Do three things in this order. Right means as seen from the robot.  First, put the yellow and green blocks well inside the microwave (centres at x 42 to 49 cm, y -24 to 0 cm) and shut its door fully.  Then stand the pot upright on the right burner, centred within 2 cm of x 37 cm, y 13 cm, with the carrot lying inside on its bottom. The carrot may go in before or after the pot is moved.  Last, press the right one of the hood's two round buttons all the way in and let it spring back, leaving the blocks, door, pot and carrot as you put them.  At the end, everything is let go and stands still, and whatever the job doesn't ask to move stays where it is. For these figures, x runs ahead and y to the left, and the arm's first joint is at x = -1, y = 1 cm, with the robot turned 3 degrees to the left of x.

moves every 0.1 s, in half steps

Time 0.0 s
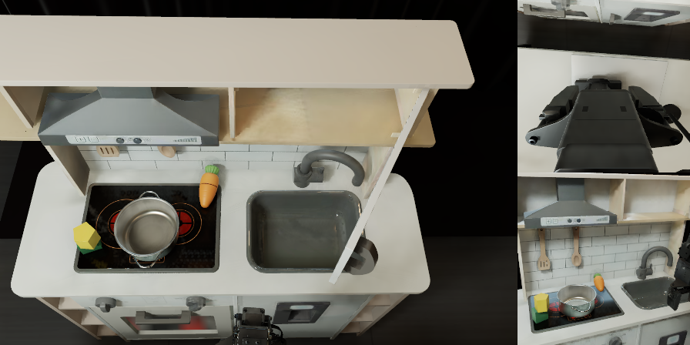C560 R498684274499600507400500491051

R487502509506494501500
R471502519514490502500
R450506529520484505500
R438510537524482509500
R450508525519484507500
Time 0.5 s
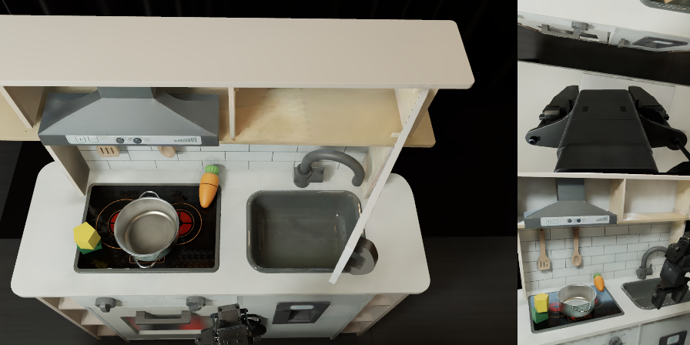C560 R491685280496598520401499484051

R450508525517488510500
R439510535522488515500
R447510528517488510500
R446510525516486512500
R439510535522486515500
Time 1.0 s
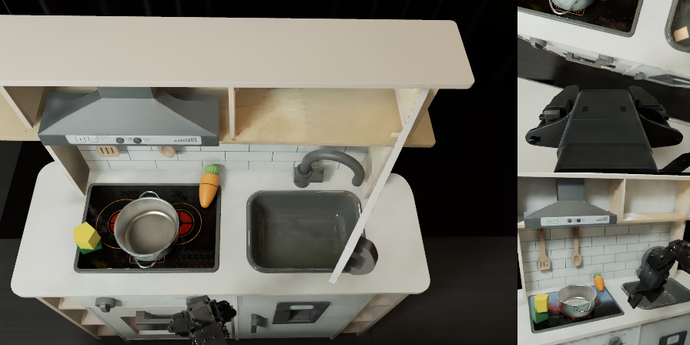C560 R477687289482591537404493472051

R449510527516490512500
R448512524517488510500
R441510534523486511500
R451510523516488508500
R451510523516488508500
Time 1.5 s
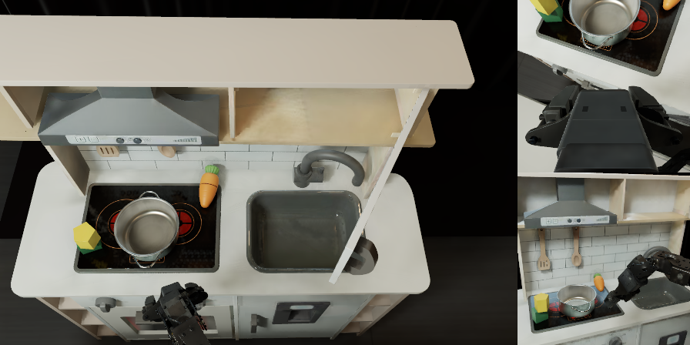C560 R466690296472583549408491462051

R441510534521486512500
R450512525515490510500
R453514524516490508500
R441512531521484512500
R451512523514488509500
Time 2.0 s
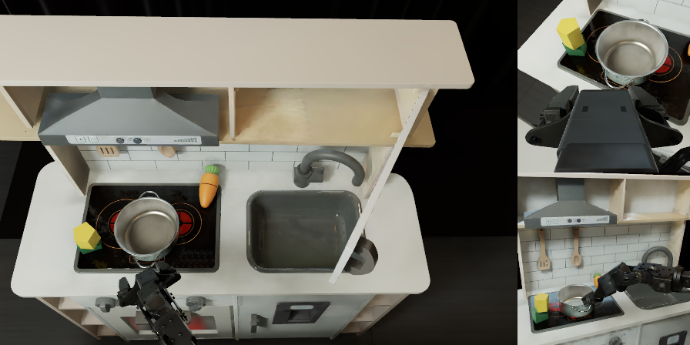C560 R452692306458567561414491450051

R451516523514488509500
R440512533521484512500
R452514526514488509500
R454516522513490506500
R450508525516490508500
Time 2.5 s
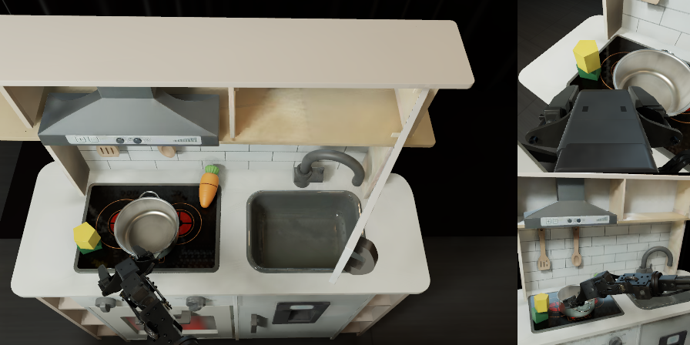C560 R441695313447554566420495440051

R454510522514490509500
R465508517510492507500
R472502513508494506500
R474498512508496506500
R475496510508496506500
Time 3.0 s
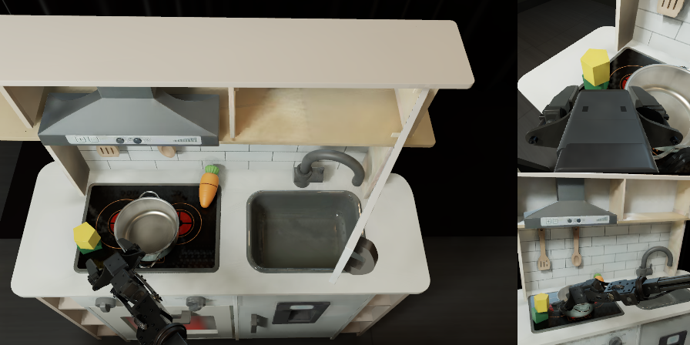C560 R434698317442547566424498435051

R478496509506498505500
R480496508506498505500
R480494508506498505500
R480494508506500505500
R481494507506500505500
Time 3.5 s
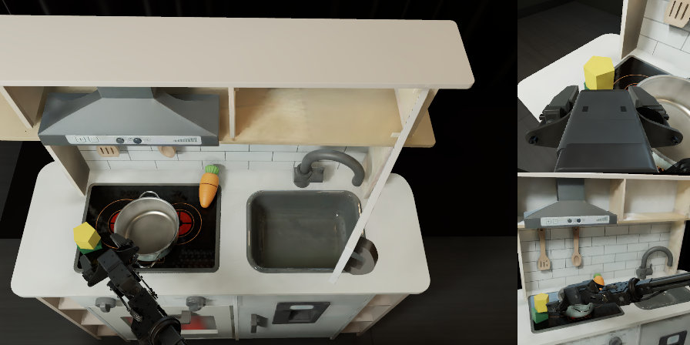C560 R431698320439542567426501433051

R486494502
R491492500
R494492499
R494490499
R493492501
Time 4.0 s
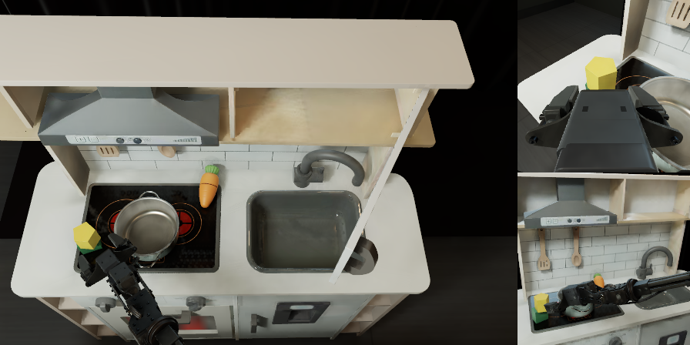C560 R430698320439542567426501433051

R493490501
R496494500
R498496499
hold
hold
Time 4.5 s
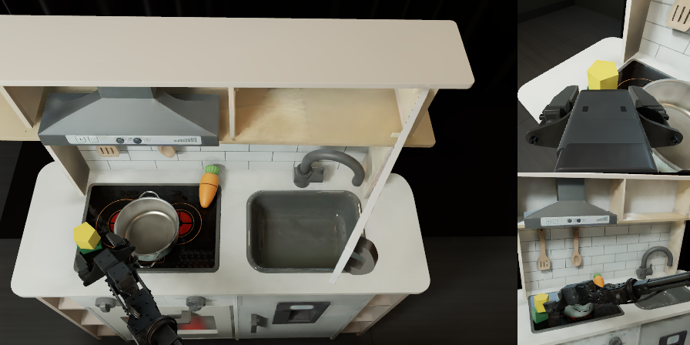C560 R429698320439541567426500433051

R489504513
R478510523
R471518528
R472524531
R474522527
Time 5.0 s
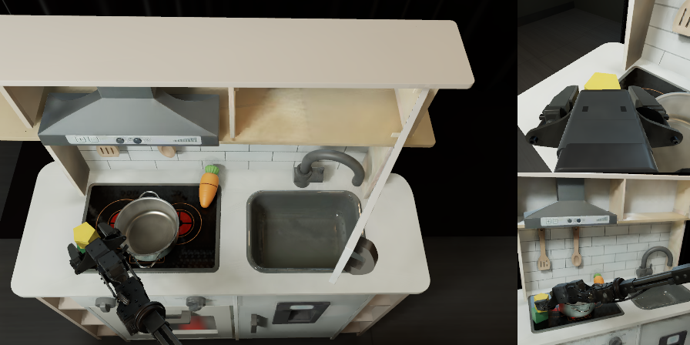C560 R424699326438540568426499433051

R476522522
R485514513498500499475
R496508503498500499475
R500504500500500500486
R500500500501500498488
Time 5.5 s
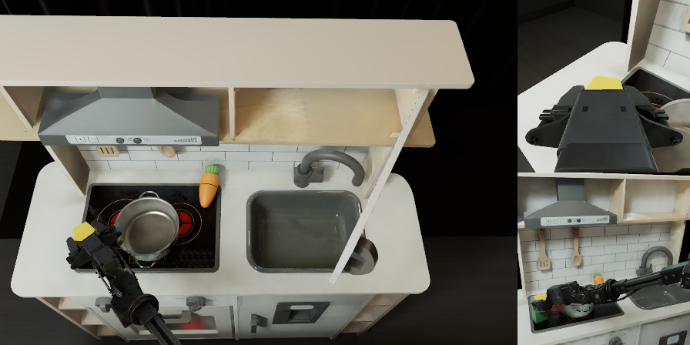C560 R421701328438540568426500433039

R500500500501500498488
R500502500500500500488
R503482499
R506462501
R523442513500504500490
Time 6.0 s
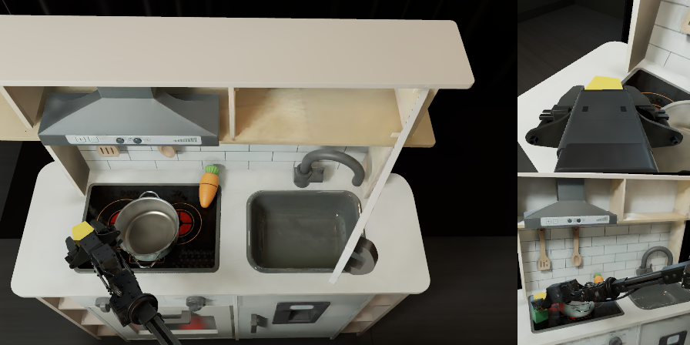C560 R421699328438542567426499432039

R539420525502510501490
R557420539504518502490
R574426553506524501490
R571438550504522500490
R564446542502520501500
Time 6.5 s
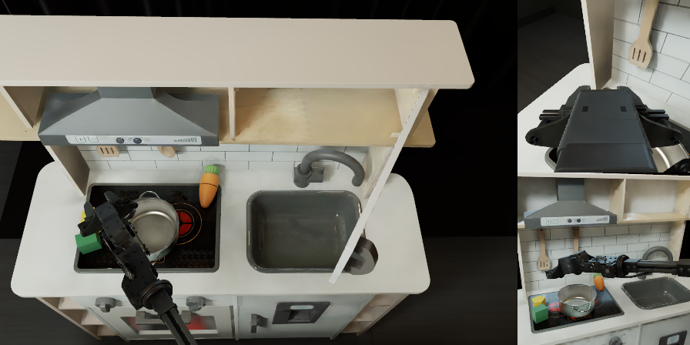C560 R433683337448541575418498443027

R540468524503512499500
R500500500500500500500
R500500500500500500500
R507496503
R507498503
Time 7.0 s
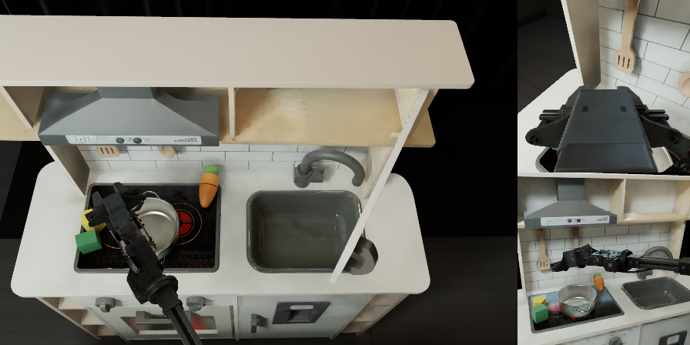C560 R436680339450540577416499446027

R503504495500502500506
R497506488500502500506
R493516479499502497510
R487520467499502497507
R480522459497500496510
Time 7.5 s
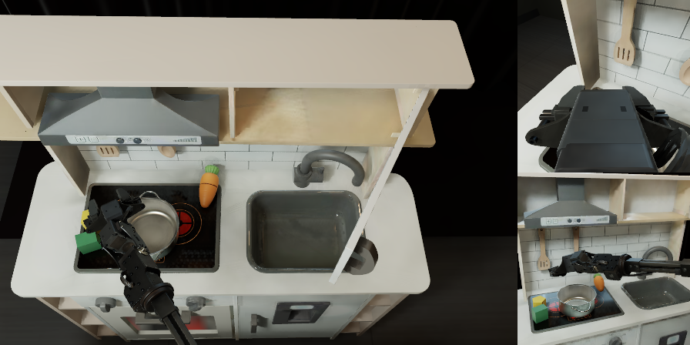C560 R435683336454541579413498451039

R479522456497500496507
R481524457497504496510
R483528456498506495507
R479532452502506496500
R477534447503508495500
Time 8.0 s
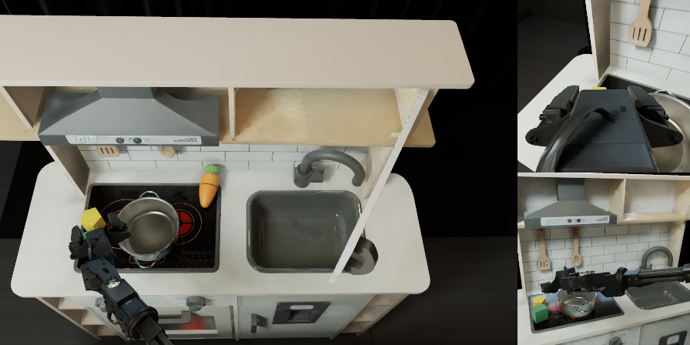C560 R430689327459541581410497456050

R475544450503508495500
R475548459504508497500
R483548467503506495500
R490538480499502493500
R496534494499502493500
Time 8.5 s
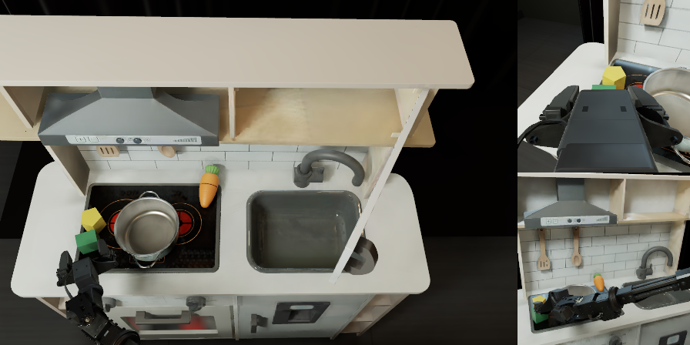C560 R425697318464539585408498462051

R501534503500504496500
R503534504500504496500
R504530502500504496500
R502524501
R502524501
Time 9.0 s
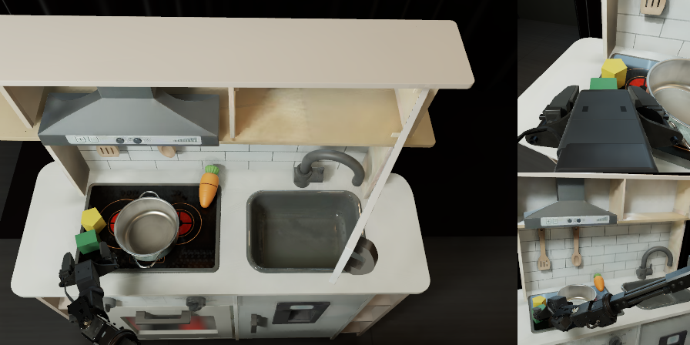C560 R424702319466538586407498464051

R504524502500504496500
R504522502501504494500
R504520502
R504514500
R505508498
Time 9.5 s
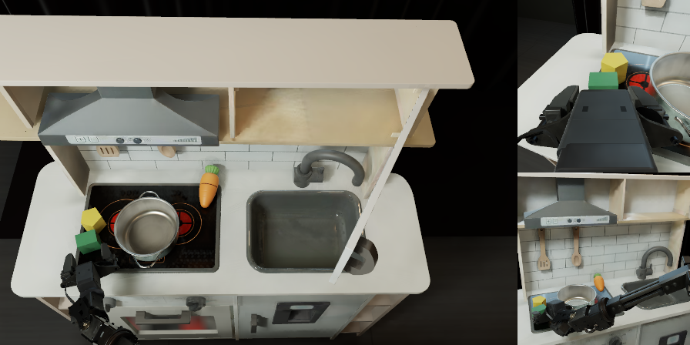C560 R424705320468538587406499465051

R505506498
R505506498
R507506499
R504506500
R503502499
hold
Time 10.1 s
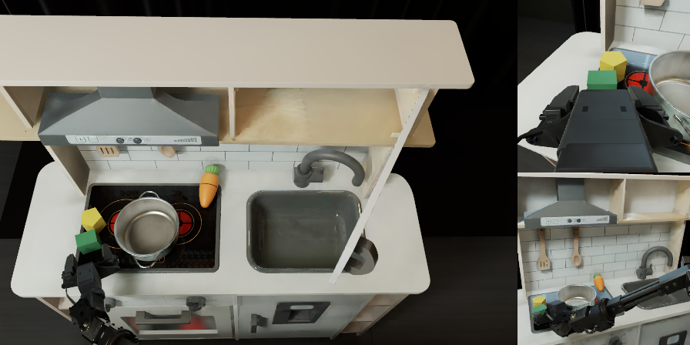C560 R424706320469538587406500466051

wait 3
R495506515
R488512530
R485518540
R485518546498502504500
R487516545
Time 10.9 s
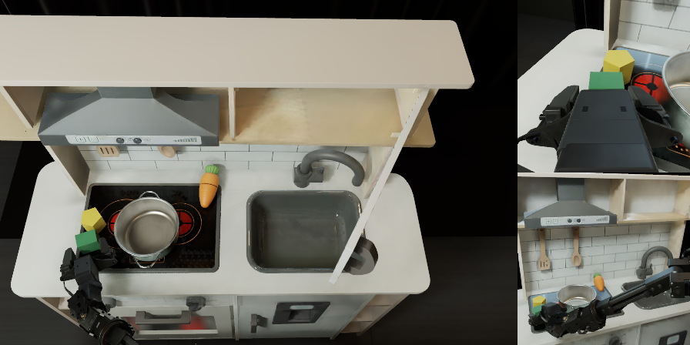C560 R421710325469539587406502465051

R490514540
R495506524500500500476
R498502513499500502476
R500498509501500503486
R501498507501500503490
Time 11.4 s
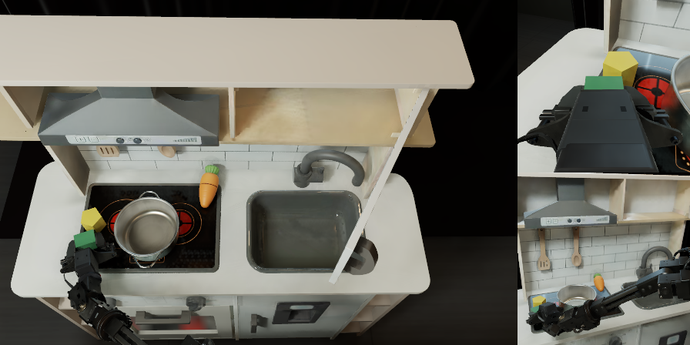C560 R420712328469539587406502465037

R501496507499502502490
R501496507499502502490
R500476504
R501460503
R501430503
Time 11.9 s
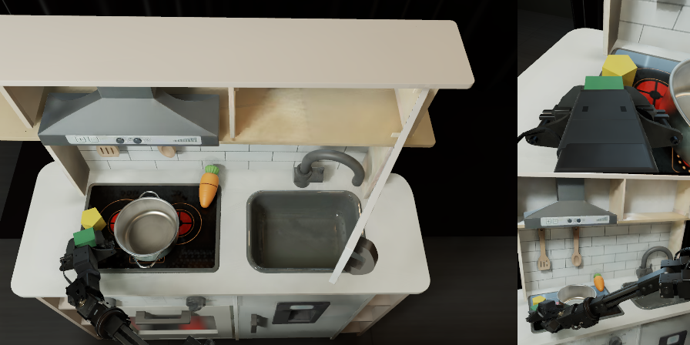C560 R420709329470541586406503465037

R500398500505498504490
R501404498505486507490
R502422496504476506490
R507450499502476505490
R509464500502476505490
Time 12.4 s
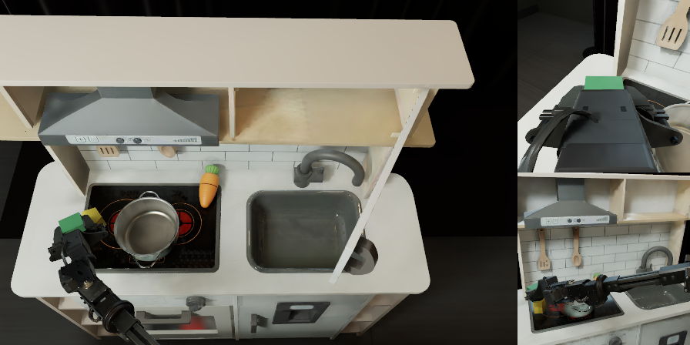C560 R419693329456540581413502451037

R509478500501488503490
R508488502
R503494499
R503496499
R503496499
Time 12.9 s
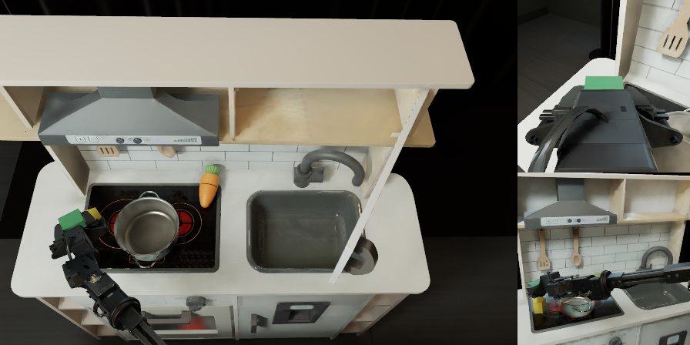C560 R420691329451539578415501447037

R503496499
hold
hold
hold
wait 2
R521488501502504501490
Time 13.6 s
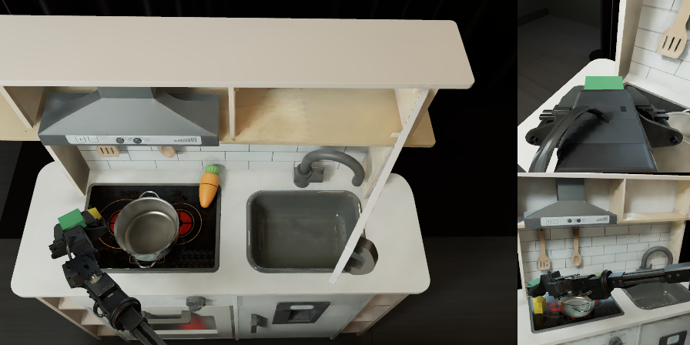C560 R420690329451538578415501447037

R540476504502508501490
R569458504502516501490
R588448507500520500490
R599438510500524500490
R602436509501524503490
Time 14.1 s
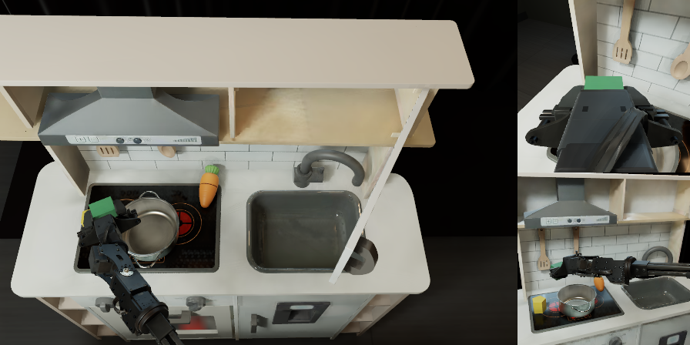C560 R438678330462539584409502458037

R602438509500524504490
R603438507498524504490
R604438510501524503490
R602436509503524504490
R602434509504524502490
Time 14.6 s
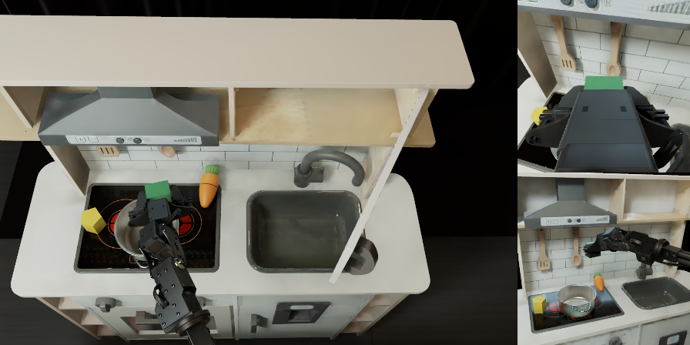C560 R461667332477541588403501475037

R602436509502524501490
R605436508501524503490
R605436508501526503490
R607438509502526501490
R602440509503524499490
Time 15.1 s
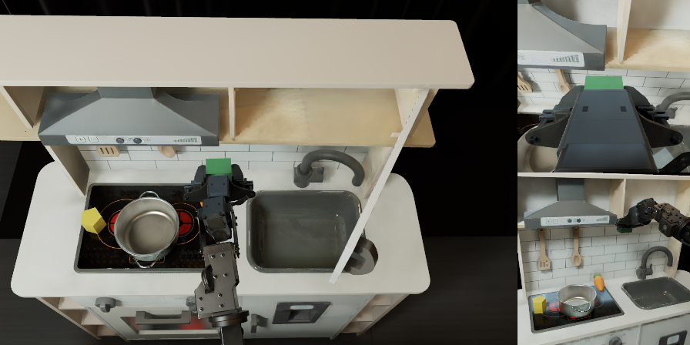C560 R488649334496540592400500495037

R591456519500522500490
R575468529500518500490
R559486535497514501490
R545498550497510501490
R535506566496508500490
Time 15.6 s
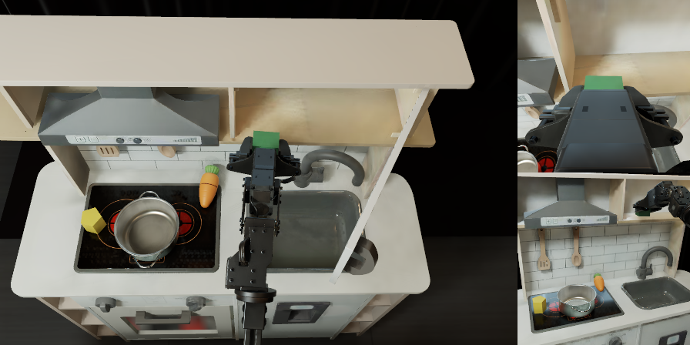C560 R504640341507537593400500508037

R531514570496508500490
R525520568496506500490
R520520561
R516516550
R511514541
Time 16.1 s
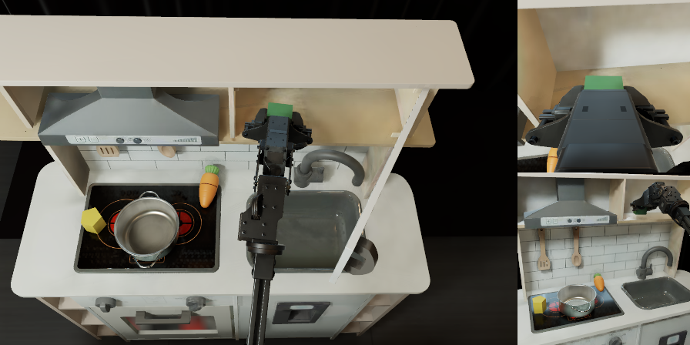C560 R508643354510538592401500511037

R509512533497502501490
R505510522
R504512520
R505514518
R505514518
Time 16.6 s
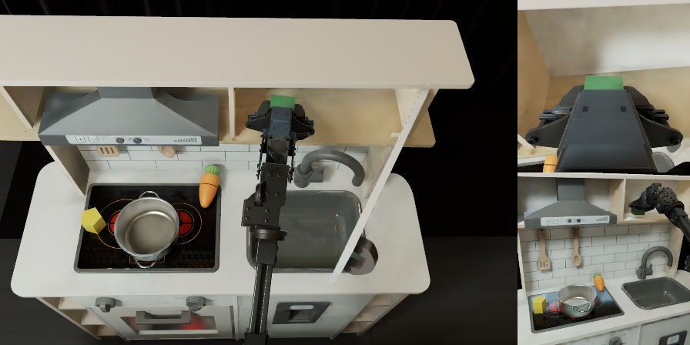C560 R509644358511539591401500511037

R505512518
R503512517
R504512515
R501508512500502500515
R501504507500502500515
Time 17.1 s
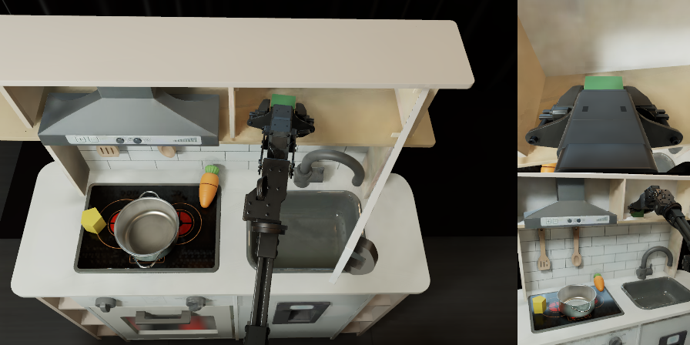C560 R510646361511540591401500512045

R502502505500500500510
R499504506
R501506507
R502504505
R500504504
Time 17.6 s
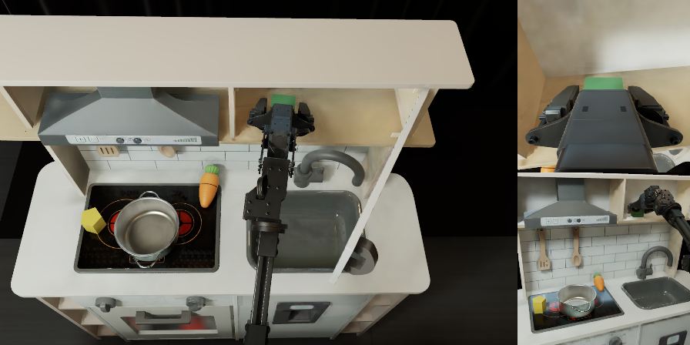C560 R510646361511540591401500512050

hold
hold
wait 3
R496498476
R493494450
R489488430
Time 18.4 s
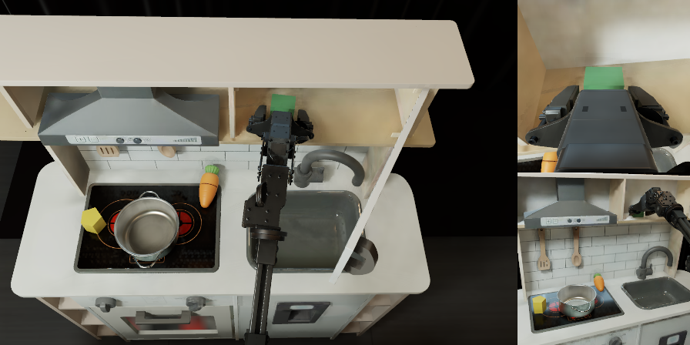C560 R510647357511541590401500512050

R485478420503502499500
R482478418
R465494430
R449510440
R447512454503494499500
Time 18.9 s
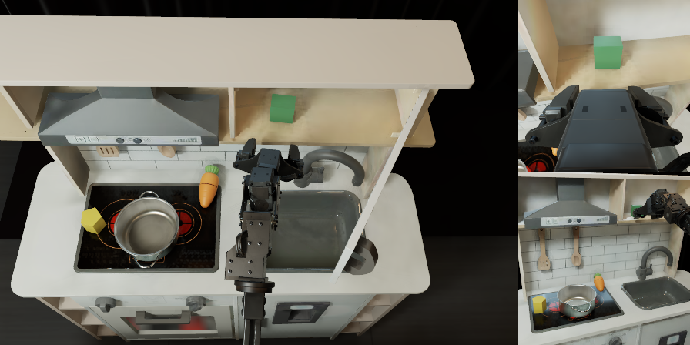C560 R505647341514541590401500515050

R442516468503492499500
R437526479502494501500
R426536482500492500500
R447522486498492499500
R447522486498492499500
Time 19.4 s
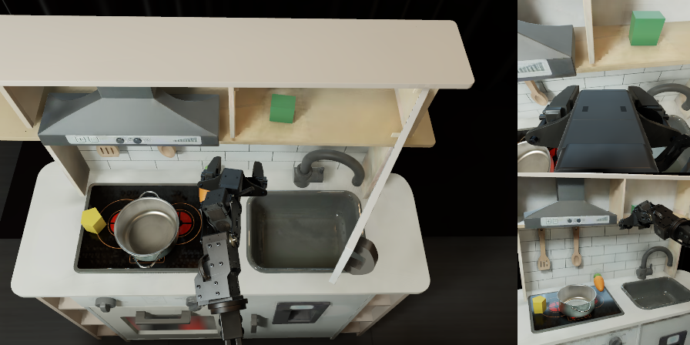C560 R493653338511540591401500512050

R441532485
R428540483498494499500
R447526486499492497500
R450528485499494497500
R441536485
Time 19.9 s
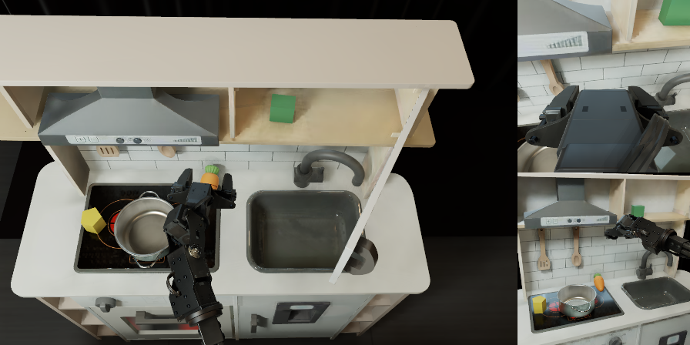C560 R481659336511538592401499512050

R428540483498494499500
R449530486496494498500
R450536489495494496500
R444540487
R431548482495496497500
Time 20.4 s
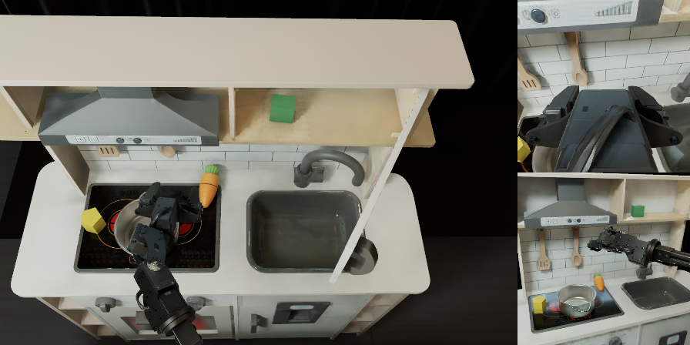C560 R468666333509537592401498511050

R448538488495494496500
R450536489497494496500
R444540487
R433548483498496495500
R451538487496496494500
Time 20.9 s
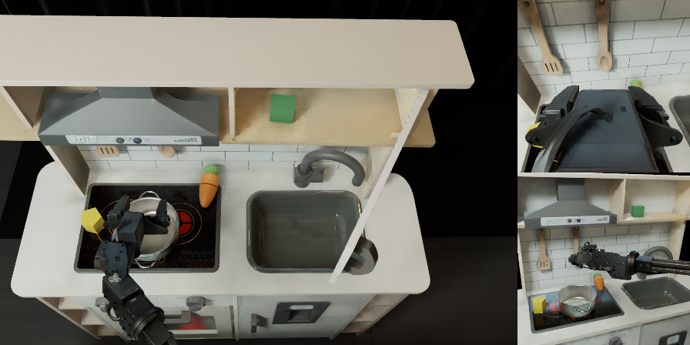C560 R453675331507538592400498508050

R453536486495496496500
R445538485
R433544483
R451534487500496496500
R451530487
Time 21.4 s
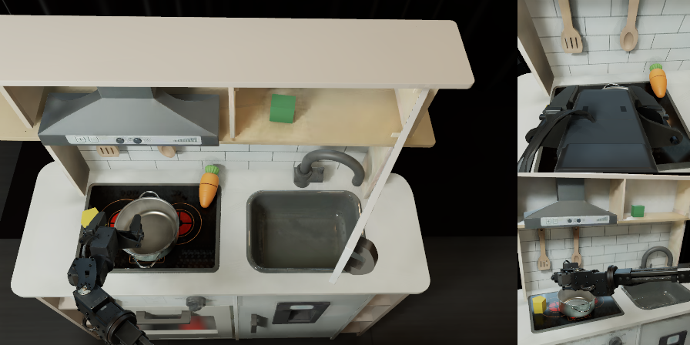C560 R442684328507540592400500507050

R443532486
R432540485500496496500
R451532487500496496500
R459536493499496497500
R457542497
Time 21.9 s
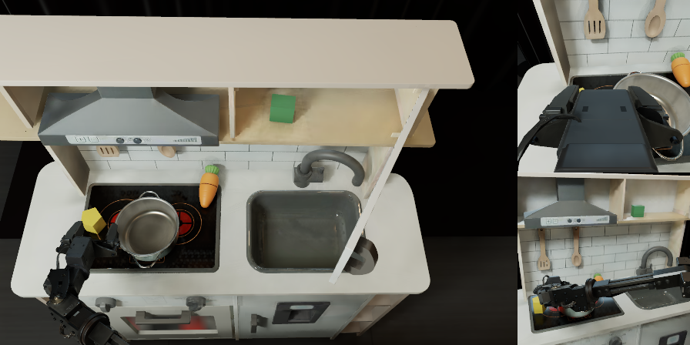C560 R430692327505540592400500506050

R454546498501496498500
R460538496
R475532501
R487528505
R493526505499498497500
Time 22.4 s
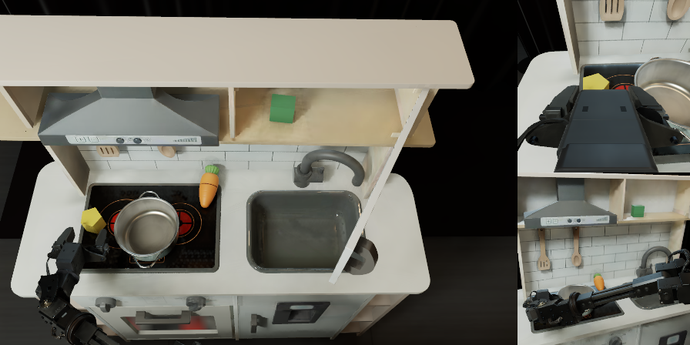C560 R424700328505539592400501505050

R495520506
R493516505
R496514505
R494514504502496501500
R496514505
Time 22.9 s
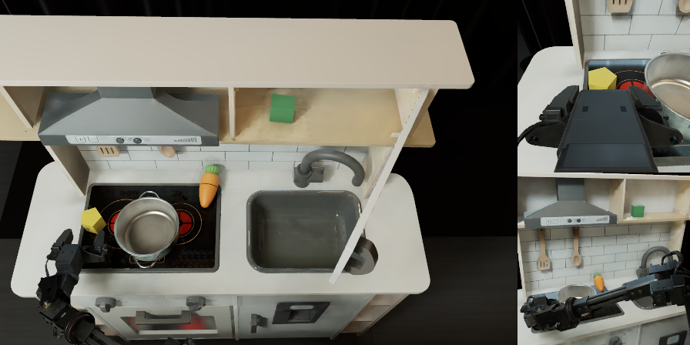C560 R422704329503539592400501503050

R498514504
R500508504
R501506503
hold
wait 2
R503508517
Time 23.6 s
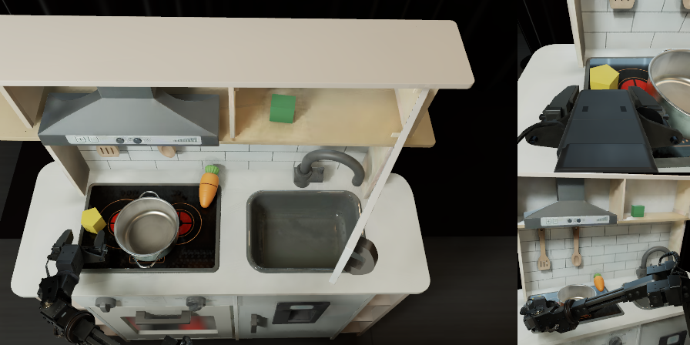C560 R421706329502539592400501502050

R502514532
R504520542
R504520546
R504516542
R503516535
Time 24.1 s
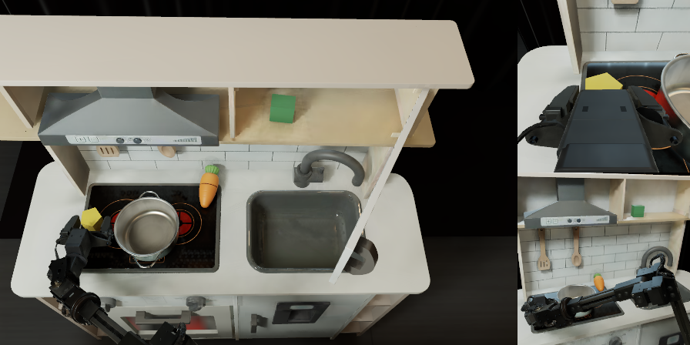C560 R422710339502539592400501502050

R501510521499502497476
R501504507498502499476
R500498500500500500486
R500498500500500500489
R500498500500500500489
R500498500500500500489
R500478500
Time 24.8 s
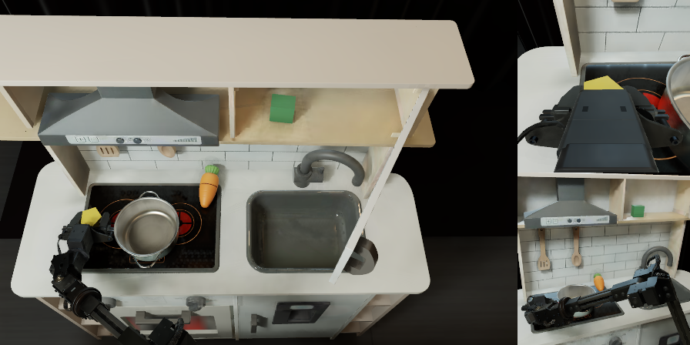C560 R422711341503539592400502502038

R503460499
R506440501
R508416502
R527422509505494504490
R548438516505490504490
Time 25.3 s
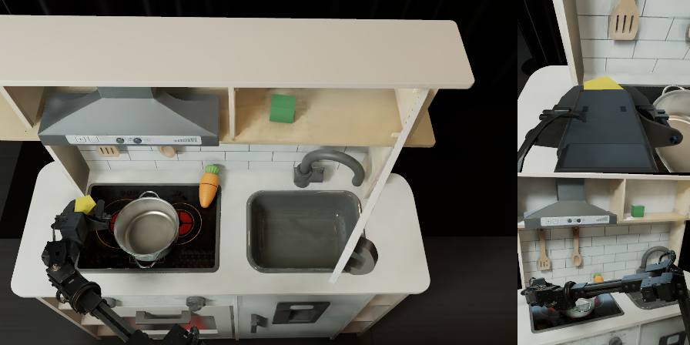C560 R422699341500539592400502499038

R565454522503490504490
R566472521501490503490
R557478516499492502490
R543482512500494500490
R534484508502494501490
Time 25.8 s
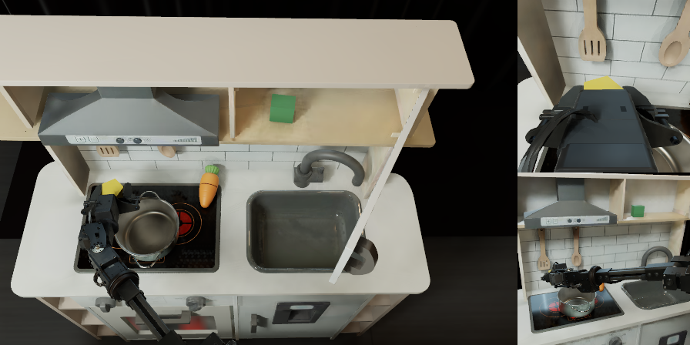C560 R436692347490539591401501489038

R529488505
R524490505500496500490
R521490503
R519494502499498502490
R517494502
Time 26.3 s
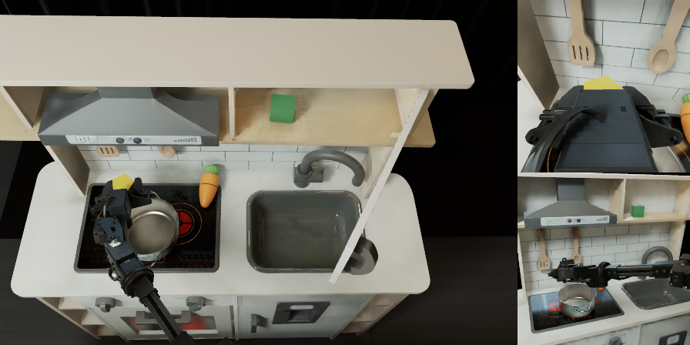C560 R440690349487539591401501485038

R519496502499498502490
R517492502
R513494502
R505496498
R502500496
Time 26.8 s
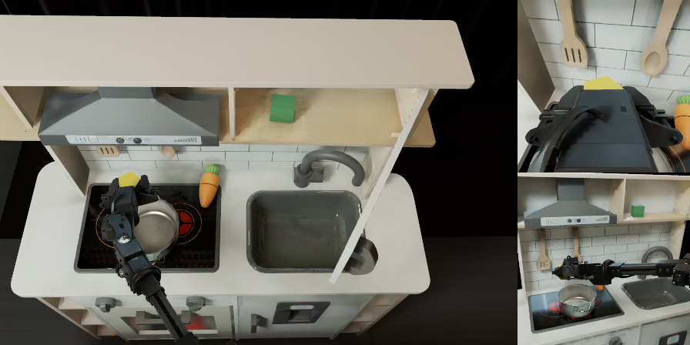C560 R443690349486539591401501485038

R502500496
R502498496
R502498496
hold
hold
hold
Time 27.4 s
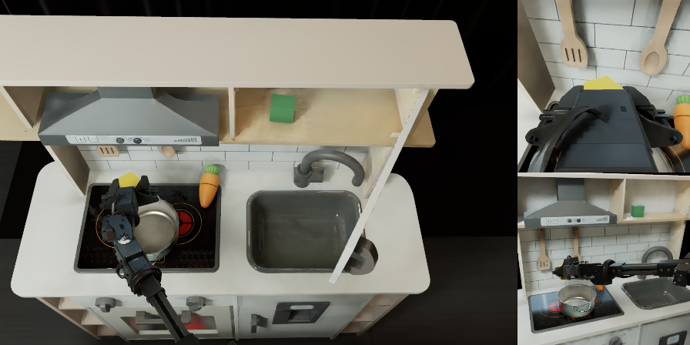C560 R443689349486539591401501484038

hold
R520488496498502499490
R538476494498504499490
R567454490502510501490
R586440488502514501490
R596432486503516504490
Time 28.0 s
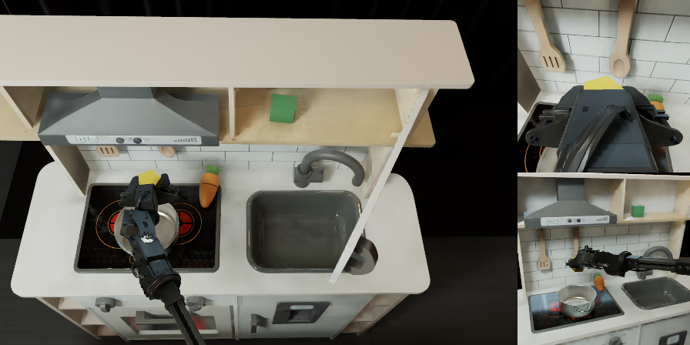C560 R453683347489541590401501488038

R598430485503518504490
R601434484502518501490
R601436484502518501490
R603434485504520502490
R604434483502520501490
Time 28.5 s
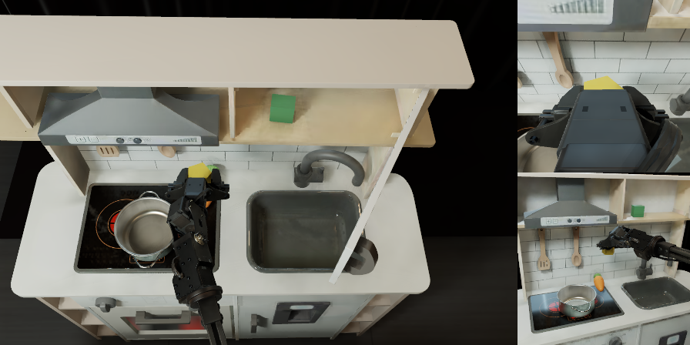C560 R479668342502542591400501502038

R602428482504520500490
R602430482504520502490
R601432484504518502490
R603432485504518502490
R603434485502520501490
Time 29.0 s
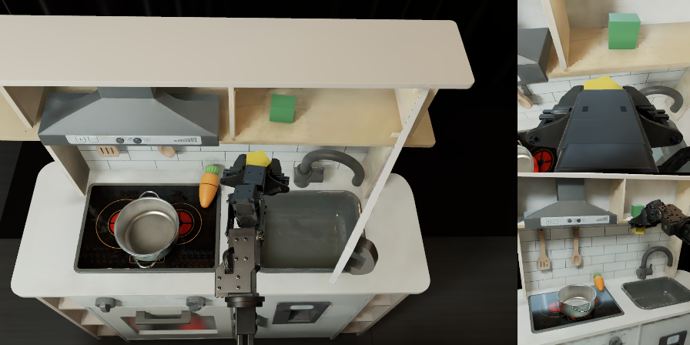C560 R501653339513541590401501513038

R603438485502520501490
R588456507500516500490
R576474530500514500490
R552496534497508501490
R542508547496506500490
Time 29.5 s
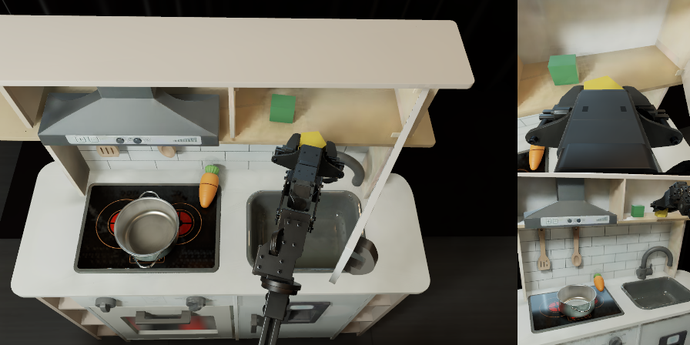C560 R520641340523538590403500525038

R538510560496506500490
R535514570496504500490
R524520547493502501490
R520520541
R519512543497502501490
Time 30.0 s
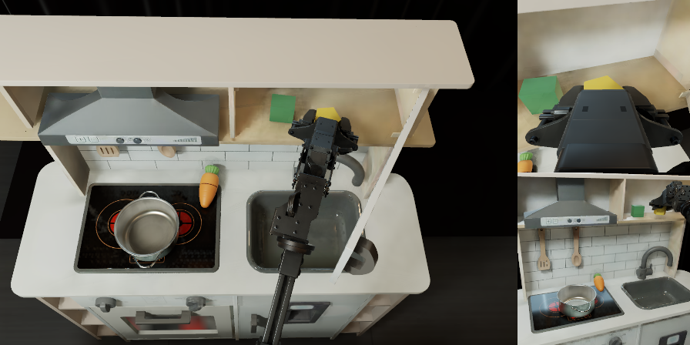C560 R527642352525539588404500528038

R519510543
R518518537
R516516532
R512510521
R507512517
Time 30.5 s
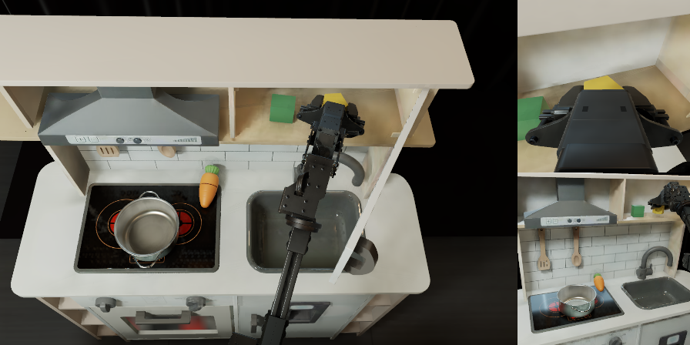C560 R530643360526539588404500529038

R506512516
R506512514
R506512516498502499490
R507512517
R505512513
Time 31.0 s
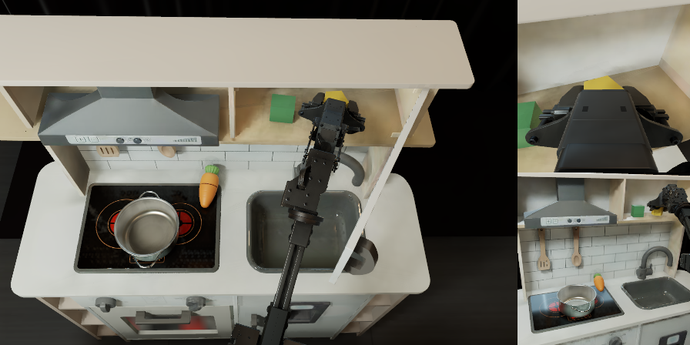C560 R531645363526540588404500529038

R503508508499500502514
R502504505500500500514
R503502504498500499510
R503502504
R503506504
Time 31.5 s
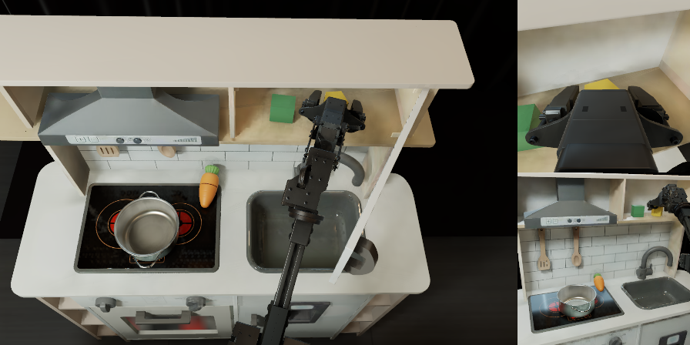C560 R531645363526539588404500529051

R503506504
R501506503
R501504503
hold
hold
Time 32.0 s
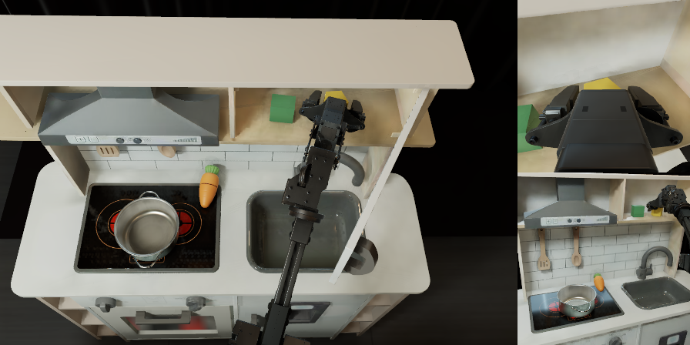C560 R531646364526540588404500529051

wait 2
R493498477
R485494453
R478484434
R475472423507500499500
R472474420507500499500
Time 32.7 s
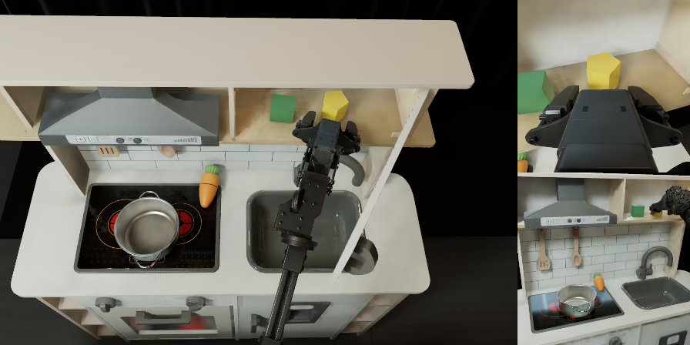C560 R528646352526542587404500529051

R482480449
R480486450505498498500
R477500438505498498500
R471498426507498499500
R477488447508498497500
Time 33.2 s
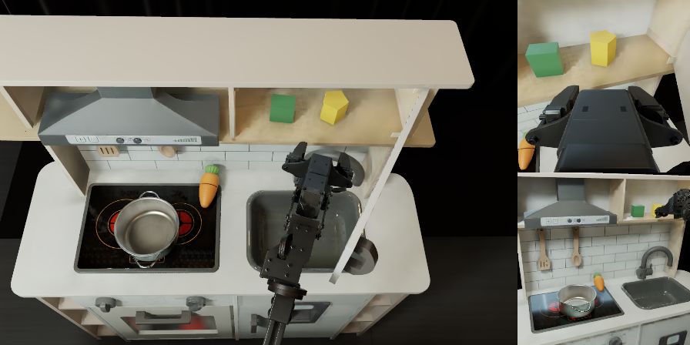C560 R525646339526540588404500529051

R479496448511498496500
R474510439511498496500
R470514428511498496500
R476500448511498496500
R476502448511496496500
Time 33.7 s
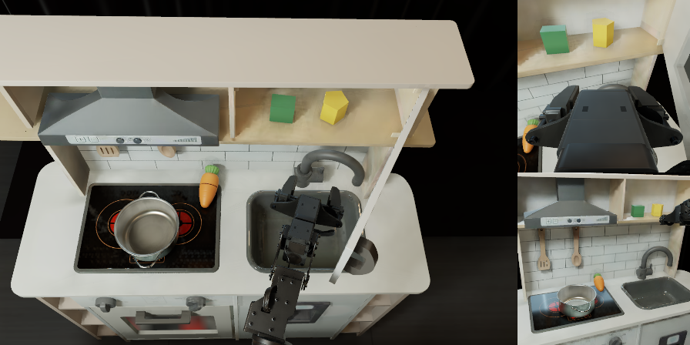C560 R520649325527533590404500529051

R471514440512494497500
R468518429514494498500
R477504451512496497500
R477506451511496496500
R471516440511494496500
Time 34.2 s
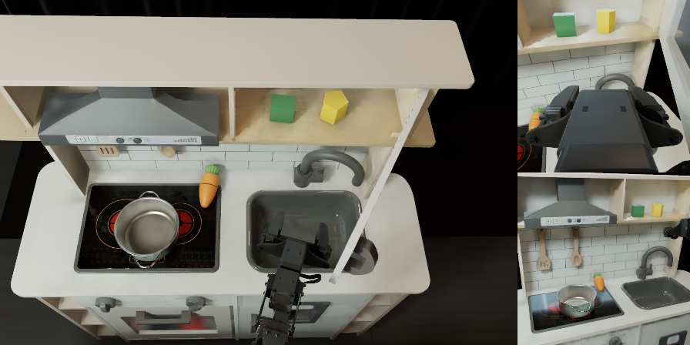C560 R516653314527526593404500528051

R467520431512494497500
R477506451512496497500
R491506449513502495500
R504516437513510495500
R502512450511510496500
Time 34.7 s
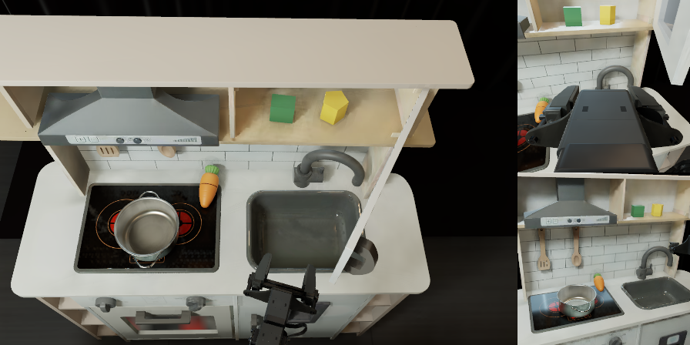C560 R512658299528517594404500529051

R526500464511520496500
R543502470509528495500
R537506478505522498500
R531488486505518498500
R540474490505522498500
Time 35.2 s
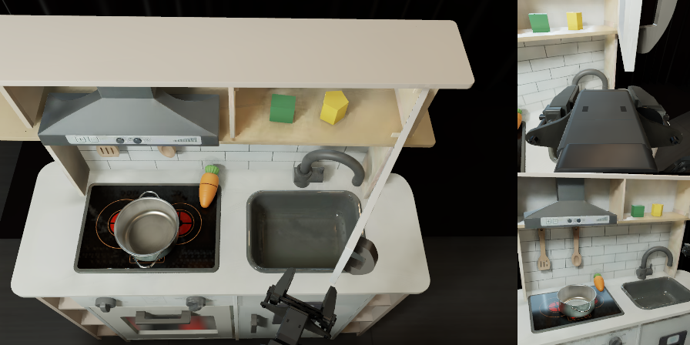C560 R521657293545512589411500545051

R530454501504514497500
R516438512503506499500
R506464512
R499496506
R496504503
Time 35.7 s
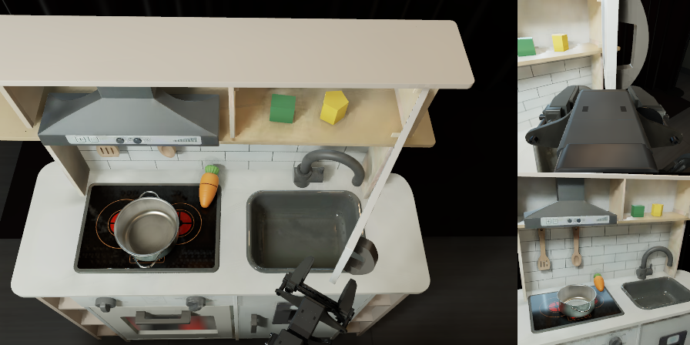C560 R525648294551508586414500551051

hold
R496502503
R496502503
hold
hold
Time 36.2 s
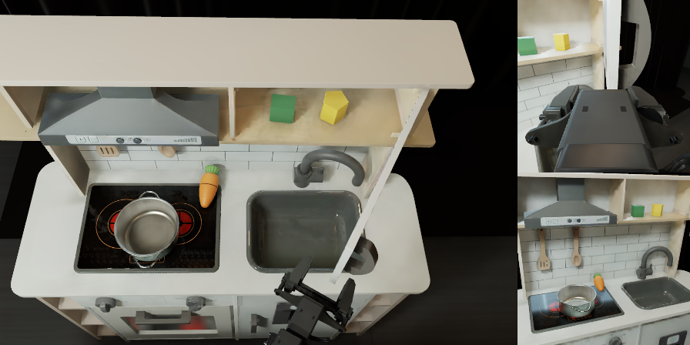C560 R524648294550509586414500551051

hold
hold
R487494505500494500500
R476490508500486500500
R456486519500474500500
R446484525499470502500
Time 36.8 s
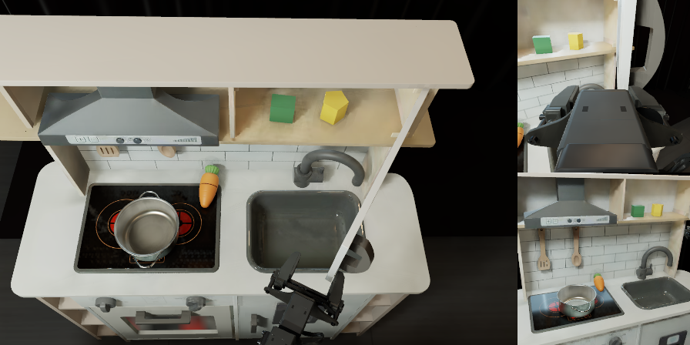C560 R519647297541510591409500541051

R434482535498464499500
R432482540498462499500
R453490528497474501500
R458490531497478501500
R451484541497474501500
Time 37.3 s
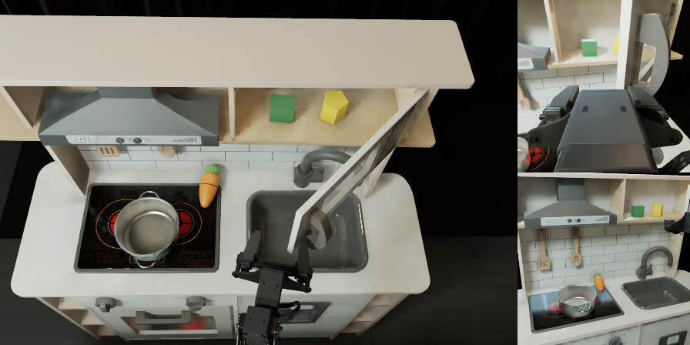C560 R506643305518512598402500518051

R451486543498474499500
R455488547498478499500
R453484555497478501500
R456486554497480501500
R461488559497484501500
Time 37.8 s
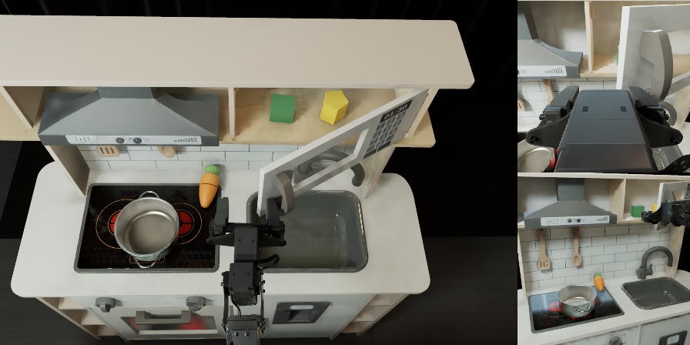C560 R496640317501516599400500501051

R465486563500486500500
R468490562498488499500
R473494565497492501500
R475492570498492499500
R479494566498494499500
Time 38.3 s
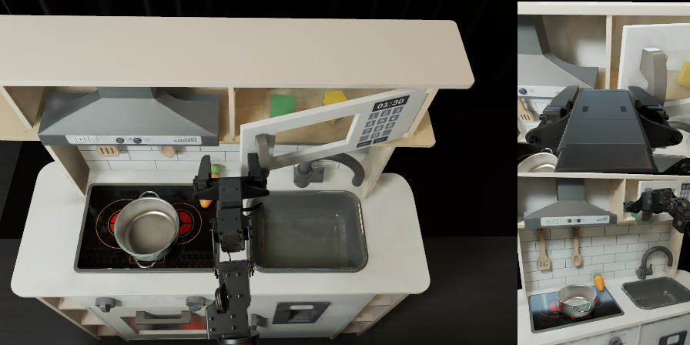C560 R489637332493517598400500493051

R486502562
R489504555
R491504547498498499500
R497504539
R500502531
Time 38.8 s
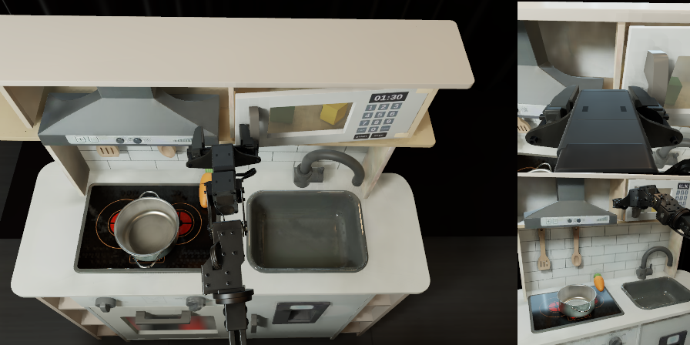C560 R487637343491518598400501491051

R502502519
R501500516
R503500517
R505500518
R503500517
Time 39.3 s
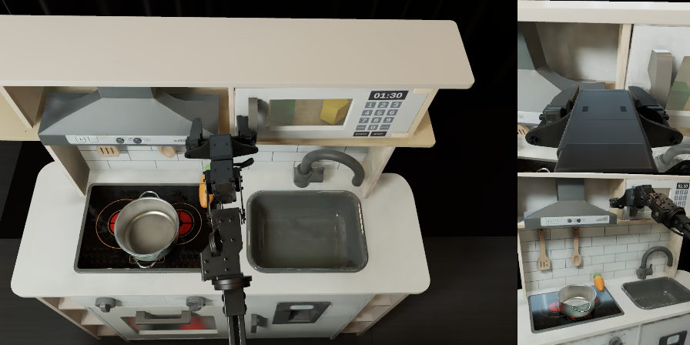C560 R486637347490518598401501490051

R505500518500502500500
R506500516
R505498509
R505500507
R505500507
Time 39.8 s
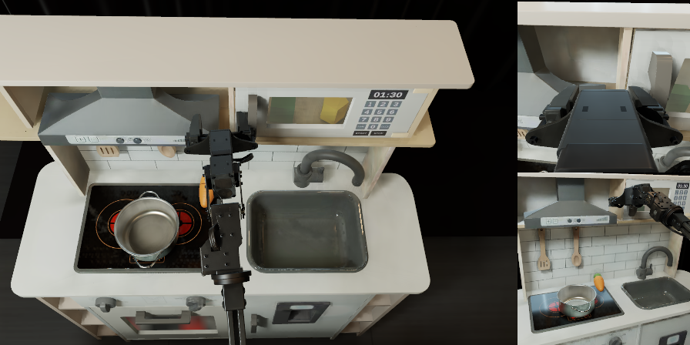C560 R485637348490518598401500490051

R505500507
R505502507
R505502507
R505502507
R505500504
R503500504
R503502504
R503502504
R503502504
R503502504
R503502504
R503502504
R503502504
R503502504
R503504479497502501500
R504504455496502500500
R503508433491500500500
R501512416489500499500
R499500437
R494526466487502500500
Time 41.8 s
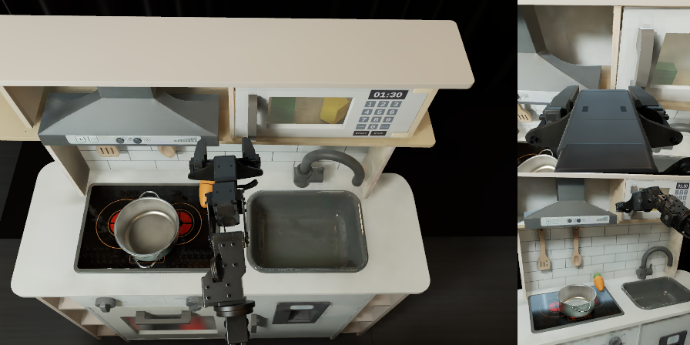C560 R488639338493524597400500492051

R490558480475504501500
R487546485480502499500
R486544493482502500500
R487560500477504502500
R486566502473504500500
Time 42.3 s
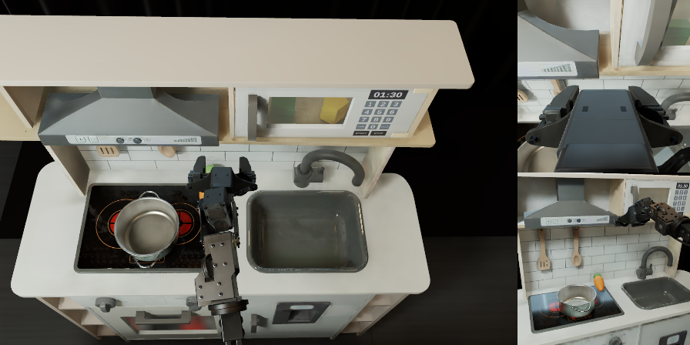C560 R487653338498542591400497499051

R484574506471504500500
R484574506471504500500
R485570504474504499500
R486570506473504500500
R484574506471504501500
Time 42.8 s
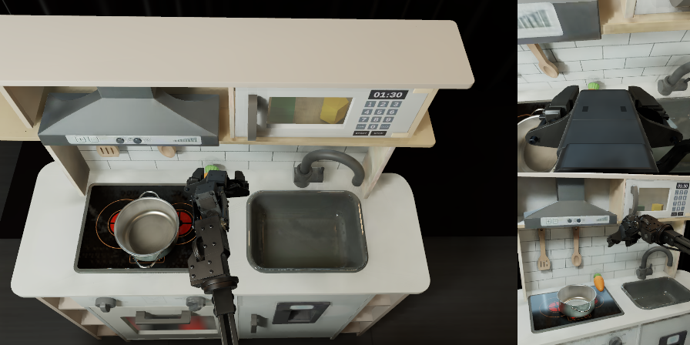C560 R485670342502561579400497505051

R486570506473504500500
R481568511473504500500
R480568515473504500500
R481572517472504498500
R485540508483502498500
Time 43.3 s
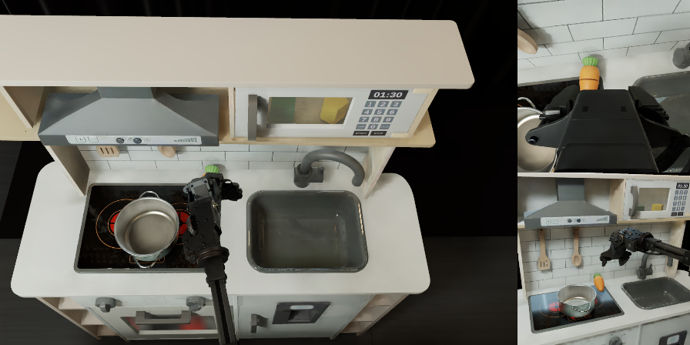C560 R482688346506577563401499511051

R481536515486502502500
R480542524483502503500
R479548525481502502500
R480544519482502500500
R481530515487502500500
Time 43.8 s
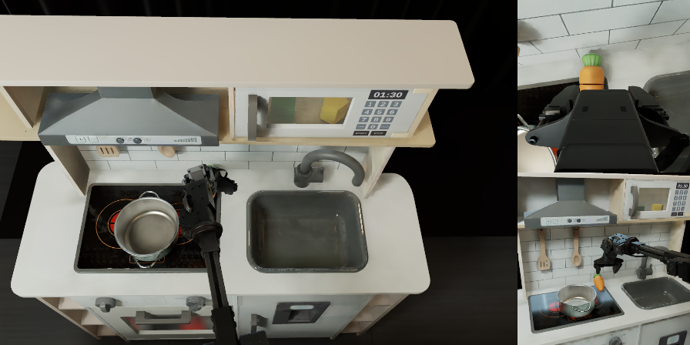C560 R480698353508585553401500514051

R483520512491500500500
R485516508493500501500
R485512504494500499500
R486508502
R486504502496500500500
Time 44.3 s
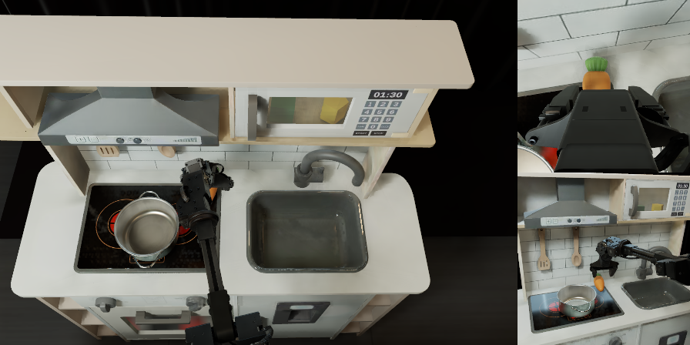C560 R479703357509587549401501515051

R486504502
R488504503496500500500
R487504500
R488500497
R490496493
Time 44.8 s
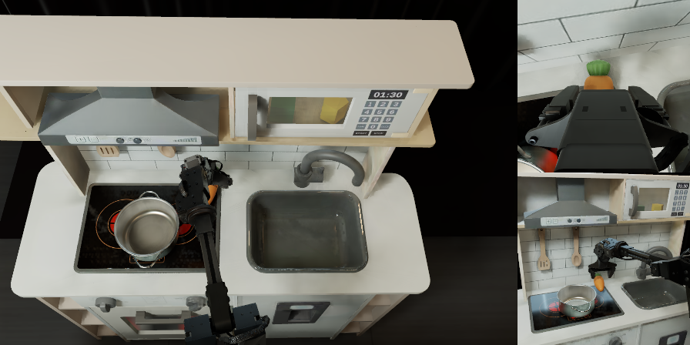C560 R478705359510588546401502516051

R491492491
R491492491
R490490493
R493494492
R497496496
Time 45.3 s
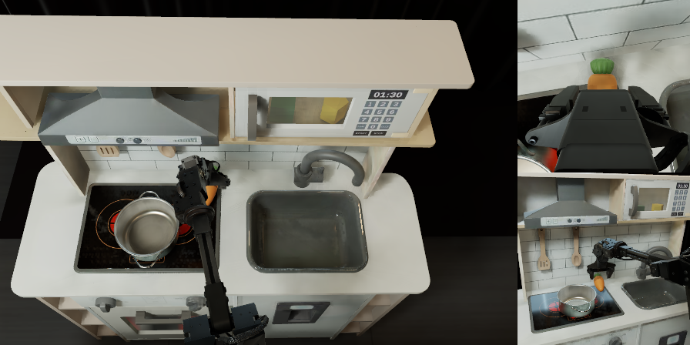C560 R477705359509588546401502516051

R499496497
R499496497
hold
hold
hold
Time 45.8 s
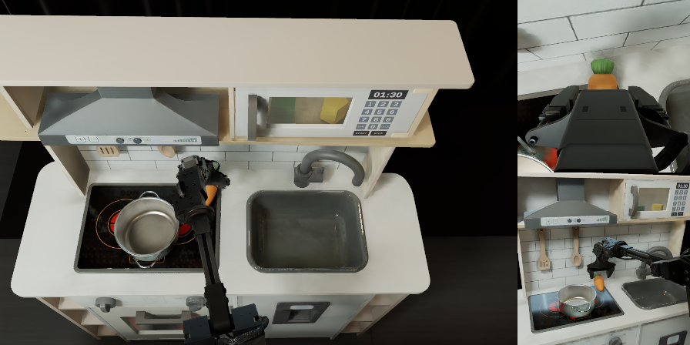C560 R477704358509588546401502516051

hold
R503516504
R505530509
R506540510
R510546511
R511550510
R511546510
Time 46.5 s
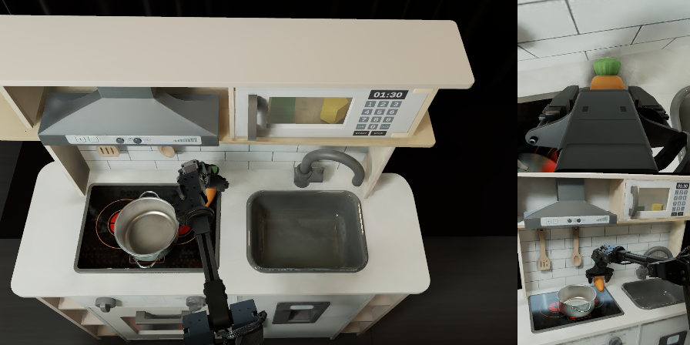C560 R476711360507588547401501514051

R508530506496500498472
R509516504498502499472
R510510503498502499484
R510508503498500499487
R510508503498500499487
R509508504500502500487
R507484503
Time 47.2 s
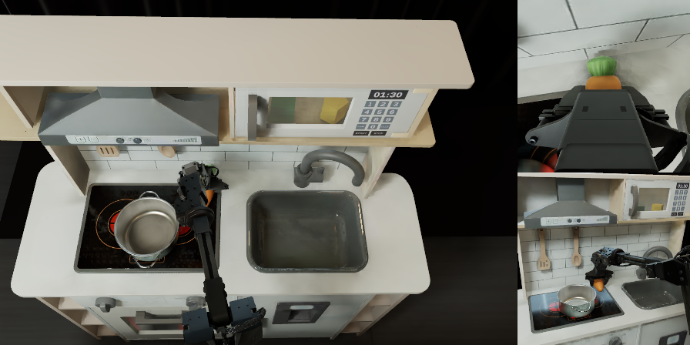C560 R476713360507588547401501514037

R502460501499500497490
R484442483501498498490
R466424470504494500490
R456428459504492502490
R442434454507488503490
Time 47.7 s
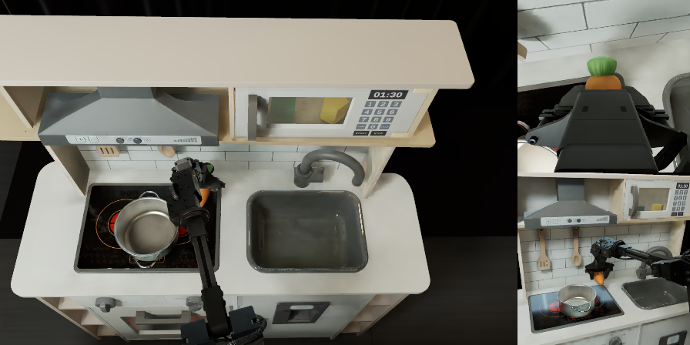C560 R474704356509589544401503514037

R459458469505492503490
R480478486
R495494493
R497496496
R497494496
R495496496
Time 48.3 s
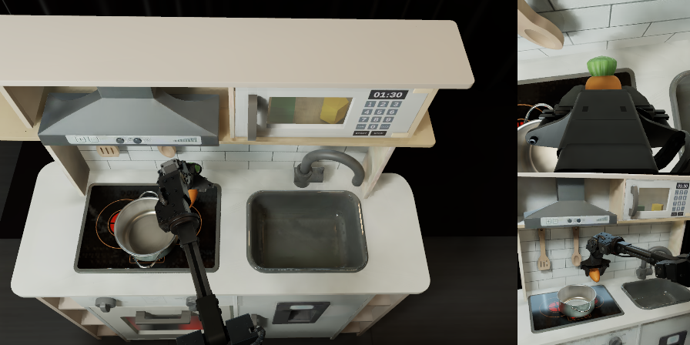C560 R469698353506588547401501511037

R497494496
R497496496
R498496499
hold
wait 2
R481500484499498497490
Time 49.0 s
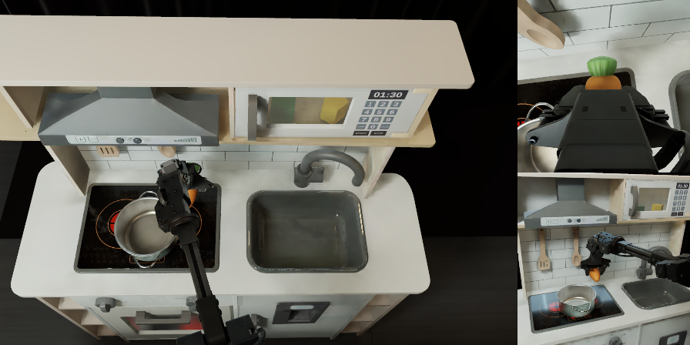C560 R469698352506588547401501511037

R463500467499496497490
R447496454498492499490
R442492450497490501490
R445492449497492501490
R446496450497492501490
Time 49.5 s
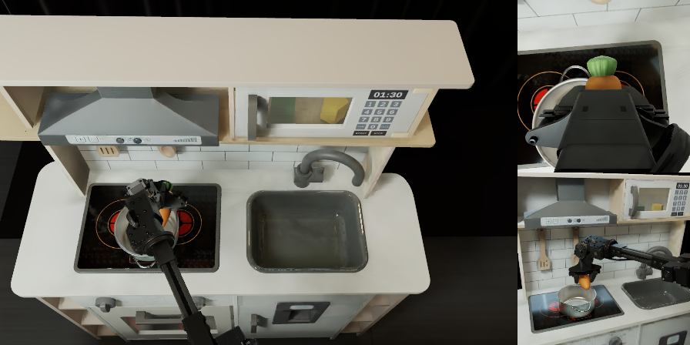C560 R456698341503590544400500507037

R445502449498492499490
R466502470
R485522486
R495540496501498498490
R498530499
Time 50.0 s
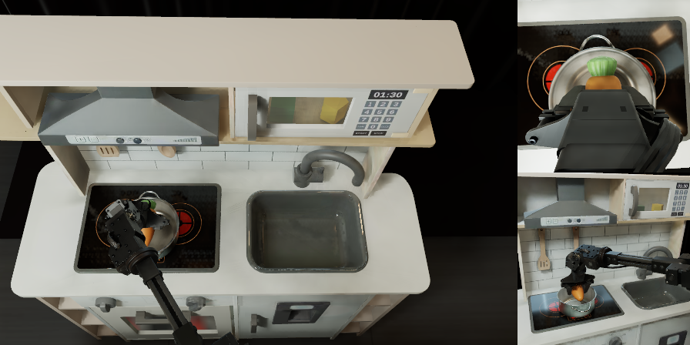C560 R450702334503590543400502504037

R501526503
R500532504
R501534503
R500528504
R502526505
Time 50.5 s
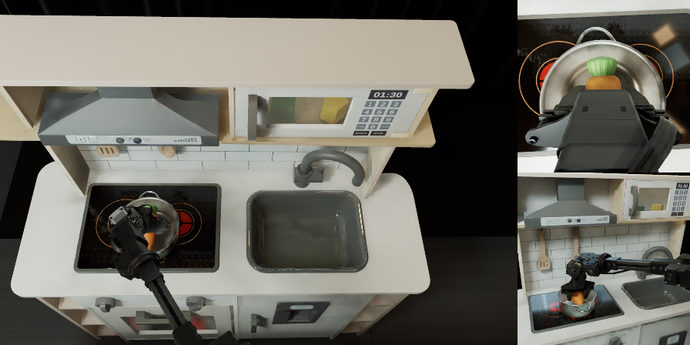C560 R450708334503590544400501503037

R502522505
R502520505
R503520504499500502490
R503520504
R504518506
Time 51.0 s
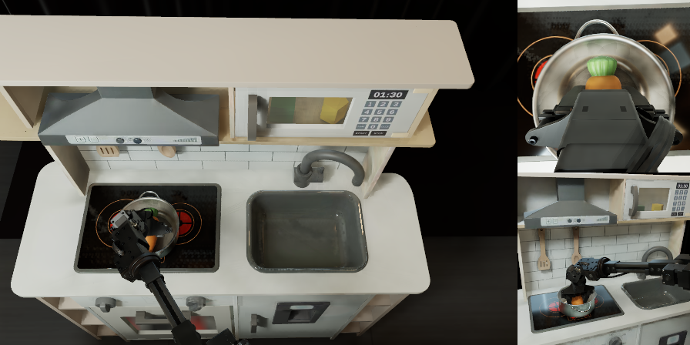C560 R449711334502590544400501502037

R502512505498500499514
R503508504498502499512
R503506504500502500508
R502504505
R503506504
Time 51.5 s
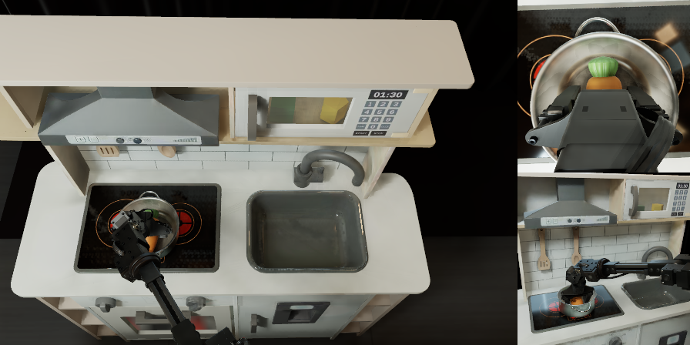C560 R449712334502590543400501503047

R503506504
R501504503
hold
hold
hold
R500476500
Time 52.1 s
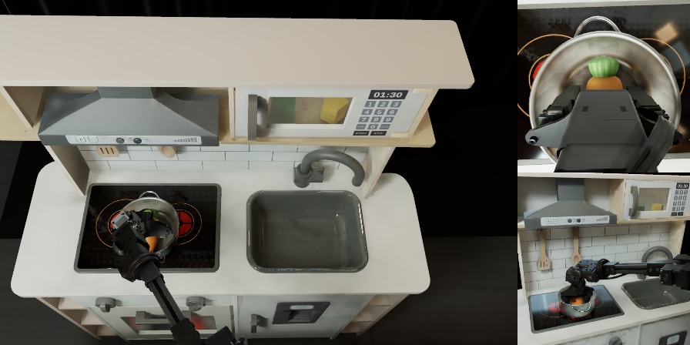C560 R449713334502590543400501503047

R496452498
R493430497
R488412497503498499500
R473434496504498502491
R456466494505496504491
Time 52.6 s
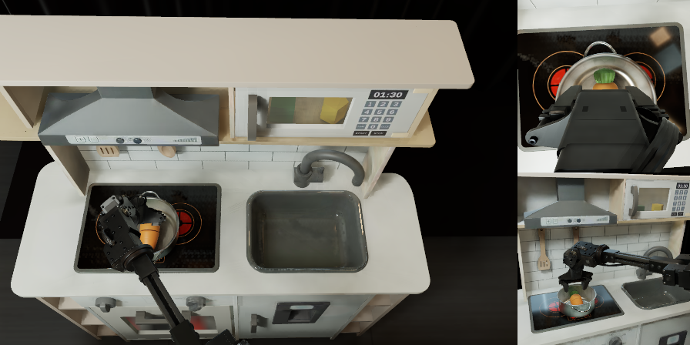C560 R447699335504590544400502504042

R460488490501494503495
R468500493500496500486
R471502495500498500487
R474504494499498497493
R476502495
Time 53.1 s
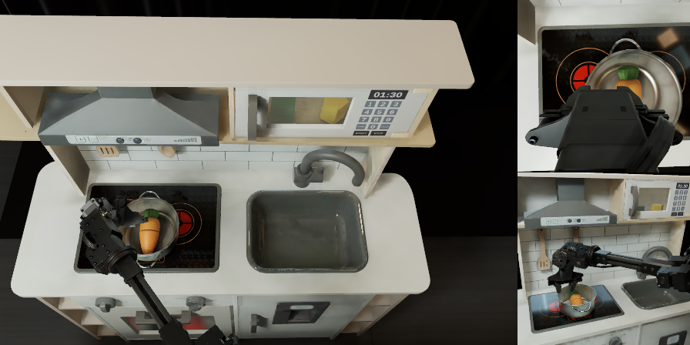C560 R440699334501590544400501502026

R480502495500498500500
R482502496
R483498498
R483500498503496499500
R488500497
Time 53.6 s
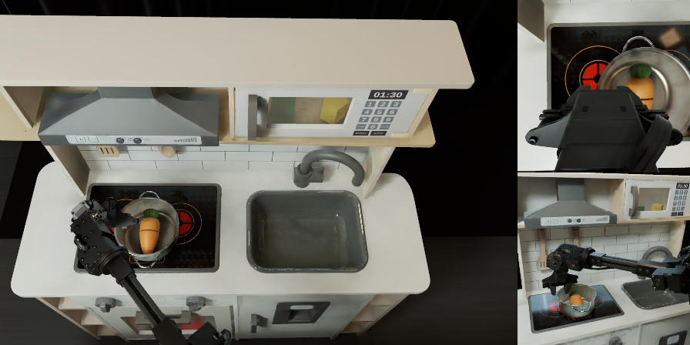C560 R436700334501590544400501501026

R493498497
R496498498
R498496499
R496496498
hold
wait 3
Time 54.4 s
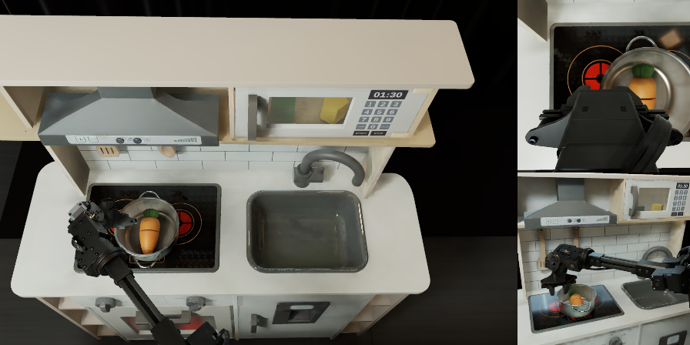C560 R436699333501589545400501500026

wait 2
R502514501
R504526502
R504534500
R506540501
R506536501
R508532502
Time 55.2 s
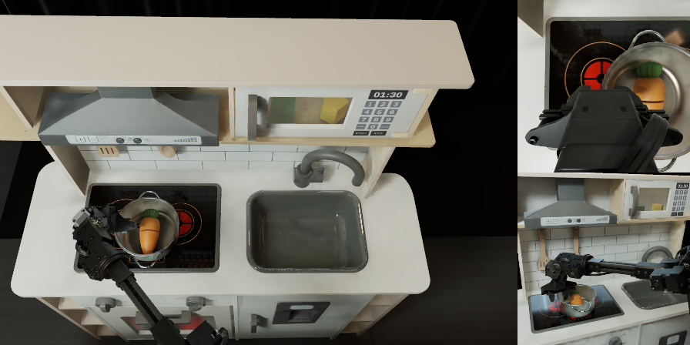C560 R435705334500589546400500499026

R506520501498502499474
R506510501498502499474
R506506501498502499488
R504506500498502499492
R504506500498502499492
R504504500498502499492
R503488499
R499474497
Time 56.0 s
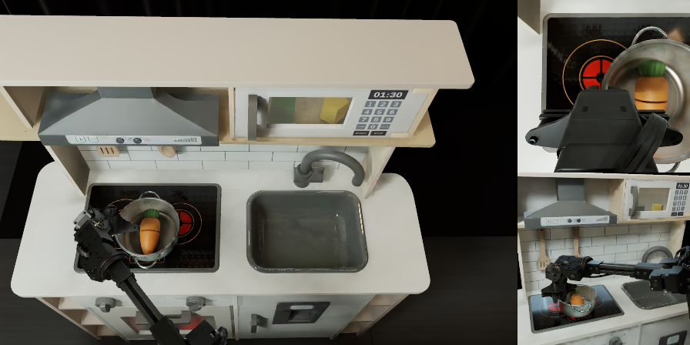C560 R436707333501589545400501500008

R497464496
R493456497
R494466499
R496480500
R496486498
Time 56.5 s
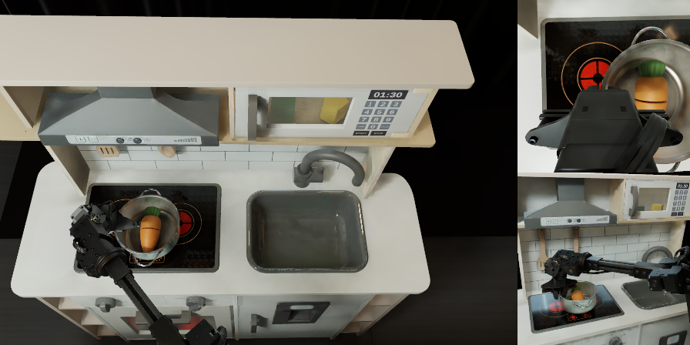C560 R436703334504590544400503502008

R496486498
R496486498
R496490498
R498494499
R498494499
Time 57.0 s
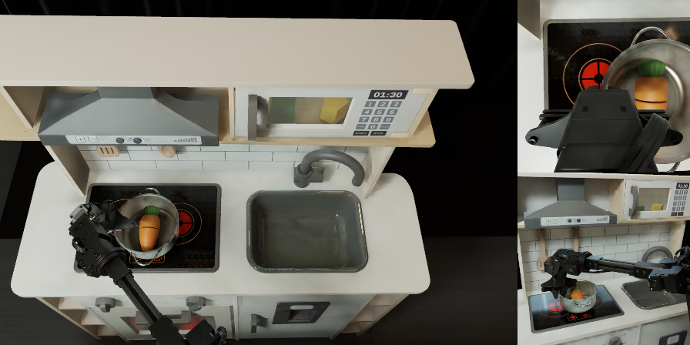C560 R436703334503590544400502502008

R498496499
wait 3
R515502510500504500493
R530502521500508500493
R545506531500514500493
R553508537500516500493
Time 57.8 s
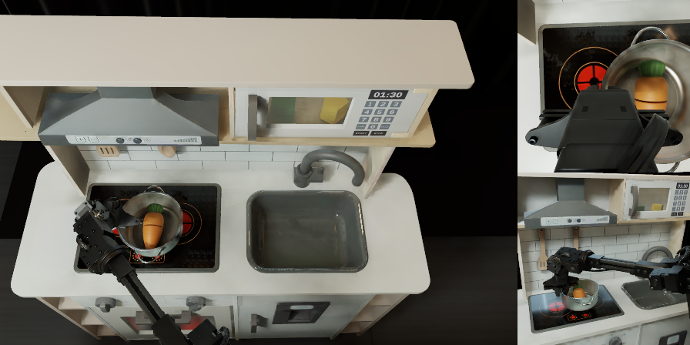C560 R439702336504590544400502505008

R554510535500516500493
R544514528500514500493
R533518523500510500493
R526518519500508500493
R523518516498508499493
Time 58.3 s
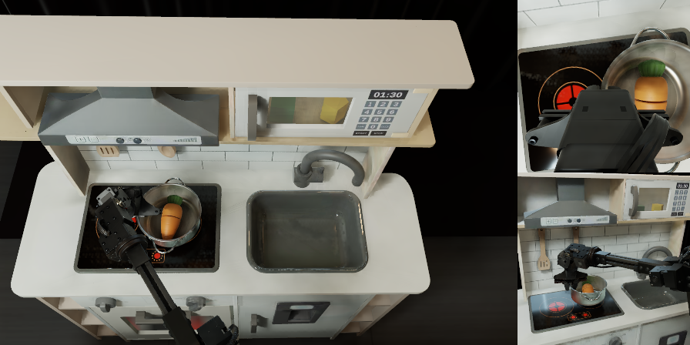C560 R446702341506589545401501512008

R521520512498506499493
R517522510
R514526507
R513526506
R512524508
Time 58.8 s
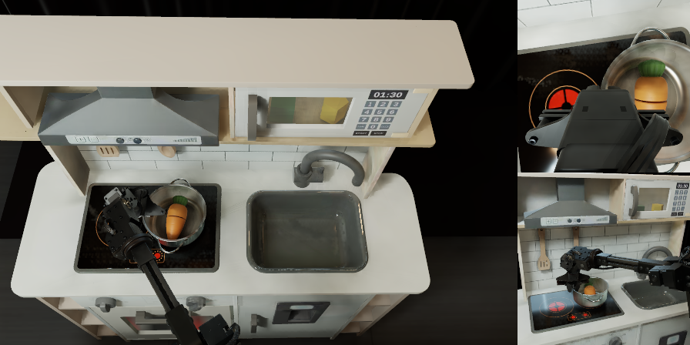C560 R448705342507589545401501514008

R512520508498504499519
R511516505498504499519
R507514503498502499513
R508514502
R510514503
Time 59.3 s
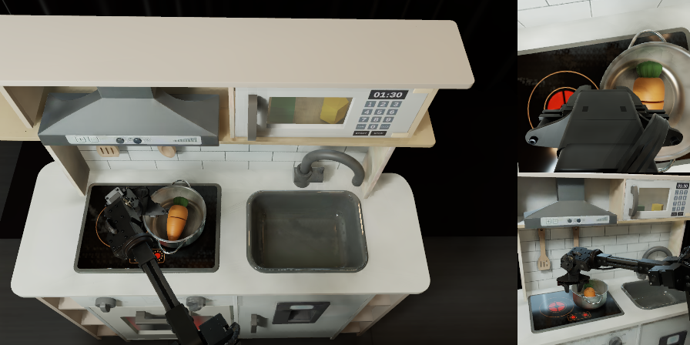C560 R448705343507589545401501514025

R509514504
R507512503
R504506502
R502504501
R500504500
hold
R500504500
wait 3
R498476495
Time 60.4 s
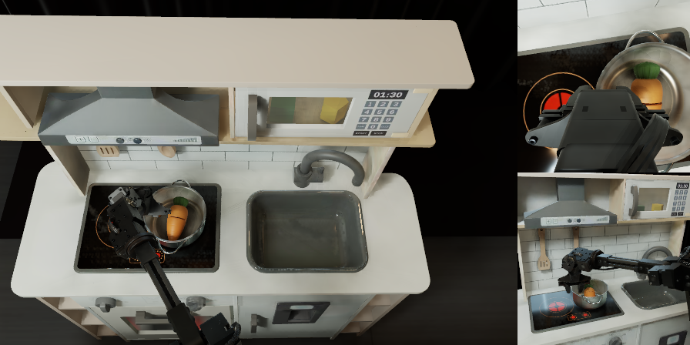C560 R449706343507589545401501515025

R496450489
R497420483510498498500
R495392482523496498500
R501398479534492499494
R500416478540488499494
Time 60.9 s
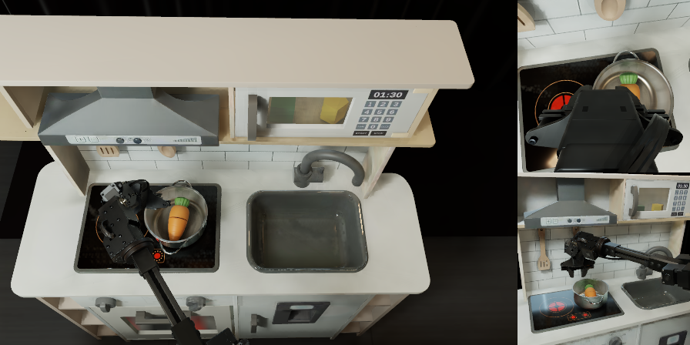C560 R452691341510584554401503515023

R501426476540488499493
R503434475539488501495
R503432475540488504493
R506430474539488506495
R506430474542488505495
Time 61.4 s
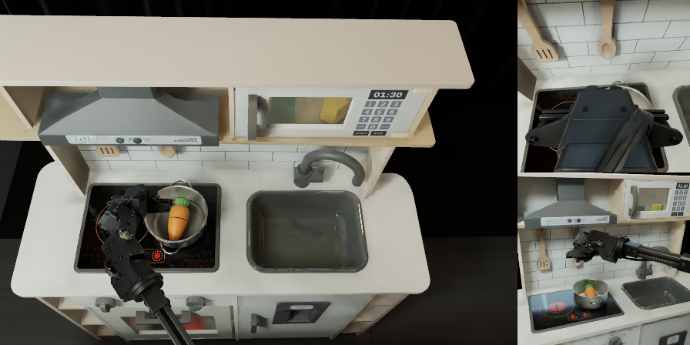C560 R454675337504557582400499506011

R508434475541488502500
R505434476539486501500
R505432480541488502500
R503430495541488502500
R499430506539488503500
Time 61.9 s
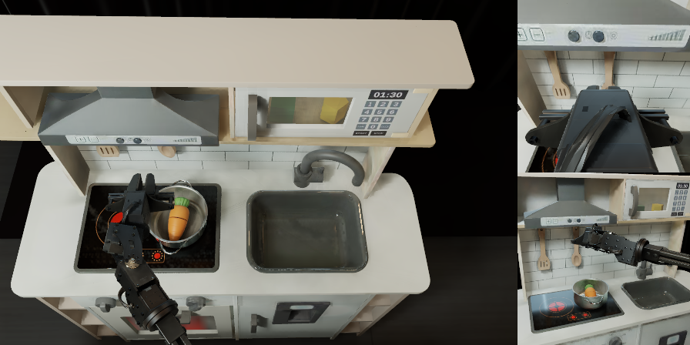C560 R456661335496527596400500496009

R495442524530492501491
R492452536527494500491
R499470526515500501500
R502492510
R499496502
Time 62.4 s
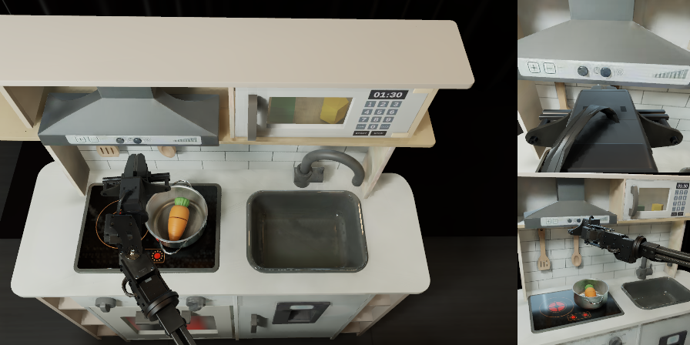C560 R454653340491510599400501490000

R500492500
R500492500
R500492500
R500496500
hold
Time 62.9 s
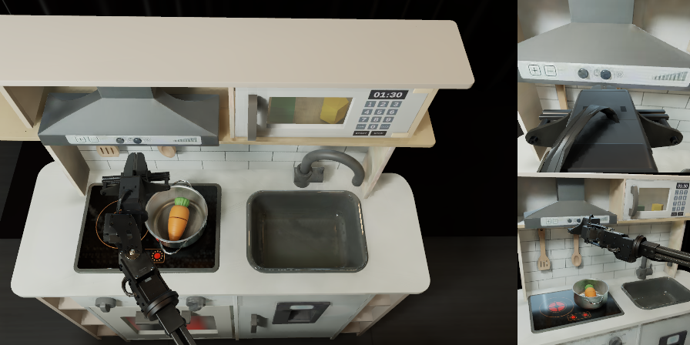C560 R454653340491510599400501490000

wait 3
R500498509
R501500516
R503502512
R503502512
R500500513
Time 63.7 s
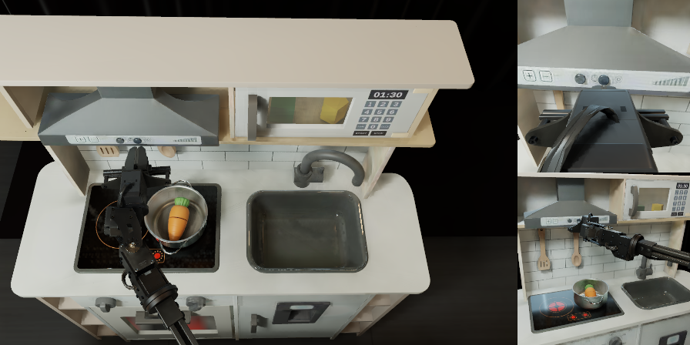C560 R454652342491509599400500491000

R500502513
R500504513
R501502516
R500500513
R502502510
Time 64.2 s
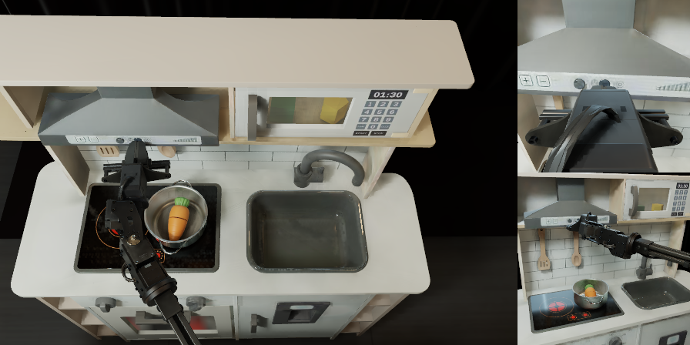C560 R454652345491509599400500491000

R502502505
R502504505
R502502505
R502502505
R502502505
R502502505
R502502505
R502502505
R502502505
R502502505
R502502505
R502502505
R502500492501500498516
R502500477501500498516
R501500470500500500535
R499494466500498500525
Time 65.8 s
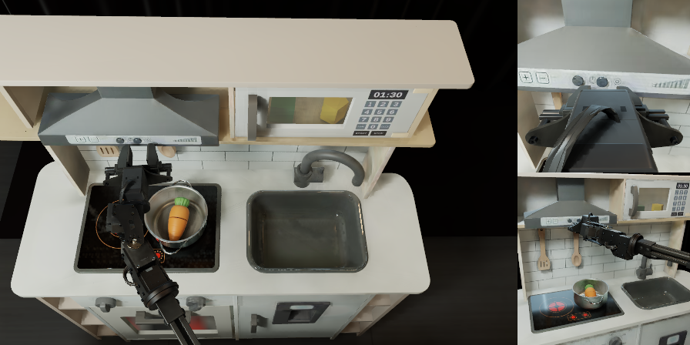C560 R455652343491509599400501491032

R500492469500500500513
R496494471
R496498476
R498500477499498502512
R500498478500498500512
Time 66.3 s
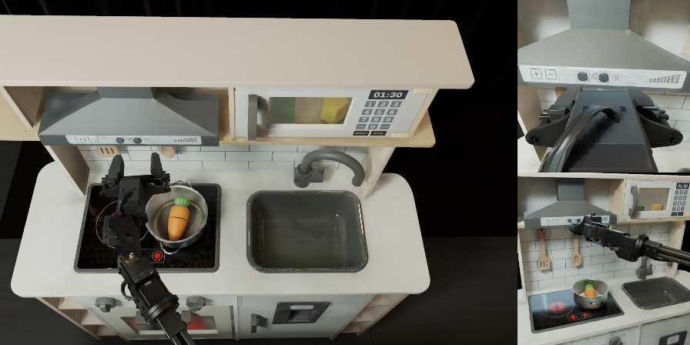C560 R455651339492509599400500491044

R497498479500498500507
R498498481
R498500486
R500502491
R499502493
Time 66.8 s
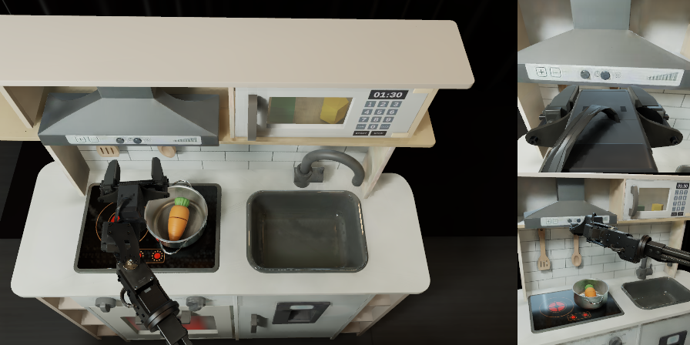C560 R454651336491509599400500491051

R499502493
R498500495
R500500496
R500500496
hold
hold
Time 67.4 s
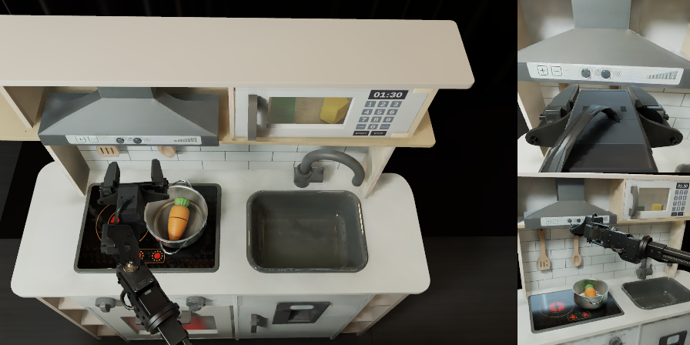C560 R454651336491509599400500490051

hold
hold
hold
hold
hold
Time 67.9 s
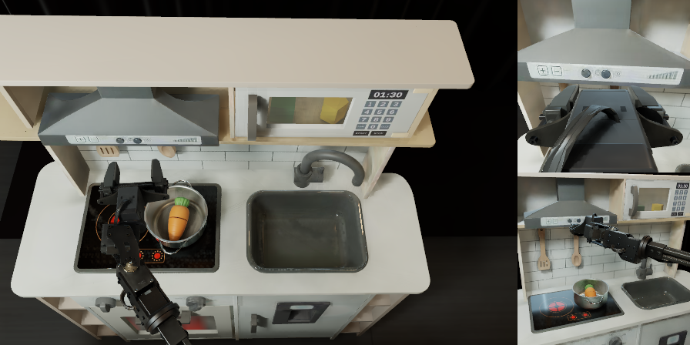C560 R454651336491509599400500490051

hold
hold
hold
hold
hold
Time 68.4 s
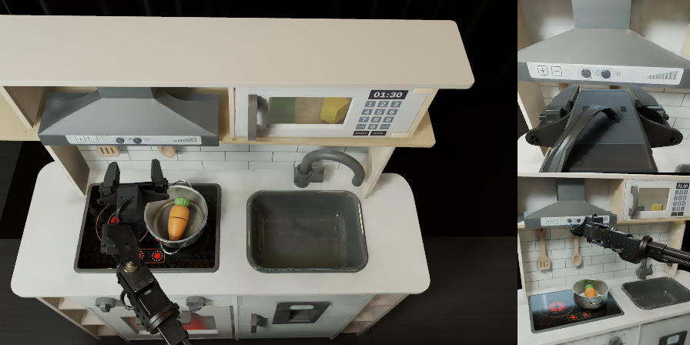C560 R454651336491509599400500490051

done
